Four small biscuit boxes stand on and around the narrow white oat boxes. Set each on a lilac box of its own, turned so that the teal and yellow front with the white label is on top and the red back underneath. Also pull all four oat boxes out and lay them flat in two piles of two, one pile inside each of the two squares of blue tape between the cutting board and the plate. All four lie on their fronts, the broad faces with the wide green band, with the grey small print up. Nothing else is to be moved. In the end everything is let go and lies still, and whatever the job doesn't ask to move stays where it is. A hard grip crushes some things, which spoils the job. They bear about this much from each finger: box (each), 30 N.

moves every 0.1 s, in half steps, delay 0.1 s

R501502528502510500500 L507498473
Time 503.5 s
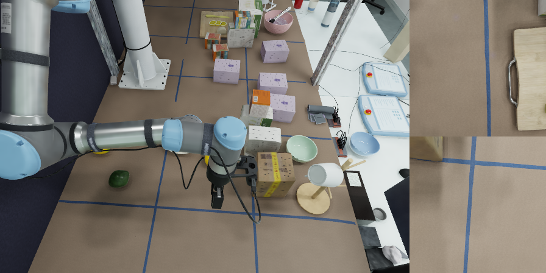C555 R506693321490599492498492400088 L525696725487599503490502401088

R503506556502520500500 L514496448500498498500
R506510610506538499500 L527492394
R508514656508554497500 L539486348499498494500
R510518692508566497500 L549484314499496494500
R513520714510572497500 L553482294499496492500
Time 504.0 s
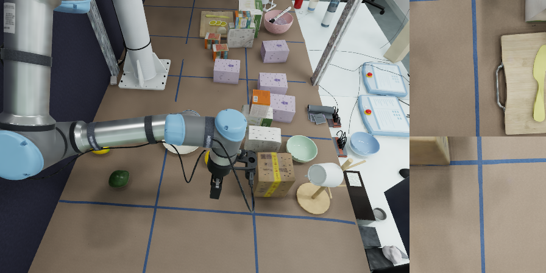C555 R507694334490599496481494402088 L528695713488599503491502400088

R512520724510576497500 L555480281497496492500
R511522730510578499500 L555480277497496492500
R511520732512580499500 L554480275497496492500
R511520734512580499500 L554480275499496492500
R513520736512580497500 L554480275499496492500
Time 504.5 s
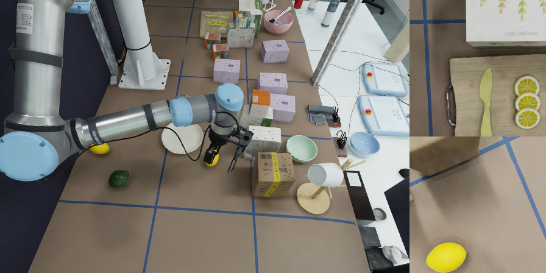C555 R509697368492600505444499417088 L536692680492600502494501400088

R513520736512580497500 L554480273499496492500
R513520736512580497500 L554480273499496494500
R513520736512580497500 L554480273497496494500
R512520736512580497500 L554480273497496494500
R512520736512580497500 L554480275497496492500
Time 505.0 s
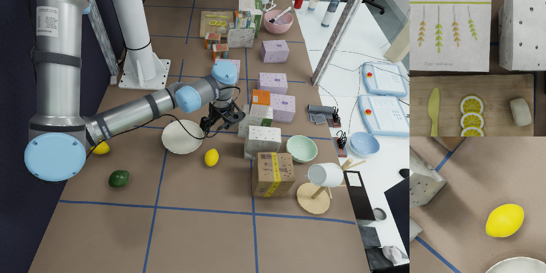C555 R511701406498599513413505452088 L546689643496600501496501400088

R512518736512580497500 L554482275499494492500
R513518736512580497500 L554480275499494492500
R513518736512580497500 L548484303499496494500
R513518736512580497500 L541486328499496494500
R513518736512580497500 L527490380
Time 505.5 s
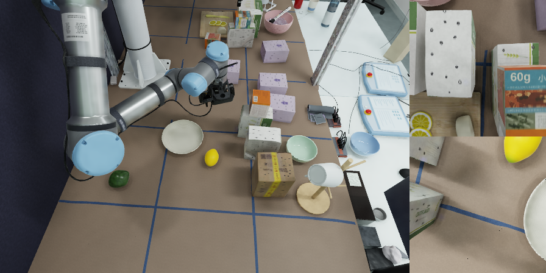C555 R514704441506598518401508492088 L554686613499600500498500400088

R513518736512580497500 L517492423
R513520734512580497500 L509496457
R511520734512580497500 L503498477
R511520734512580497500 L503500490
R511520734512580497500 L501500494
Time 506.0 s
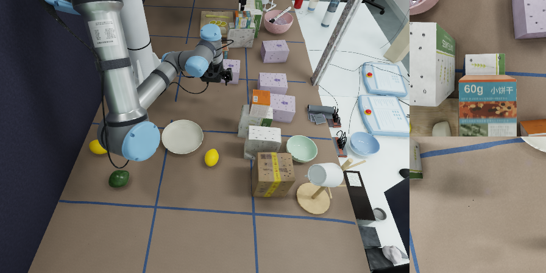C555 R516707472515597518405509529088 L555686606500600500499500400088

R511520734512580499500
R511520734512580499500
R511520732512580497500
R511520732512580497500
R513518732512580497500
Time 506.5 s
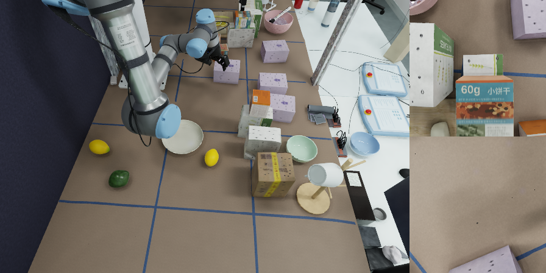C555 R518711510525596515428507569088 L555686605500600500499500400088

R513518732512580497500
R513518732512580497500
R511518732510580497500
R511518732510580497500
R511516732510580497500
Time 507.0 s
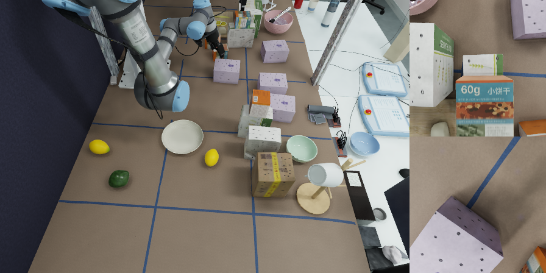C555 R521715545531595508463504593088 L555686605500600500499500400088

R510514704510570497500
R506510677508562497500
R504506625506542497500
R502502580504526500500
R500498546504514500500
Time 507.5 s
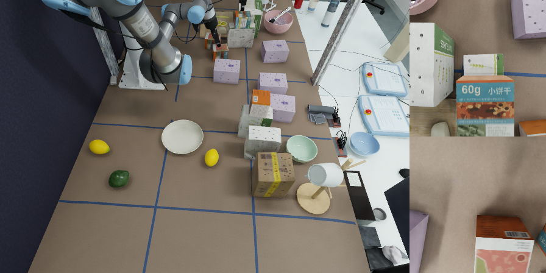C555 R522717568534594502491501600088 L555686605500600500499500400088

R499498524502506500500
R500496512
R499496508
R499496506
R500498504
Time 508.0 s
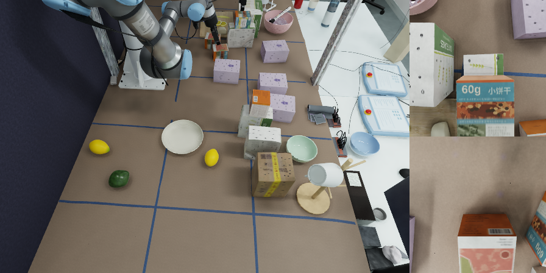C555 R522717570534594502493500600088 L555686605500600500499500400088

hold
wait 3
R494514497 L510510501
R487528496 L522520499
R489552495 L528542500
R491574493 L530562498
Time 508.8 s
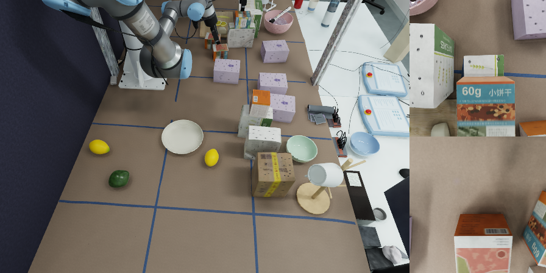C555 R521719571534594503493500600088 L557688606500600500499500400088

R503584496 L524576499
R514590496 L514588498
R518582496 L508582499
R518572496 L502572502
R514548498500500500488 L500552500500500502482
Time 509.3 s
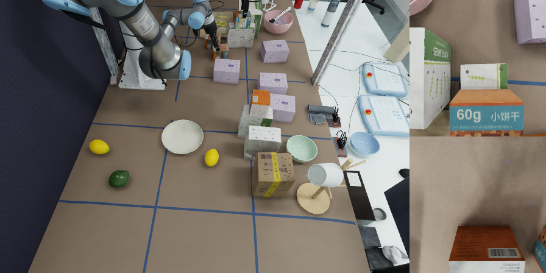C555 R522730570534594502493500600088 L560698605501600500499500400088

R512528500500500500488 L498536500500500502482
R508514499500500500488 L498522500500500502482
R506508499 L498514500
R504504500500500500493 L498510500500500500493
L496508500
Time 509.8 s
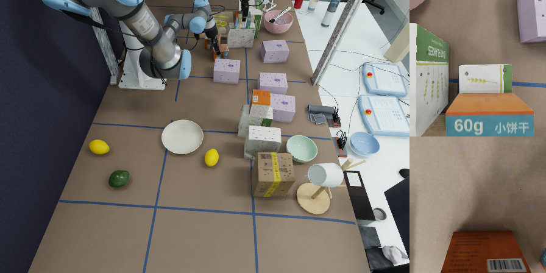C555 R523734571534594502492500600076 L560702605500600500499500400070

L496506500
L498504500
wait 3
R500472500 L500488500
R500444500 L500476500
R499394494 L519460490493484493500
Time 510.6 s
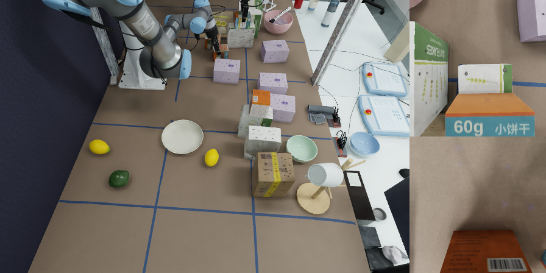C555 R523733570534594502493500600076 L559702605500600500499500400070

R498354486498498500500 L539448475484472484500
R499336458492492501500 L567444457472452471500
R499332430484486500500 L586448445465438462500
R500346385476476501500 L601454439458426455500
R501362349468468500500 L609460436456420451500
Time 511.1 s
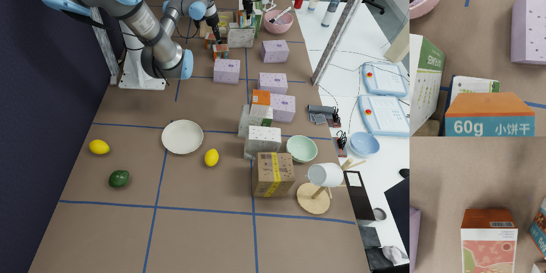C555 R524710566534594500489504599076 L567695600513599490519488403070

R502376322462462501500 L613466433451416450500
R502384304458460501500 L612474431451416450500
R503388296456458502500 L614486429449414450500
R504392290454456500500 L614494431449414450500
R502400294452454500500 L614506429449414450500
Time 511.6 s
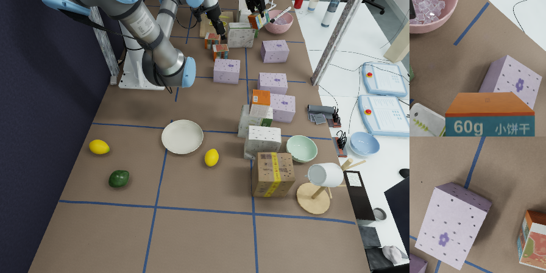C555 R524691539535593488469523592076 L585692590545587481551457425070

R501408298452452500500 L614514427449416448500
R498424311448450501500 L614526427449416448500
R498436323446448501500 L612536430451416448500
R496454337442444501500 L612542430451416448500
R493470348440442502500 L610548430451416448500
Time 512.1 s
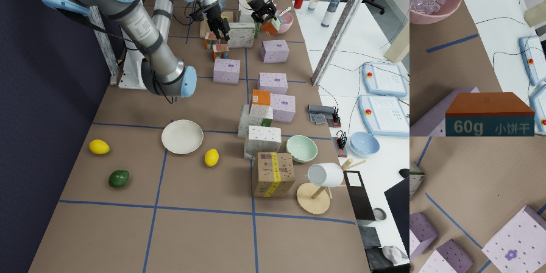C555 R524678509541587472445548569076 L604697579576564490559425470070

R491488362438438502500 L595542440456428453500
R486502375434436502500 L580536448463438460500
R486520389432432503500 L554522461474458471500
R483532399430430503500 L533512474484474482500
R483546413428428501500 L516504484491486489500
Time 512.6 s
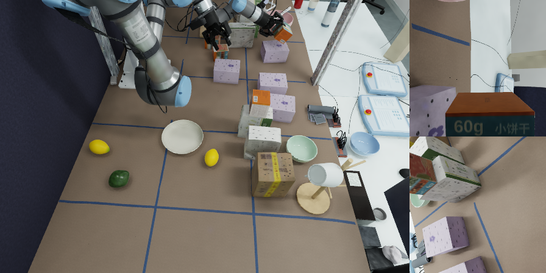C555 R523679490552576460428564528076 L615703573587549504549413500070

R480558422426426501500 L509498491495494495500
R480572434422424502500 L503496494
R477584444420422502500 L501496494
R476596455417420500500 L501496496
R475604461417418500500 L501496496
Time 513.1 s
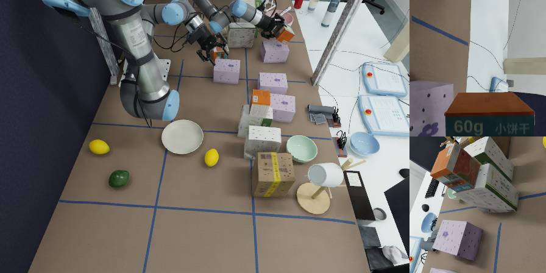C555 R521688481567561457427564477076 L616703572588547505547412503070

R473612465415416501500 L500498498
R472616469415416501500
R470618469415416501500
R470620471413416501500
R470620471413416501500
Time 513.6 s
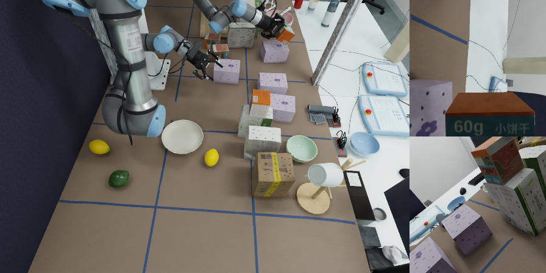C555 R517705477584544468449542425076 L616703572588547505547412503070

R470620469413416501500
R472604471425426499500
R474590473436436500500
R481562478455456498500
R488538483472472500500
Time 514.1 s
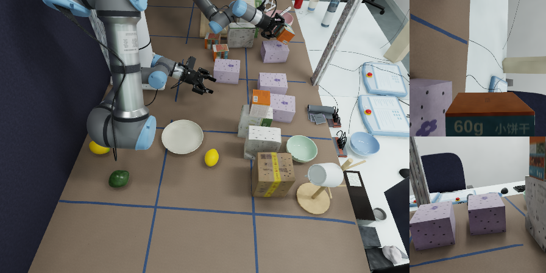C555 R514721474593536487484507402076 L616703571588547505547412503070

R492522487484486498500
R495510493492494499500
R495506495
R496504497
R498502496
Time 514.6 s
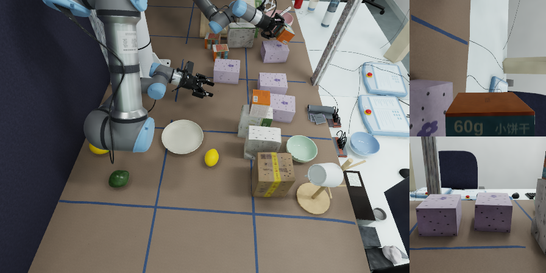C555 R513723473594534490490500401076 L616703572588547505547412503070

hold
hold
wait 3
L500506500
L500514502
L500528502
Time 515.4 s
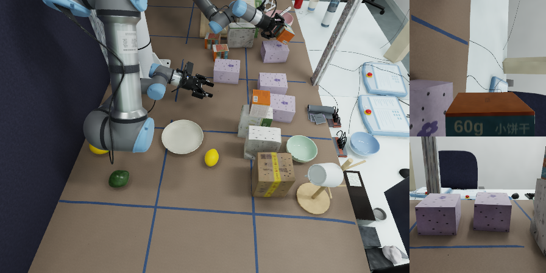C555 R513723472594534490490500401076 L616703572588547505547412503070

L500542500502498500500
L498544498
L498540496
L498528496500500500518
L498518496500500500518
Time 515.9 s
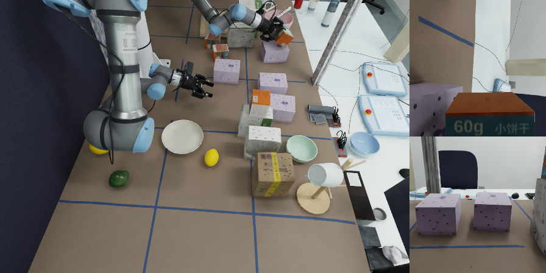C555 R513723472593534490490500401076 L616709573588547507547412502070

L500510496500500500518
L500504496500500500518
L500502496500500500507
L500500496
L500500496
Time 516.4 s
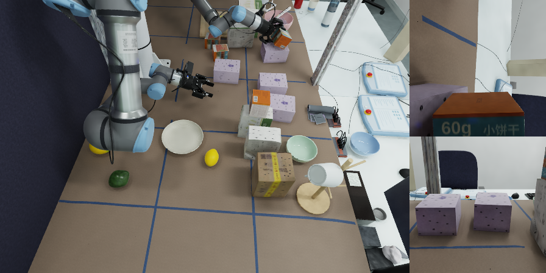C555 R513723473593534490490500401076 L616710573588547507547412502088

hold
hold
hold
hold
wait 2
R511490489507510505513 L490500499
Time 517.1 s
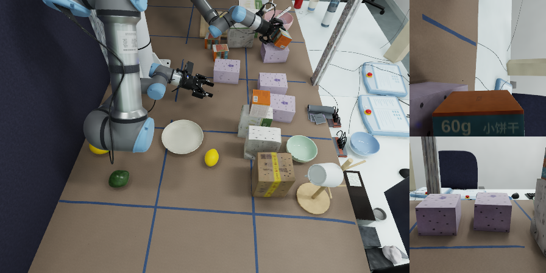C555 R513723473593534490490500401076 L616710572588547507547412502088

R523476475514518512513 L480502499
R546452452529538525513 L461504497
R564430432542556533513 L445508499
R578414416551568540507 L432502501
R587404406558578545500 L423494500
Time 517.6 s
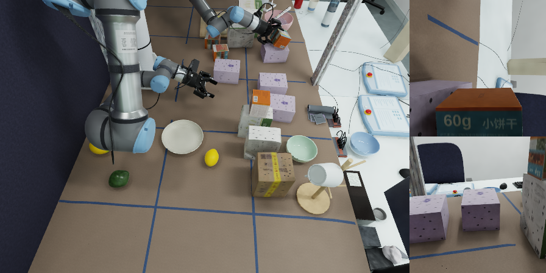C555 R519718467587546480473511404088 L611710571588547506547412502088

R588398400562582547500 L423462500
R590394400563584549500 L425430499
R588392400565584548500 L423412500508506503500
R589392402565584548500 L417402500517512504500
R589390404565584548500 L387440500535526510500
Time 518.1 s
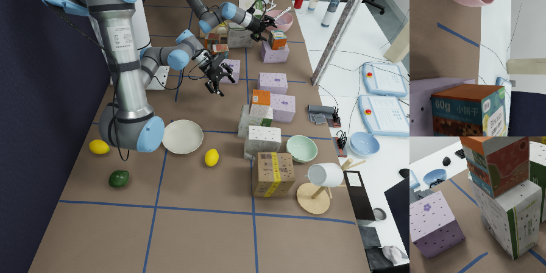C555 R535702450556576467428526436088 L598701570588547506548412499088

R589390406565584548500 L355478500552540514500
R591388408565584548500 L327518500567550520500
R591388408565584548500 L307544500577556521500
R593386408565584548500 L294558500581560522500
R593386410565584548500 L288566500586562524500
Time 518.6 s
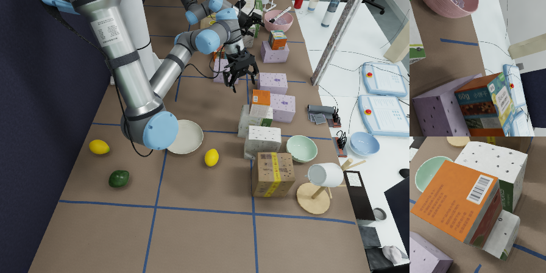C555 R547688437525594476405519476088 L576702570584554502550422464088

R583398421558574541500 L286568501586562524500
R572410432551564536500 L286570501586564524500
R551436455535544524500 L286570501586564524500
R533458472522528515500 L284570501586564524500
R518476486513516508500 L284570501586564524500
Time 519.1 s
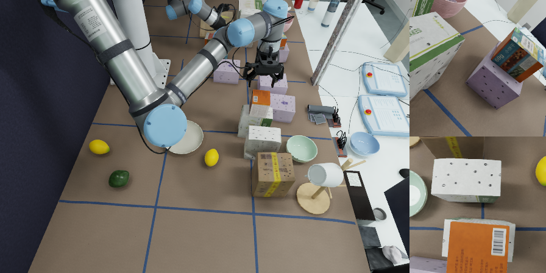C555 R558675426501600498401501513088 L540714569577564501536458417088

R509486493506508503500 L284570501586564524500
R504492498 L313562501575556521500
R502496498 L339552502565548518500
L390536504546532512500
L430522503529520506500
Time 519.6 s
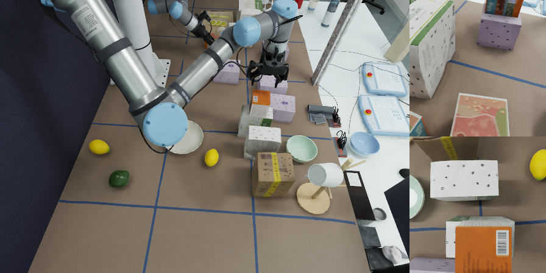C555 R559674425500600500401500516088 L514723569571570506514495401088

L462512503517512504500
L482504502508506501500
L492500501
hold
hold
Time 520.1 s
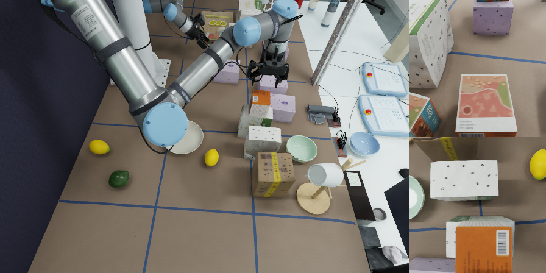C555 R559673425500600500401500516088 L510724569570571507510500401088

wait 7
R499512490 L518502502
R498524480 L533502504
R497546472 L553514505
R496566470 L567526508
R497580476 L573540507
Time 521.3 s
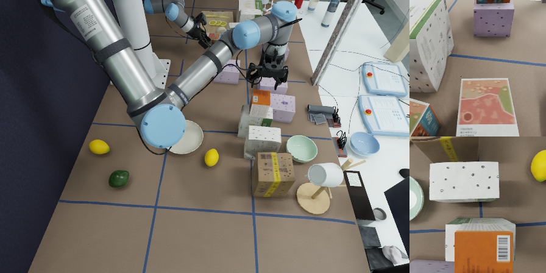C555 R558678423500600500401500515088 L516725570571571507510500401088

R498588482 L573550507
R499580490 L563550506
R499570494 L553546503
R500550496500500500482 L536534501500500500487
R500532498500500500482 L522522501500500500487
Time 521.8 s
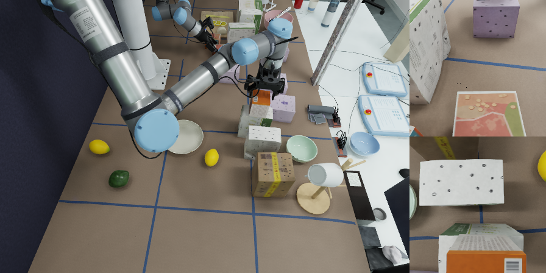C555 R558689421500600500401500515088 L524731571571571507510500401088

R500520498500502500482 L512514500500500500487
R500510498 L506508499
R502506498500502500489 L504504498
hold
hold
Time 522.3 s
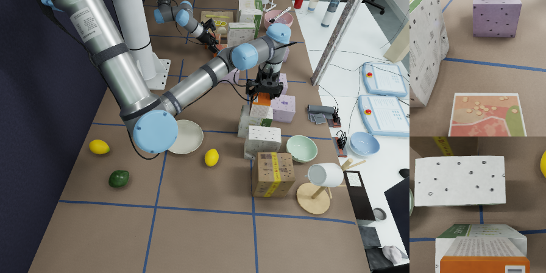C555 R558691421500600500401500516070 L526732571571570507510500401076

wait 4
R500486500 L498488500
R500472500 L498476500
R500460502 L498464500
R500450504 L500454500
R503458506 L500462502
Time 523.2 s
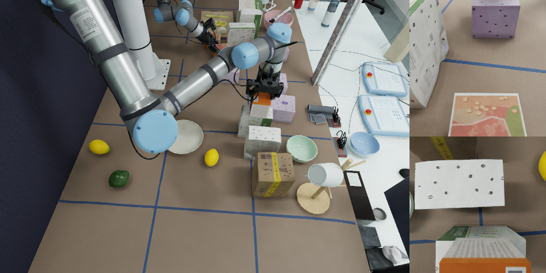C555 R558688420500600500401500516070 L526729570570571507510500401076

R502468504 L500472502
R502480504 L500482502
R502486504 L500490502
R502490504 L500494502
R502492504 L500496502
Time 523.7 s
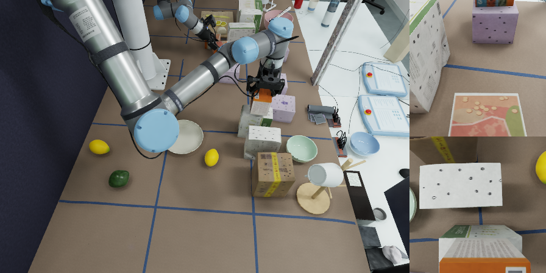C555 R558685421500600500401500516070 L526726570570571507510500401076

R502494504 L502498502
R500496504
hold
hold
hold
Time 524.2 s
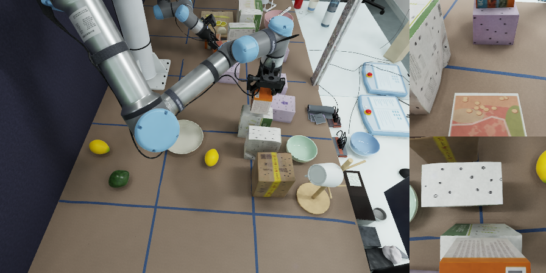C555 R558685421500600500401500516070 L526726571571571507510500401076

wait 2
R520488514496500486500 L498498500491490507500
R540472529495500472500 L498494500481482512500
R576456557489502445500 L496486497463464525500
R603444582486502423500 L493478493446450533500
R623456597482502407500 L491474489435438540500
R634470606483504399500 L488472487427432545500
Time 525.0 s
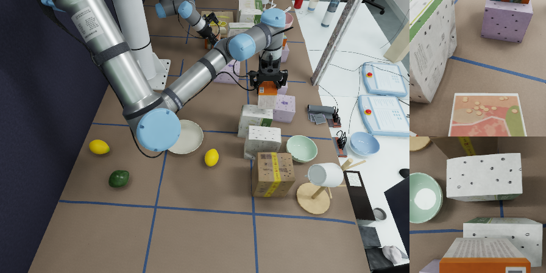C555 R568680428524597495404524516070 L526725571562579505526486405076

R634510608483504399500 L482472484423428548500
R630544605486504401500 L480474482421428548500
R621592600486504405500 L473476479421426548500
R615628596486504407500 L469480476421426548500
R597632583488502421500 L460484473422426550500
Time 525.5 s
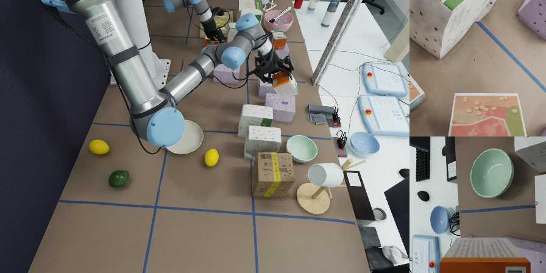C555 R590688444572568485433573512070 L522721568540591488568462437076

R580624573489502431500 L456490469420426550500
R551590550492500453500 L445498465420426550500
R530560531496500470500 L439506461422426550500
R514534516498500484500 L428514455422428550500
R505518507499500492500 L419520450422428550500
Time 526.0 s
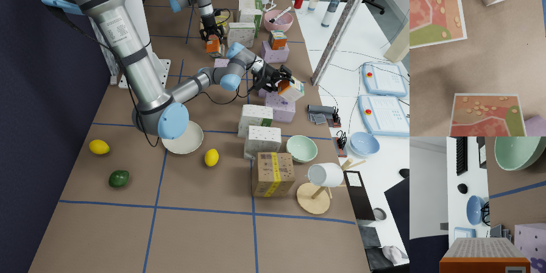C555 R598700452586549483452587509070 L516721563527589464591464480076

R502510504 L408528445422428550500
R500506502 L404532441420428552500
L413528448429436545500
L424524455438444540500
L446518471457462528500
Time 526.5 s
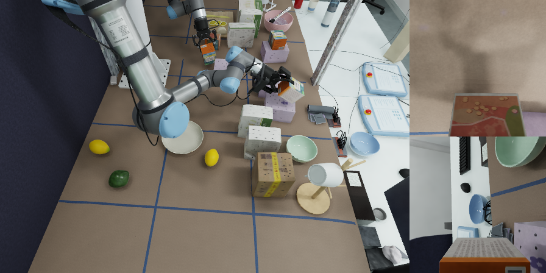C555 R599701452586547483454588509070 L503725554524576440596489525076

L464510482474476519500
L479506491485486510500
L487504496493494505500
L492502497
L494502499
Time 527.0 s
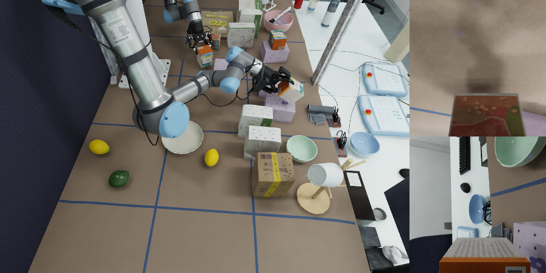C555 R599701452586548483453588509070 L499726552525571434593500536076

L496502500
hold
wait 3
R502506498 L500504500
R502514500 L500508500
R502528500 L500518500
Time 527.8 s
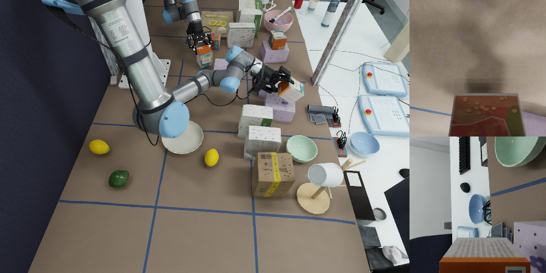C555 R599701452586548483453588509070 L499727552525571434593500536076

R502540500 L500528500
R500542504 L500526498
R499540506 L500524498
R499530506500498500518 L500518498498500500512
R499520504500498500518 L500510498498500500512
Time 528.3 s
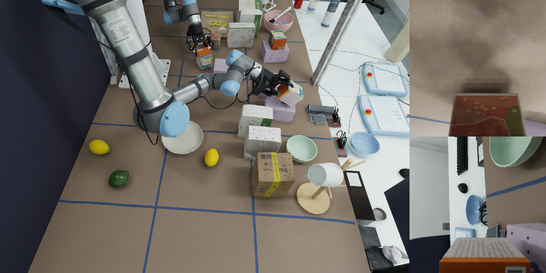C555 R599706451586548483453588509070 L499731553525571434593500536076

R499512504500498500518 L500506498498500500512
R499508504500500500518 L501502496498500500512
R499506504500500500511
R499504504
R499504504
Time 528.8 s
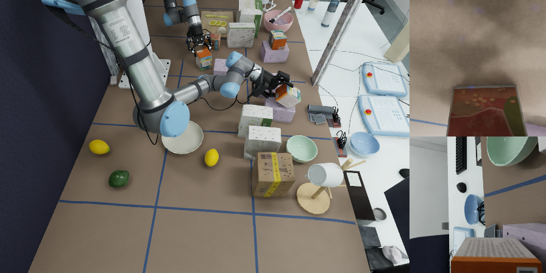C555 R599708452586547483453588509088 L499732552525570433593500536087

R499502504
hold
hold
hold
hold
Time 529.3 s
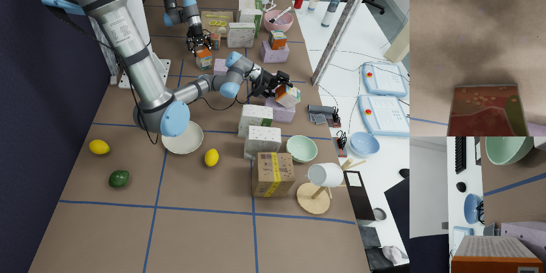C555 R599708452586547483453588509088 L499731552525570433593501536087

hold
R494506501 L496486515
R486512502 L489474528
R468518506 L484456550505506495500
R453522508 L478444567511512491500
R439516510 L481450577524528479500
R429508511 L486460580536542469500
R421478512 L492474582549556458500
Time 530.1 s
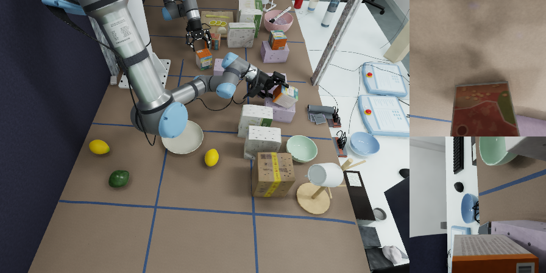C555 R592710454586547483453588509088 L496724562524574437596491526087

R417450512 L498486581558566450500
R424414522502504502500 L500494581564572446500
R433388529507506505500 L502498580567576443500
R421410564514518516500 L504500578569578443500
R405440595521526526500 L504502578569580441500
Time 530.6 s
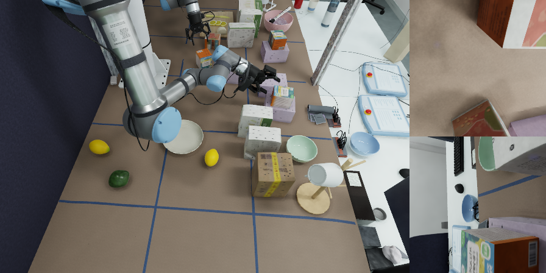C555 R581699459585550482452587513088 L497723573527585454591462483087

R383480628529536535500 L502502578569580443500
R368504652535542540500 L504502578569580443500
R357522663538546544500 L504500578571580443500
R352530670538548546500 L504500578571580441500
R348534674538550546500 L506500578571580441500
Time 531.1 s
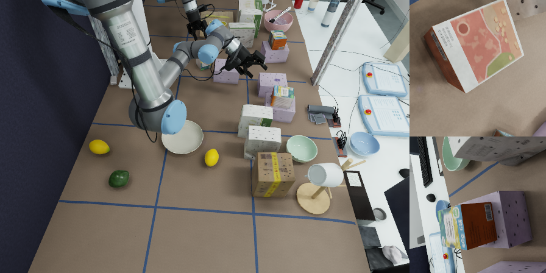C555 R564699478570568476441573535088 L497724584537588471564454439087

R349536676538550548500 L505500576571580441500
R347538678538552548500 L505498576571580441500
R347540678538552548500 L505498576571580441500
R347540678538552548500 L505498574571580441500
R347538680538550548500 L505496574571580441500
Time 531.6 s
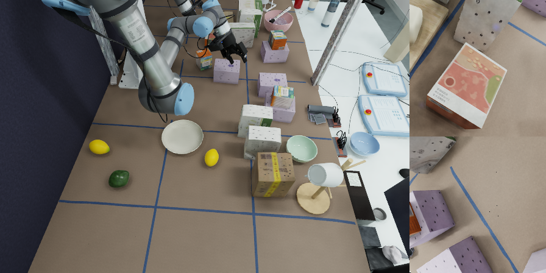C555 R541705505544587477439548564088 L499724595555582484518470406087

R347538680538550548500 L504496564562570448500
R348536682538550548500 L503498556555560455500
R348536682538550548500 L501498540538542469500
R349536682538550548500 L499500526524526481500
R367532662535544542500 L498500516513514490500
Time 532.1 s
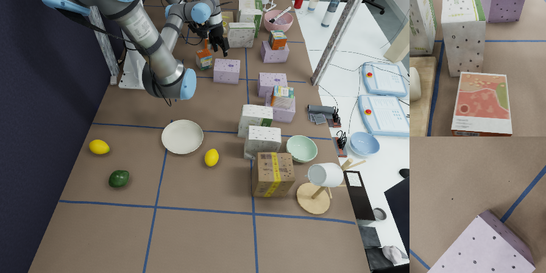C555 R519711532517598488451519585088 L499723603568572486483497401087

R384528639531538536500 L499502508507508495500
R420518599521526526500 L499502504
R449510563514516516500
R472506536507508509500
R486502518502504504500
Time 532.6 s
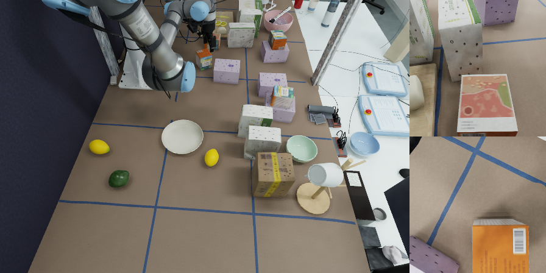C555 R505714549501600499464501593088 L499723604569571486480500402087

R493500509
R497500504
hold
hold
hold
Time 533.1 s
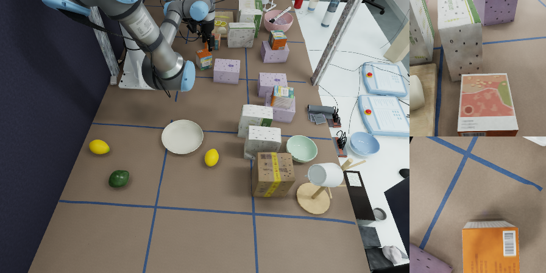C555 R504715550500600499464501593088 L499723605569571486480501402087

hold
R498506500 L516500496
R492512501500498500500 L531500492
R482522502500494500500 L553512487
R474532505502492500500 L568522483
R474548501500492500500 L572538483
R476560501500492500500 L574548483
R484574498 L565548486
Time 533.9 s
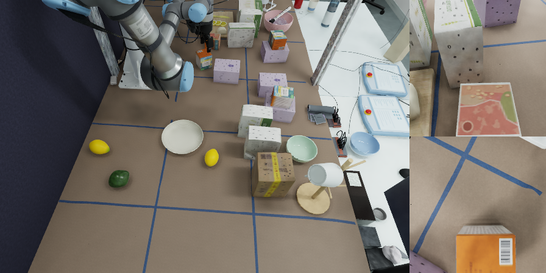C555 R501718551500600500462500592088 L507727603569571486480501402087

R490584497 L555544487
R494580497 L539532491498500500488
R498572496 L525520493498500500488
R500554496500500500482 L513512494498500500488
R500536496500500500482 L508504497
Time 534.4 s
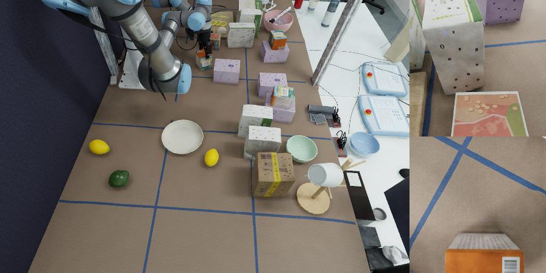C555 R500729551500600500460500592088 L514732602569571486480500402079

R500522496500500500482 L504502498
R500514496
R500508496500500500489
R499508494
R499506494
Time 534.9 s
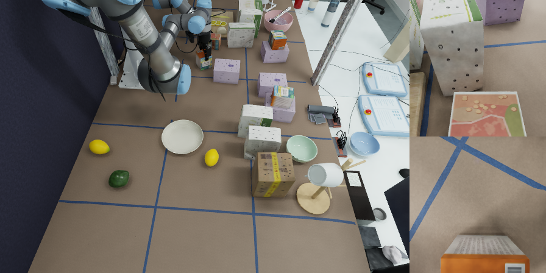C555 R500731551500600500460500592070 L514732601569571486480500402076

R499504494
R500502496
hold
hold
hold
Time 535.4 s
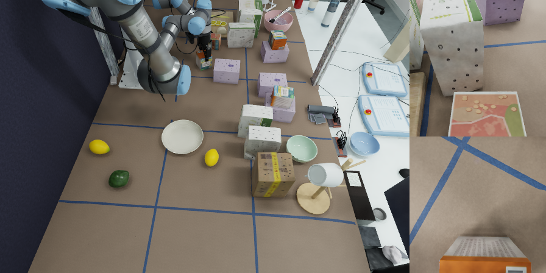C555 R500732550500600500460500592070 L514732601569571486480500402076

hold
R500474502 L500486500
R500450502 L500474500
R506404499 L500460502489486507500
R512362499500498498500 L499452504478472515500
R535342488495492493500 L499454506461454523500
R552334477492486487500 L499458506447440531500
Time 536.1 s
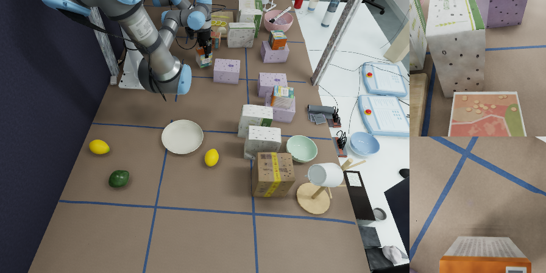C555 R501718549501600499459502591070 L514727601567573486490491401076

R587350455485476478500 L499462506440432536500
R615364437480468468500 L499466506435426540500
R641380422475460461500 L497468506433424541500
R660392411470454457500 L497470506431424543500
R669404404468452454500 L497474506431422543500
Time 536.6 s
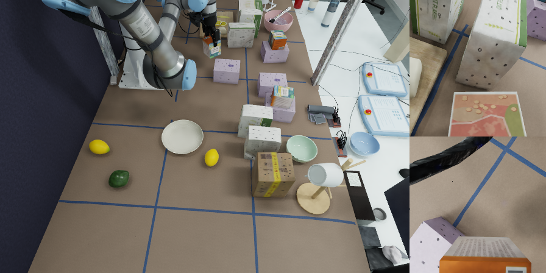C555 R518700539518598489446519582070 L513722602556581483531461413076

R675412401466450452500 L497476506429422543500
R679426399466450452500 L497482506429422543500
R681442397466450452500 L499486506429422543500
R683462396466448452500 L499492506431422543500
R683476396465448450500 L499498506431422543500
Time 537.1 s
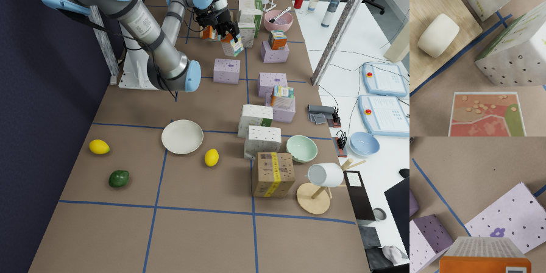C555 R542690526542589482436544563070 L513720603547584474567447448076

R682494395465448450500 L499504506431422543500
R682510395465448450500 L499510506431422543500
R682528393464450450500 L499516506431424543500
R682542393464450450500 L499520508431424543500
R682550393464450450500 L499522508431424543500
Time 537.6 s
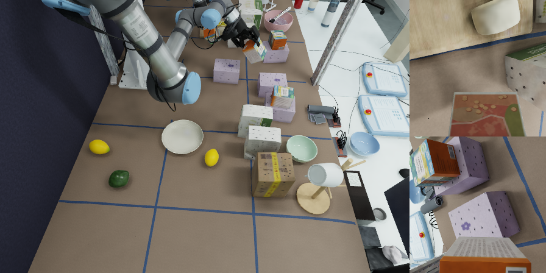C555 R569692510568571483437569534070 L512721603541582461589455499076

R682556391464450450500 L499524508431422543500
R657550404468456456500 L499526508431422543500
R635544417473462461500 L499528508431422543500
R593530440483474474500 L499526508438432536500
R558516461490484483500 L499522506447442531500
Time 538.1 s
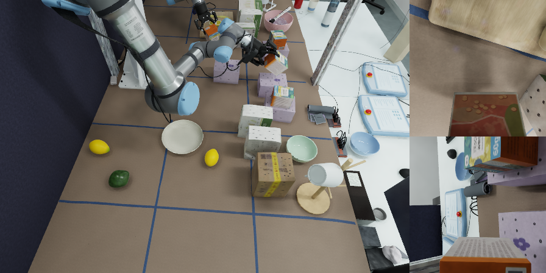C555 R594700496586550491450586507070 L512725604542575449585486550076

R533508476495490491500 L500514502462460521500
R517502488497496494500 L500508500475476513500
R509498493 L500504500487486508500
R506498497 L500502500492494503500
R504496498
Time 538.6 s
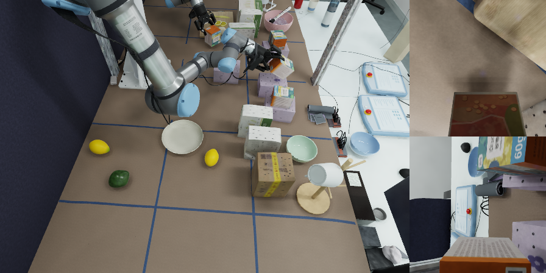C555 R596701494588547493453588504070 L512726605544571445578499562076

hold
hold
hold
hold
hold
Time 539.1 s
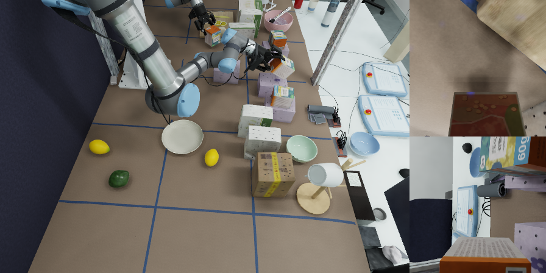C555 R597701494588547493453588504070 L512726605545570445578500563076

hold
R498506502 L500504500
R498514502 L500510500
R498528502502498502500 L500520500
R498542502502496502500 L500528500
R497544504 L500528500
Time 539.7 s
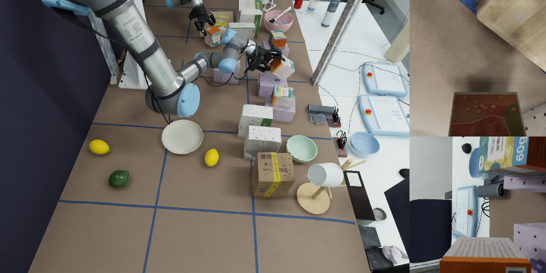C555 R597702493588547493453588504070 L512728604545570445578500563076

R497542504 L500526500
R497532504502496502518 L500520500500500500512
R497522504502498502518 L500514500500500500512
R499514504502498500518 L500508500500500500512
R499508504500498500518 L500504500500500500512
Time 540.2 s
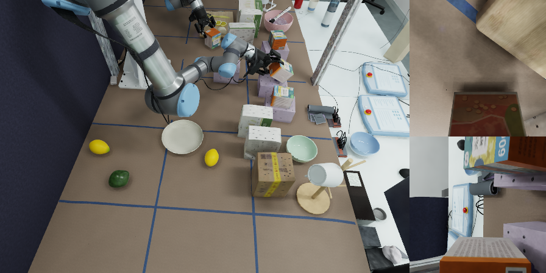C555 R597707493588548495453588504082 L512731604545570445578500563086

R499506504500498500511
R498504502
R498504502
hold
hold
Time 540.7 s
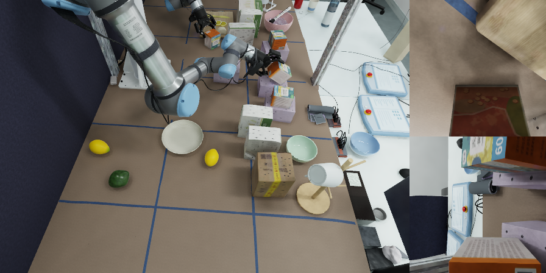C555 R597707494588548495453588504088 L512731604545570445578500563088

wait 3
R494506501 L493488509
R488512501 L486478518
R472518501 L474458532504504500500
R458524501 L465444543506510501500
R444518501 L468444534516526500500
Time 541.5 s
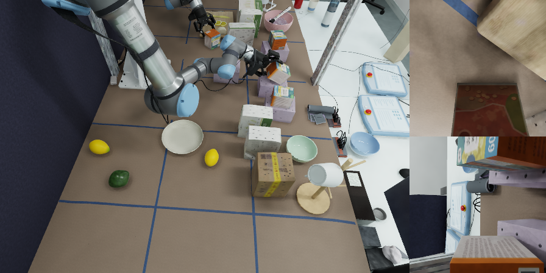C555 R594709494588548496452588504088 L510728607544571445578499562088

R434510502 L475448523526542499500
R426484501 L487458508536560496500
R420460502 L497466494544574495500
R431422495498498502500 L502472486550584494500
R444388489497496504500 L507476477552590496500
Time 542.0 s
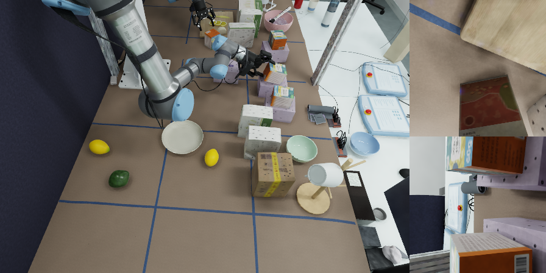C555 R583706495588548496452588504088 L507721608528581448594488533088

R452394458488478516500 L509476473554594495500
R457410427479462525500 L509476473554594495500
R456440391468446536500 L511476472554596495500
R451466367461432545500 L511476472554594495500
R445484352458424552500 L511476472554594495500
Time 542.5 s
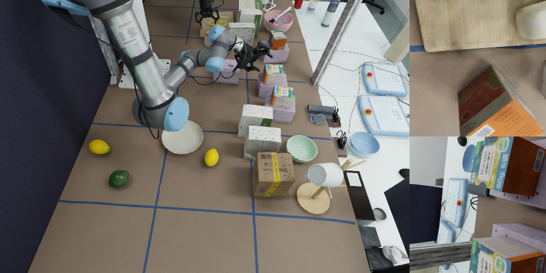C555 R576695484579561506441579482088 L508719604509593465597483480088

R442492342456418554500 L511474472554594497500
R439496338455416556500 L511474472554594497500
R437498337455416556500 L511474474554594497500
R437500335455414556500 L509478479546582496500
R437500335455414556500 L508480483540572497500
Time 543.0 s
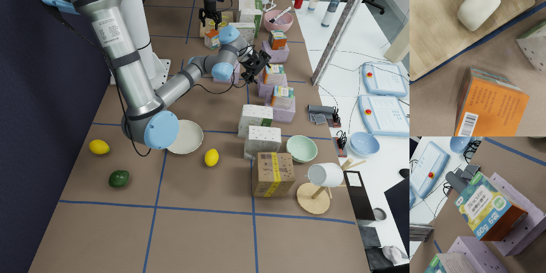C555 R569695463555582517438554443088 L510716600500599488578492438088

R439500332455414558500 L504486487528550499500
R439500332455416558500 L503490492518532500500
R439498332455416558500 L501494496510518501500
R439500332455416558500 L500496498504508500500
R447498353462428551500
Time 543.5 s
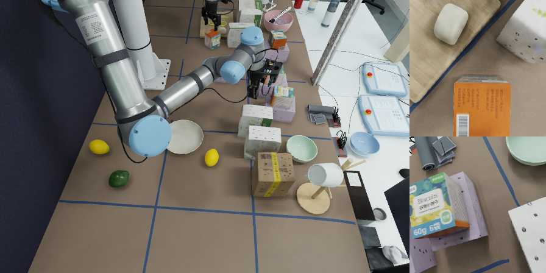C555 R559696437520597511460518410088 L511714599500600500563500422088

R456496374469438544500
R469496413480458531500
R481496446488474520500
R490496471493486511500
R496496484497494504500
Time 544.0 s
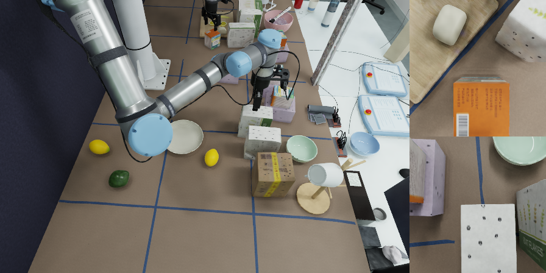C555 R554696423500600501483501401088 L511714599500600500562500422088

R499496492
R501496496
R502496498
hold
hold
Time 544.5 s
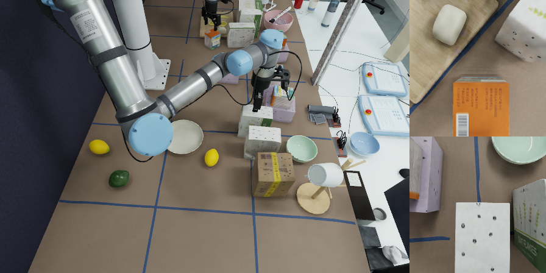C555 R554696422500600500484500401088 L511714599500600500563500422088

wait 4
R508510499 L502506504
R514518498 L505510507
R524538497 L510518513500498500500
R530554496 L515524520
R524566497 L517532524500496500500
R518574498 L517538526
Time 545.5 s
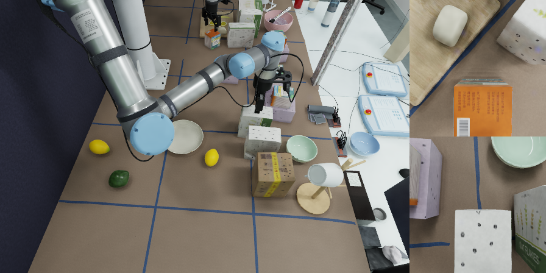C555 R557701421500600500484500401088 L512717600500600500563500423088

R510578499 L515548520
R504580500 L512558517
R500570500 L507566511
R498560498 L503574506
R496544497500500502478 L500568504
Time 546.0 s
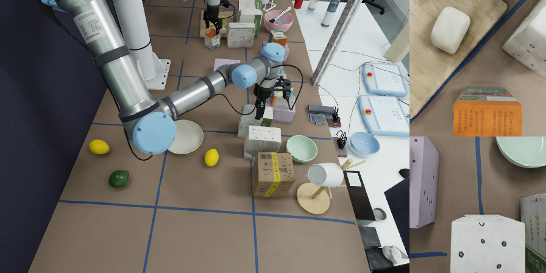C555 R559710422500600500484500401088 L513724603500600500564500423088

R496530497500500502478 L500558502
R496520497498500502478 L500540502502498500482
R496512497 L500526500502498500482
R496510497498500500485 L502514500502498500482
R496508499 L502508498
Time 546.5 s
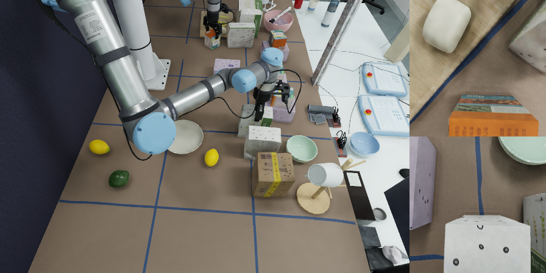C555 R558713422500600500484500401066 L513731603500600500565501424073

R496504499 L502504498500500500493
R498502498
hold
hold
hold
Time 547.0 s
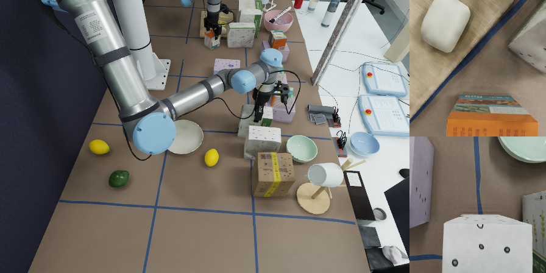C555 R558714421500600499484499401066 L514732603500600500565500424070

hold
R500482502 L500486498
R500466502 L500470498
R479436529511516489500 L511444460493494489500
R463406555519532477500 L523418425483488478500
R437386589531552462500 L537402378473480463500
R417370613540566451500 L547392343466476454500
R404374631545576444500 L552392318461472446500
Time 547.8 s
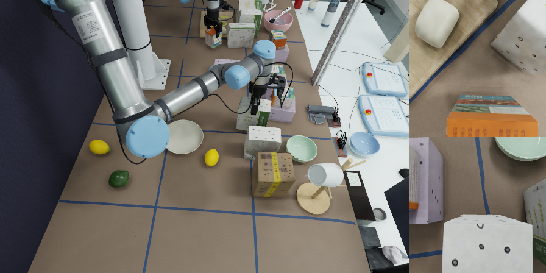C555 R551701430515599508467513406066 L517720591513599492569486429070

R396376638549580439500 L556392305459470443500
R392402638551584439500 L559400297456470441500
R390424635553584437500 L560408291454468439500
R389464627555586437500 L560422287452468438500
R388498619557586436500 L561436283452466436500
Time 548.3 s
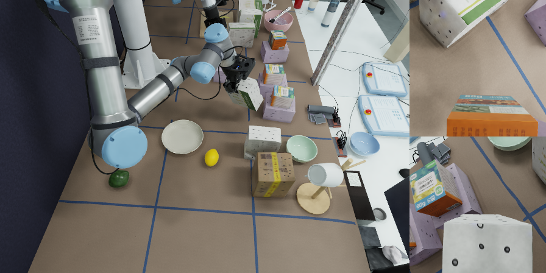C555 R537689449547587516444544430066 L525708564541588478569454445070

R385544611556586434500 L561450281450466436500
R384578603556586434500 L561460277449464434500
R381610598554584435500 L554468304457468443500
R376634592554584435500 L545476329462472450500
R387628581547574442500 L529482381473482465500
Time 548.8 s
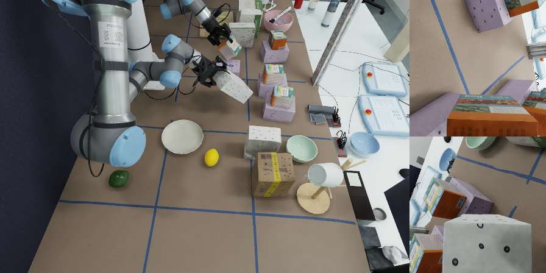C555 R521700464578562507441577475066 L535702532571563469556422471070

R400614571540562449500 L517488425483488478500
R428578553528542462500 L509492459490494487500
R454548538517524476500 L503494479495496495500
R475524523510512485500 L501496490
R488512514505506493500 L499496494
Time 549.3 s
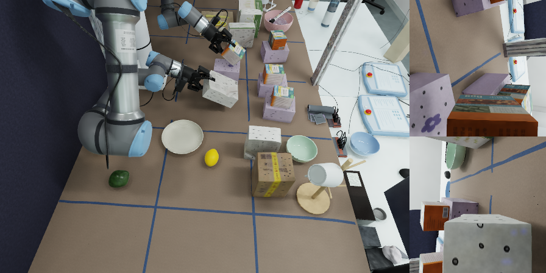C555 R509714472590544493456590502066 L537701523578554468550416479070

R495506507 L500498496
R499502504
hold
hold
hold
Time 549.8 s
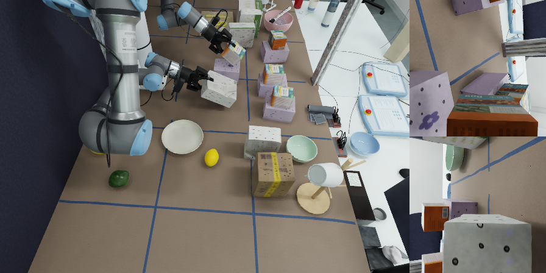C555 R508714473590543492458590504066 L537700523579553469549415480070

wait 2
R500506498 L500506502
R500514498 L500514502
R500528498 L500528502
R500540498498502500500 L500542502
R498542500 L500542502
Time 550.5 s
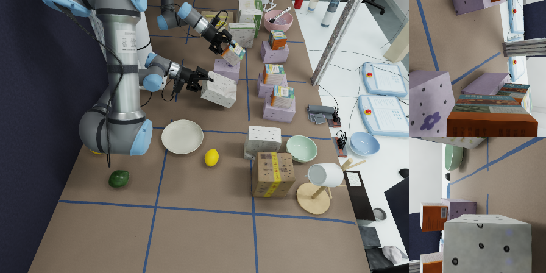C555 R508717473590543492457590503066 L537703523578554469550416480070

R498538500 L498540502
R498528500498502500522 L500528502500500498518
R498518500500502500522 L500520500500500498518
R498512500500500500522 L500512500500500498518
R500506500500500500522 L500506500500500498518
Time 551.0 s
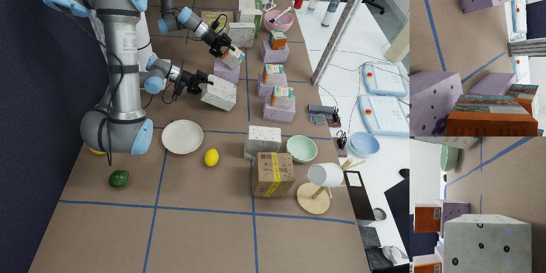C555 R508721473590543491457590503073 L537707523578553468549415480081

R500504500500500500515 L500502500500500500507
hold
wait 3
R494508501 L494508503
R490518499 L489514505
R482534500 L475524511
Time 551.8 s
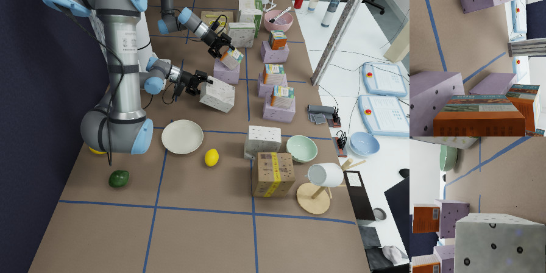C555 R508722473590543491457590503088 L536708523578553468549415480088

R476548501 L464534517
R468556502 L450530522
R464560502 L439522528
R452546504 L429494531
R442534505 L424468534
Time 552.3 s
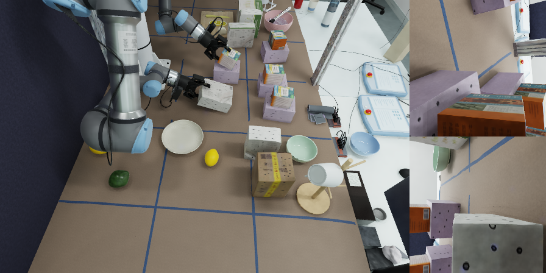C555 R503730473590543491457590503088 L529711526578553468549415480088

R430506507 L436426532502502500500
R420484506 L452390532
R428438505 L488392564513516506500
R438400504 L522404594522526513500
R479386474491486509500 L553436634533540520500
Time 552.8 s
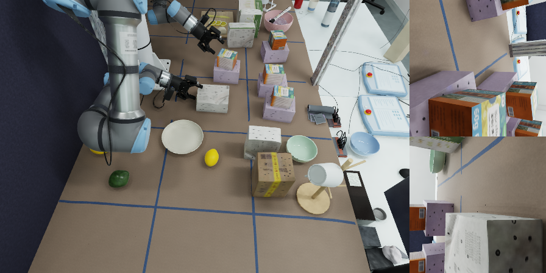C555 R493727474590543491457590503088 L523699532576555467550417476088

R518382447484474518500 L575462666539550525500
R563402407474456532500 L586480687544556529500
R596420379467442540500 L591490698548560530500
R617436358464430547500 L592494704548562532500
R630444347460422551500 L593496708548564532500
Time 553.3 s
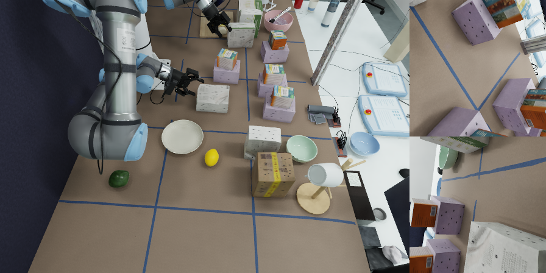C555 R501713461582557501444581483088 L537696560555575464549436441088

R637446338459416556500 L595496708549564534500
R640446331457412558500 L595498710549564534500
R638444330457410558500 L597500712551562534500
R634446328459412556500 L597500714551562534500
R633448324457412558500 L597498714549562534500
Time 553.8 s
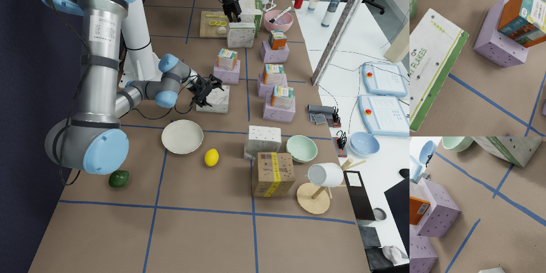C555 R522708436558580515440554442088 L551696592529592473533464413088

R635448326459414558500 L599496709549562534500
R637448324459416558500 L599496709547562534500
R637446326461418557500 L599496709547562534500
R637446326461420557500 L585496683542554529500
R636446328461422557500 L574496658535546526500
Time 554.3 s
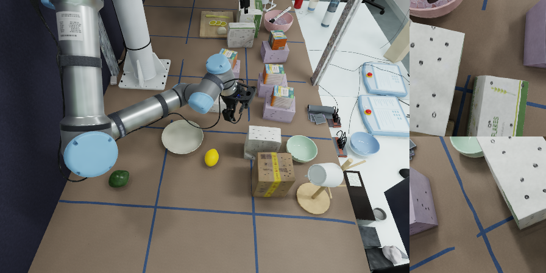C555 R543702410524597511461520410088 L566697623507599492507491401088

R618450350466432551500 L550494611525532519500
R603456372471440544500 L533496570516520512500
R571466410482458533500 L517496538509512507500
R543476444488474520500 L510496519504506503500
R522486469495486511500 L505498509
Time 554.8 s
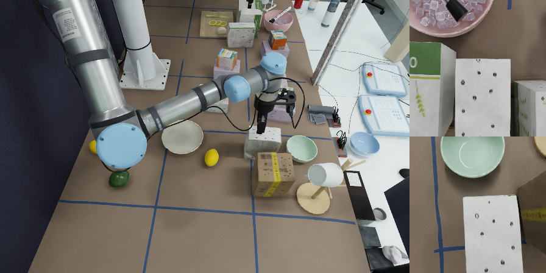C555 R557697393501600501486501401088 L571696633500600500496500400088

R510492485497494504500 L505498505
R505496493 L502498504
R504496498
hold
hold
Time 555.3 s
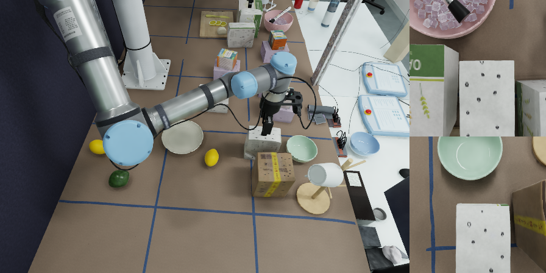C555 R558696391500600500488500401088 L571696634499600501496501400088

hold
hold
hold
R506510499 L506508497
R514518500 L514518496
R522536499 L524536497
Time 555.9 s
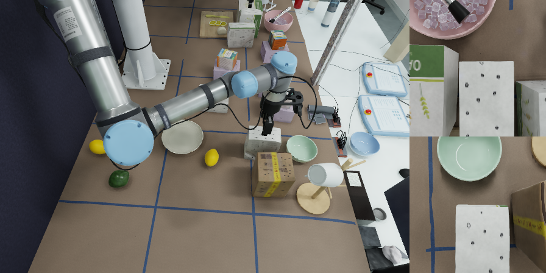C555 R559696391500600500487500401088 L572697634500600500496500400088

R530552500 L532552496
R524566501 L528566495
R518574502 L520572496
R510576501 L512576497
R504578501 L506578497
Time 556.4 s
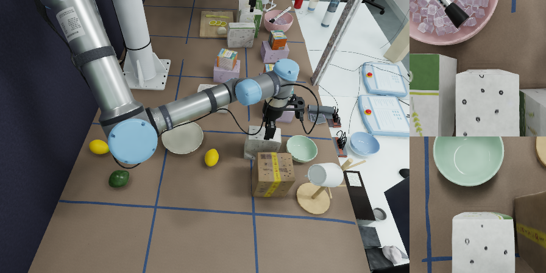C555 R562704391500600500487500401088 L575704634500600500496500400088

R502568502 L502568498
R500558502 L500558500
R498542500500500502478 L498542500500500500478
R496528499500500502478 L498530502500500500478
R496518499500500502478 L498518502500500500478
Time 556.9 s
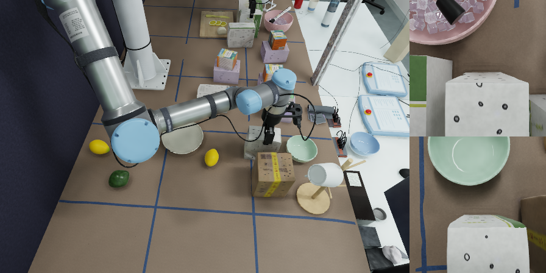C555 R563712391500600500487500401088 L576713633500600500496500400088

R496512499 L498512502
R496508500500500502485 L498508502500500500489
R496506500 L496508502
R496506500 L496506502
R498504500 L496506502
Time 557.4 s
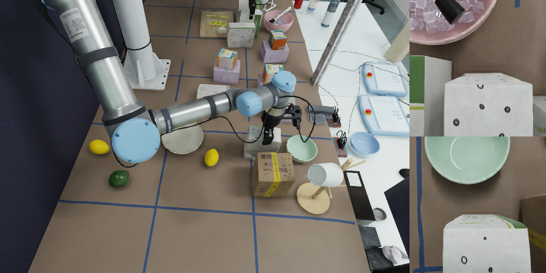C555 R562714391500600500487500401066 L576713633501600500496500400066

L496504500
L498504500
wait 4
R500484502 L500472500
R500472502 L500446500
R483454528491486491500 L500392500
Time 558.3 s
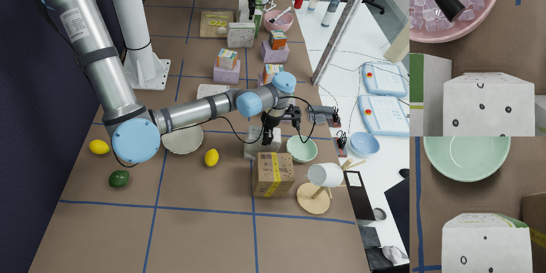C555 R562714391499600500487500401066 L575714633500600500496500400066

R464442553482472482500 L504344500
R439440588468452472500 L499314490502504498500
R414446618459438465500 L494296483503508494500
R401448639453428460500 L477300463510518487500
R394448650448422456500 L463308444516528480500
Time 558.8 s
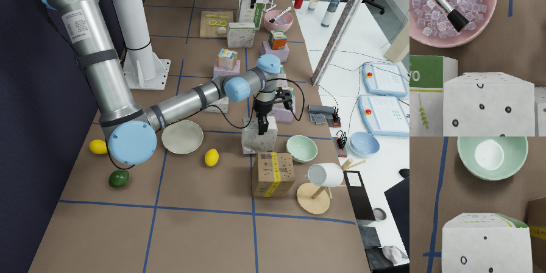C555 R555706402512598487508486401066 L575690632501600501494502400066

R389450657446420454500 L443328416525544471500
R387452661446418454500 L426342394531556462500
R387456663444418453500 L410362374537566457500
R388462665444418453500 L400372361542574452500
R388468665446418452500 L396392358544578448500
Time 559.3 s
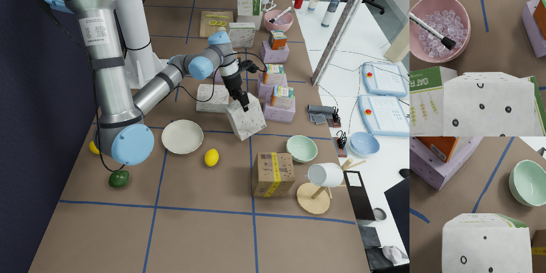C555 R538700427544585472539454421066 L565667618520597514471520406066

R386472666446418452500 L396410358546580446500
R386478667446418452500 L394442362546582446500
R384484668446418452500 L395466366546582446500
R384488670444418455500 L395504372546582446500
R384492670444418455500 L396534378545584444500
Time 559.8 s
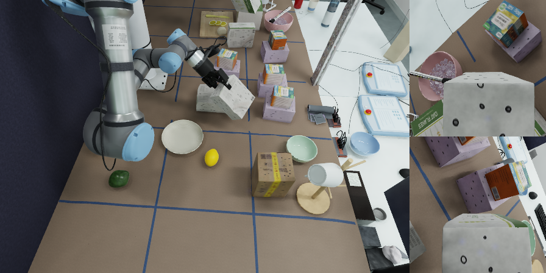C555 R522698451574563475551424459066 L549658597553582521446552434066

R398492648453428460500 L397574386547584444500
R411496626459438465500 L398604390547586444500
R436498585473458475500 L399630398545584444500
R460498551482474484500 L399646404546582446500
R477498527491486491500 L409664419540570453500
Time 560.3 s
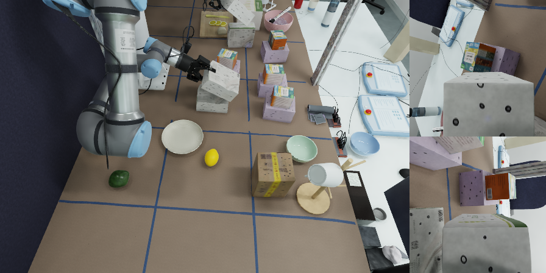C555 R508697471589544491544410493066 L535673580580559509444580476066

R489500511496494497500 L421674433535560457500
R495500505 L442688455524542469500
L460700473516528480500
L476682487508516487500
L487660496505510493500
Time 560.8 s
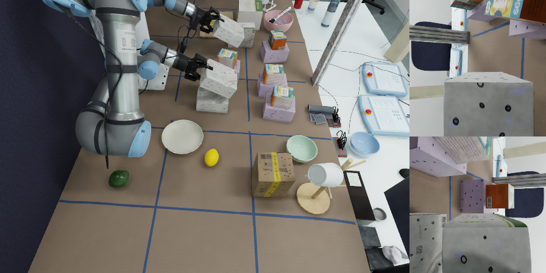C555 R507697473590542492542409496066 L525704572590543494457590502066

L494610499503504496500
L498566498
L500534498
L502514498
L502504498
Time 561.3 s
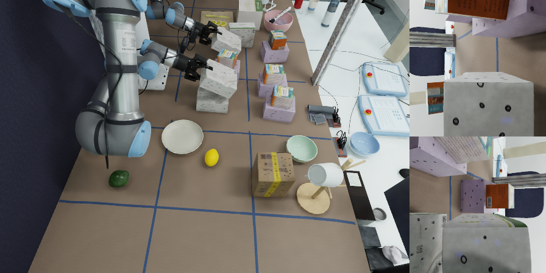C555 R507697473590542492542409496066 L524715572590542493458591504066

hold
L502498498
L502496498
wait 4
R500506500 L502506502
R500512500 L500512502
R498526500 L500528502
R498540500 L498540502
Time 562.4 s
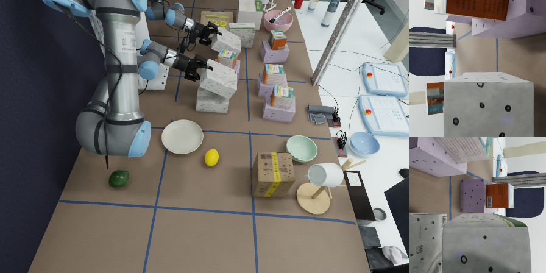C555 R507698472590543492542410496066 L524716572591542493458591503066

R498542500 L498542502
R496540502 L498540502
R496528502500502498522 L496530500500500500522
R498520502500502498522 L496522500500500500522
R498512502500500500522 L496514500500500500522
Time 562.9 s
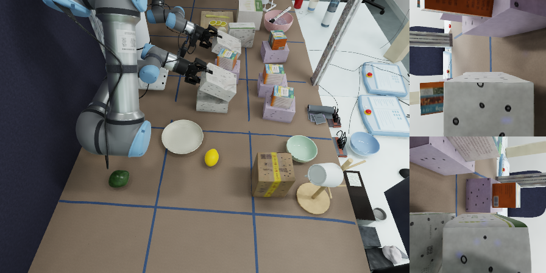C555 R507703472590542492542409496066 L524720572591542493458591503066

R498508502500500500522 L496510500500500500522
R498504502500500500515 L496506500500500500511
L496506500
L498504500
hold
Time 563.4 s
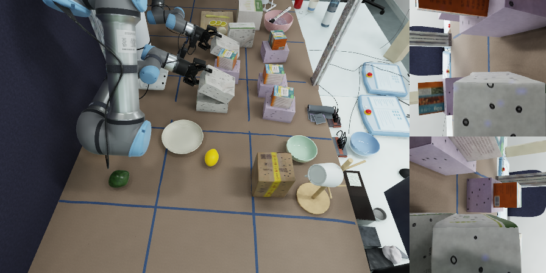C555 R507704473590542492542409496088 L524721572591542493458591503088

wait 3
R498508498 L496508499
R494516499 L492516499
R486532500 L484532500
R480546501 L476546501
R472554501 L470556502
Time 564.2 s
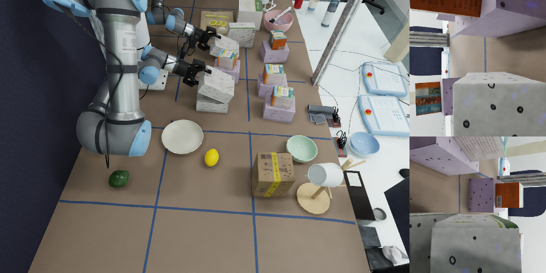C555 R506706473590542492542409496088 L523724572591542493458591503088

R468560502 L464560502
R458550503 L454548504
R448538504 L444534505
R438516506 L432510506
R430498505 L424490507
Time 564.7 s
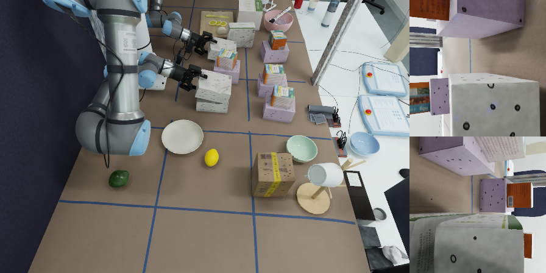C555 R498714473590542492542409496088 L515731572591542493458591503088

R428462505 L428446507
R430432505 L434412506
R448384503 L470394516493488507500
R466348500 L501388526486474516500
R482346498 L539406541475456527500
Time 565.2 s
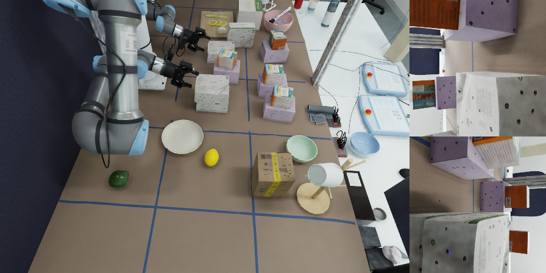C555 R489702475590542492542409496088 L508720574590544496456590499088

R492356497 L565426552466442536500
R498396496 L585446564459430543500
R500432498 L593458567454422548500
R500462498 L598466570450418553500
R500480500 L598470570448414555500
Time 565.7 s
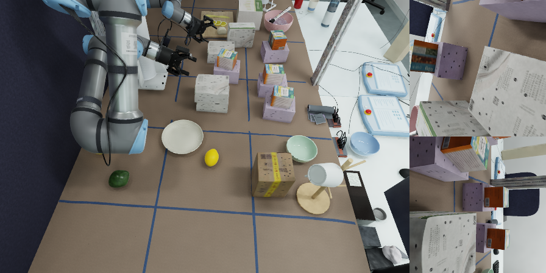C555 R489687474590542492542409496088 L520712583575564514443574464088

R500490500 L599472568448414555500
R500494500 L599472566448414555500
L599470564448414555500
L599472564448414555500
L601472564448414555500
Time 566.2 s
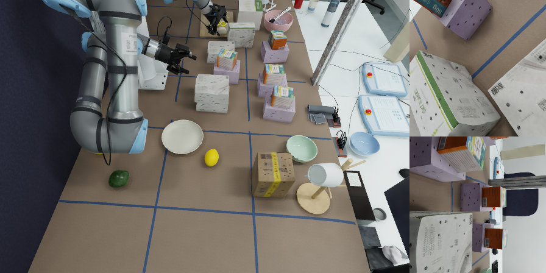C555 R489686474590542492542409496088 L533709592548585522450546427088

L601470564448414555500
L602470562448414555500
L602468562448414555500
L589470553456424548500
L578472547461436541500
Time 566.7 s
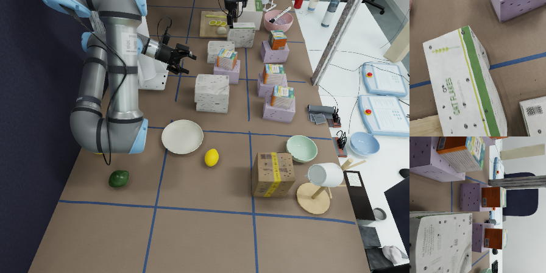C555 R489686474590542492542409496088 L549706602510599509484511402088

L554478531473456528500
L535484520482472516500
L520490512491484509500
L511494507495492505500
L506496503
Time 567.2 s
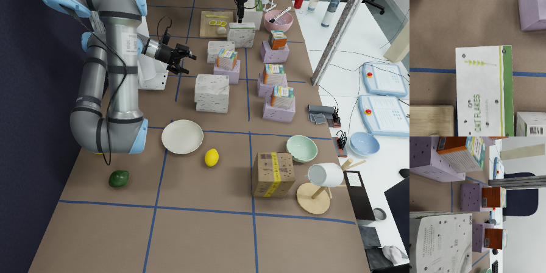C555 R489686474590542492542409496088 L555704605500600501499501400088

L504496501
L502496502
hold
hold
hold
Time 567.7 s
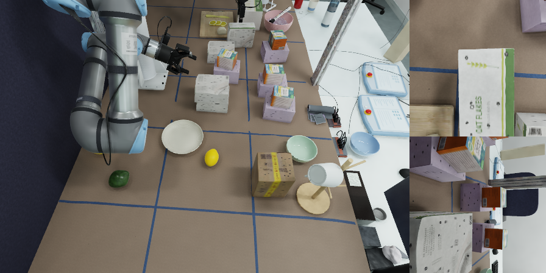C555 R489686474590542492542409496088 L555703606499600500500500400088

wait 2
L506510499
L514518498
L524536499
L532552498
L528566497
L520574498
L512578499
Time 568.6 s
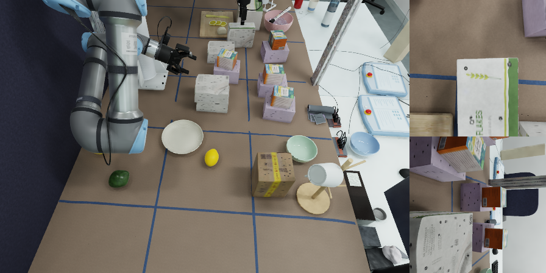C555 R489686474590542492542409496088 L559710606500600500499500400088

L506578499
L502568498
L500558498
L498542500500500500478
L498530500500500500478
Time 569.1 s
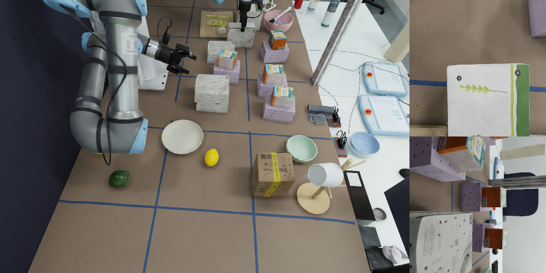C555 R489686474590542492542409496088 L560719605500600500499500400088

L498518502502500500478
L498512502
L496508502502500500489
L496508502
L496506502
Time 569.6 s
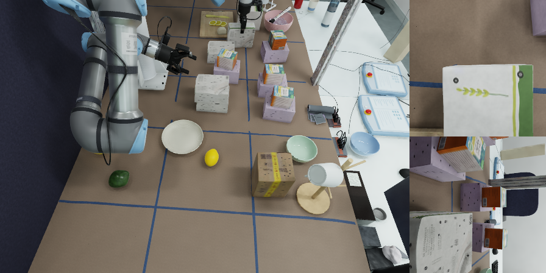C555 R489686474590542492542409496088 L560721605500600500499500400066

L496506502
L498506502
L498506502
L498506502
L498506502
L498504502
L498504502
L498504502
L498504502
L498504502
L498476502
L498448502
L496402497496496499500
L495360491493492495500
L483352476484480486500
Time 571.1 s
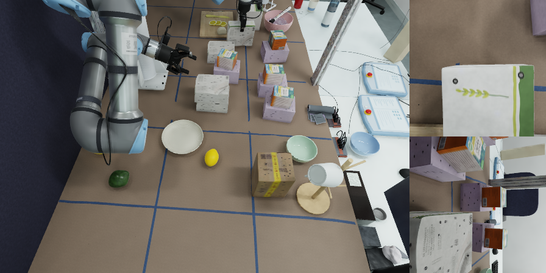C555 R489686474590542492542409496088 L559714605500600500500500400066

L473356465477468479500
L459378449466452470500
L450398436459440463500
L440420423450430456500
L431438414445422450500
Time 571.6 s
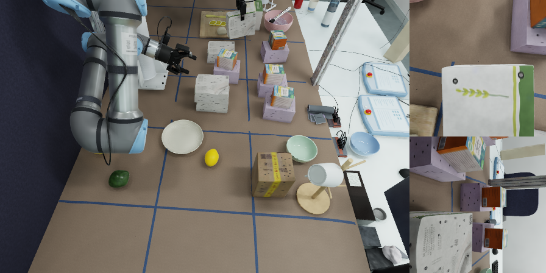C555 R489686474590542492542409496088 L554696599516598488521485403066

L426454410441418447500
L422466411437414445500
L421482415434414444500
L419492419434412444500
L418508426434412444500
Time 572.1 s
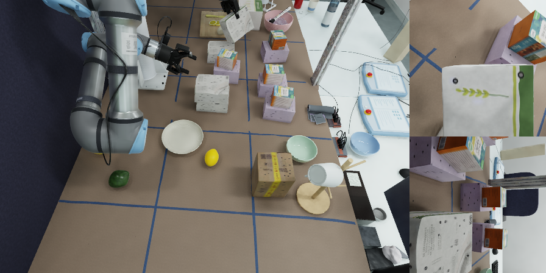C555 R489686474590542492542409496088 L543693586551582476549449429066

L417520432434412444500
L415530436434414444500
L414538438436414443500
L421540447443426449500
L430534452452436456500
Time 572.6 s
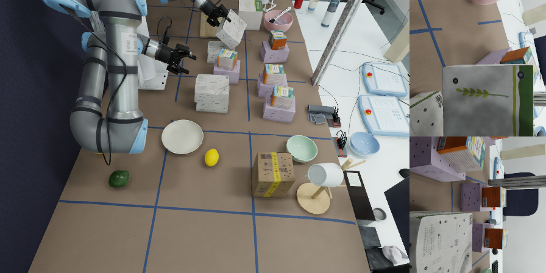C555 R489686474590542492542409496088 L532698577582556485552418475066

L449522464466458468500
L467512476477474479500
L482504484488486487500
L491500491493494495500
L495500495
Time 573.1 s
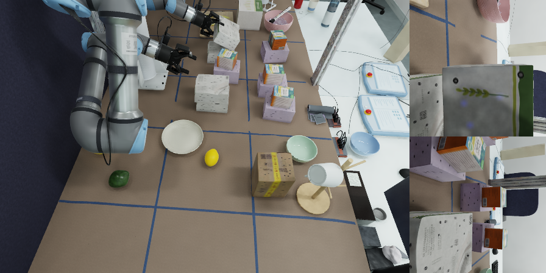C555 R489686474590542492542409496088 L526701573590543494543410496066

L498498496
hold
hold
hold
hold
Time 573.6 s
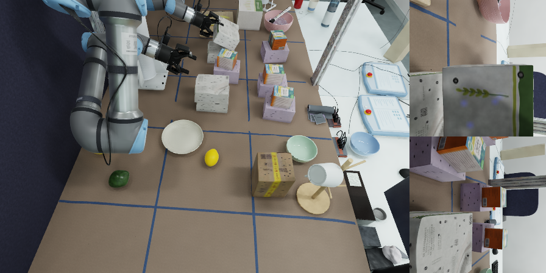C555 R489686474590542492542409496088 L525701572590542494542409497066

hold
L500506500
L502514500
L502528502
L502542502
L500542502
L500540502
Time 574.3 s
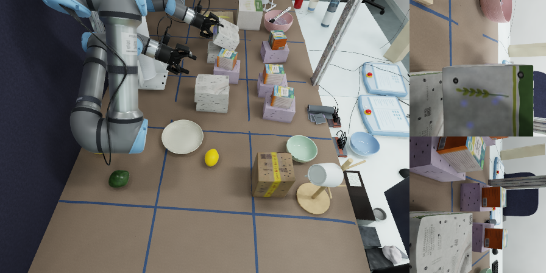C555 R489686474590542492542409496088 L526704572590543494543410497066

L500530500500498500522
L500520500500498500522
L500512500500498500522
L500508500500500500522
L500504502500500500511
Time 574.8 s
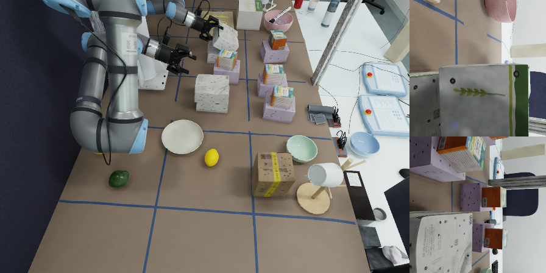C555 R489686474590542492542409496088 L526707572590543494543410498088

hold
hold
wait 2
L494508503
L490516501
L480532502
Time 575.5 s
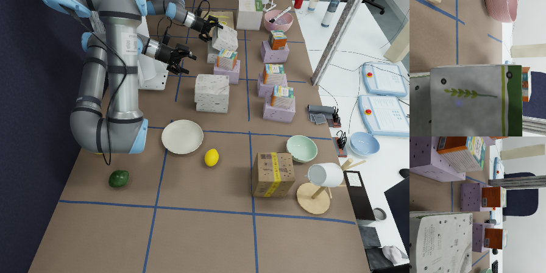C555 R489686474590542492542409496088 L525708572590543494543410497088

L470544502
L458544503
L448538503
L436522504
L428506505
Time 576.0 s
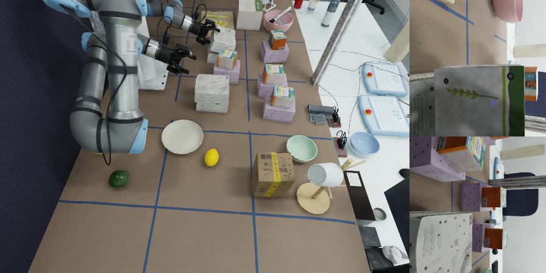C555 R489686474590542492542409496088 L519714573590543494543410497088

L424470504
L422440504
L440388503
L460346501
L478340501
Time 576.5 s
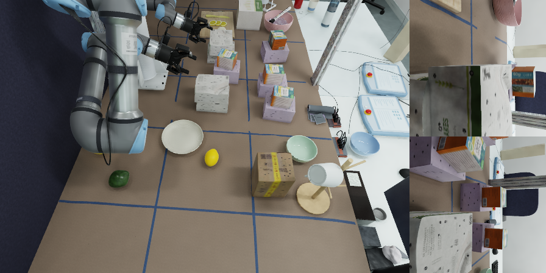C555 R489686474590542492542409496088 L509703573590543494543410497088

L490348501
L496390502
L498428502
L498460502
L500480500
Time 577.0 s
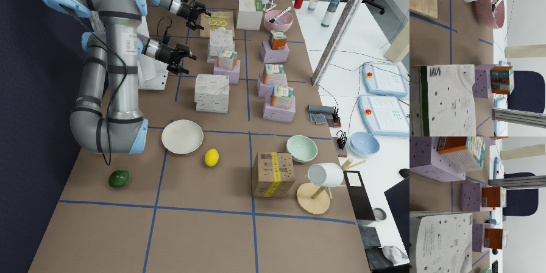C555 R489686474590542492542409496088 L508688573590543494543410497088

L500490500
L500494500
L500496500
hold
hold
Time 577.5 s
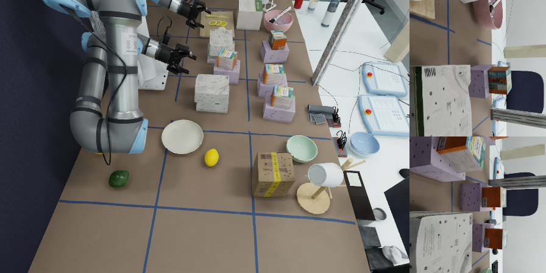C555 R489686474590542492542409496088 L508687573590543494543410497088

hold
hold
hold
hold
hold
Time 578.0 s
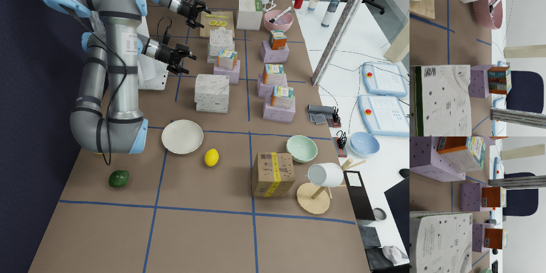C555 R489686474590542492542409496088 L508686573590543494543410498088

hold
hold
hold
hold
hold
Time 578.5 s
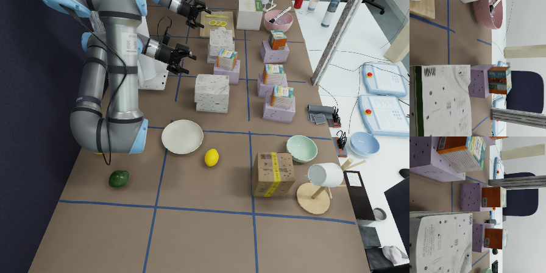C555 R489686474590542492542409496088 L508687573590543494543410498088

hold
hold
hold
hold
hold
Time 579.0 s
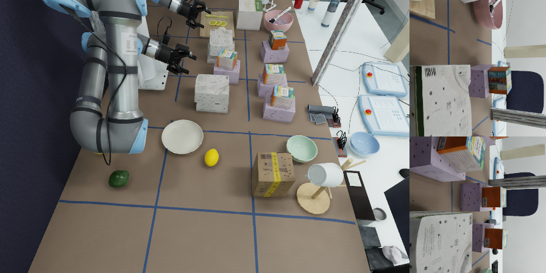C555 R489686474590542492542409496088 L508687573590543494543410498088

done
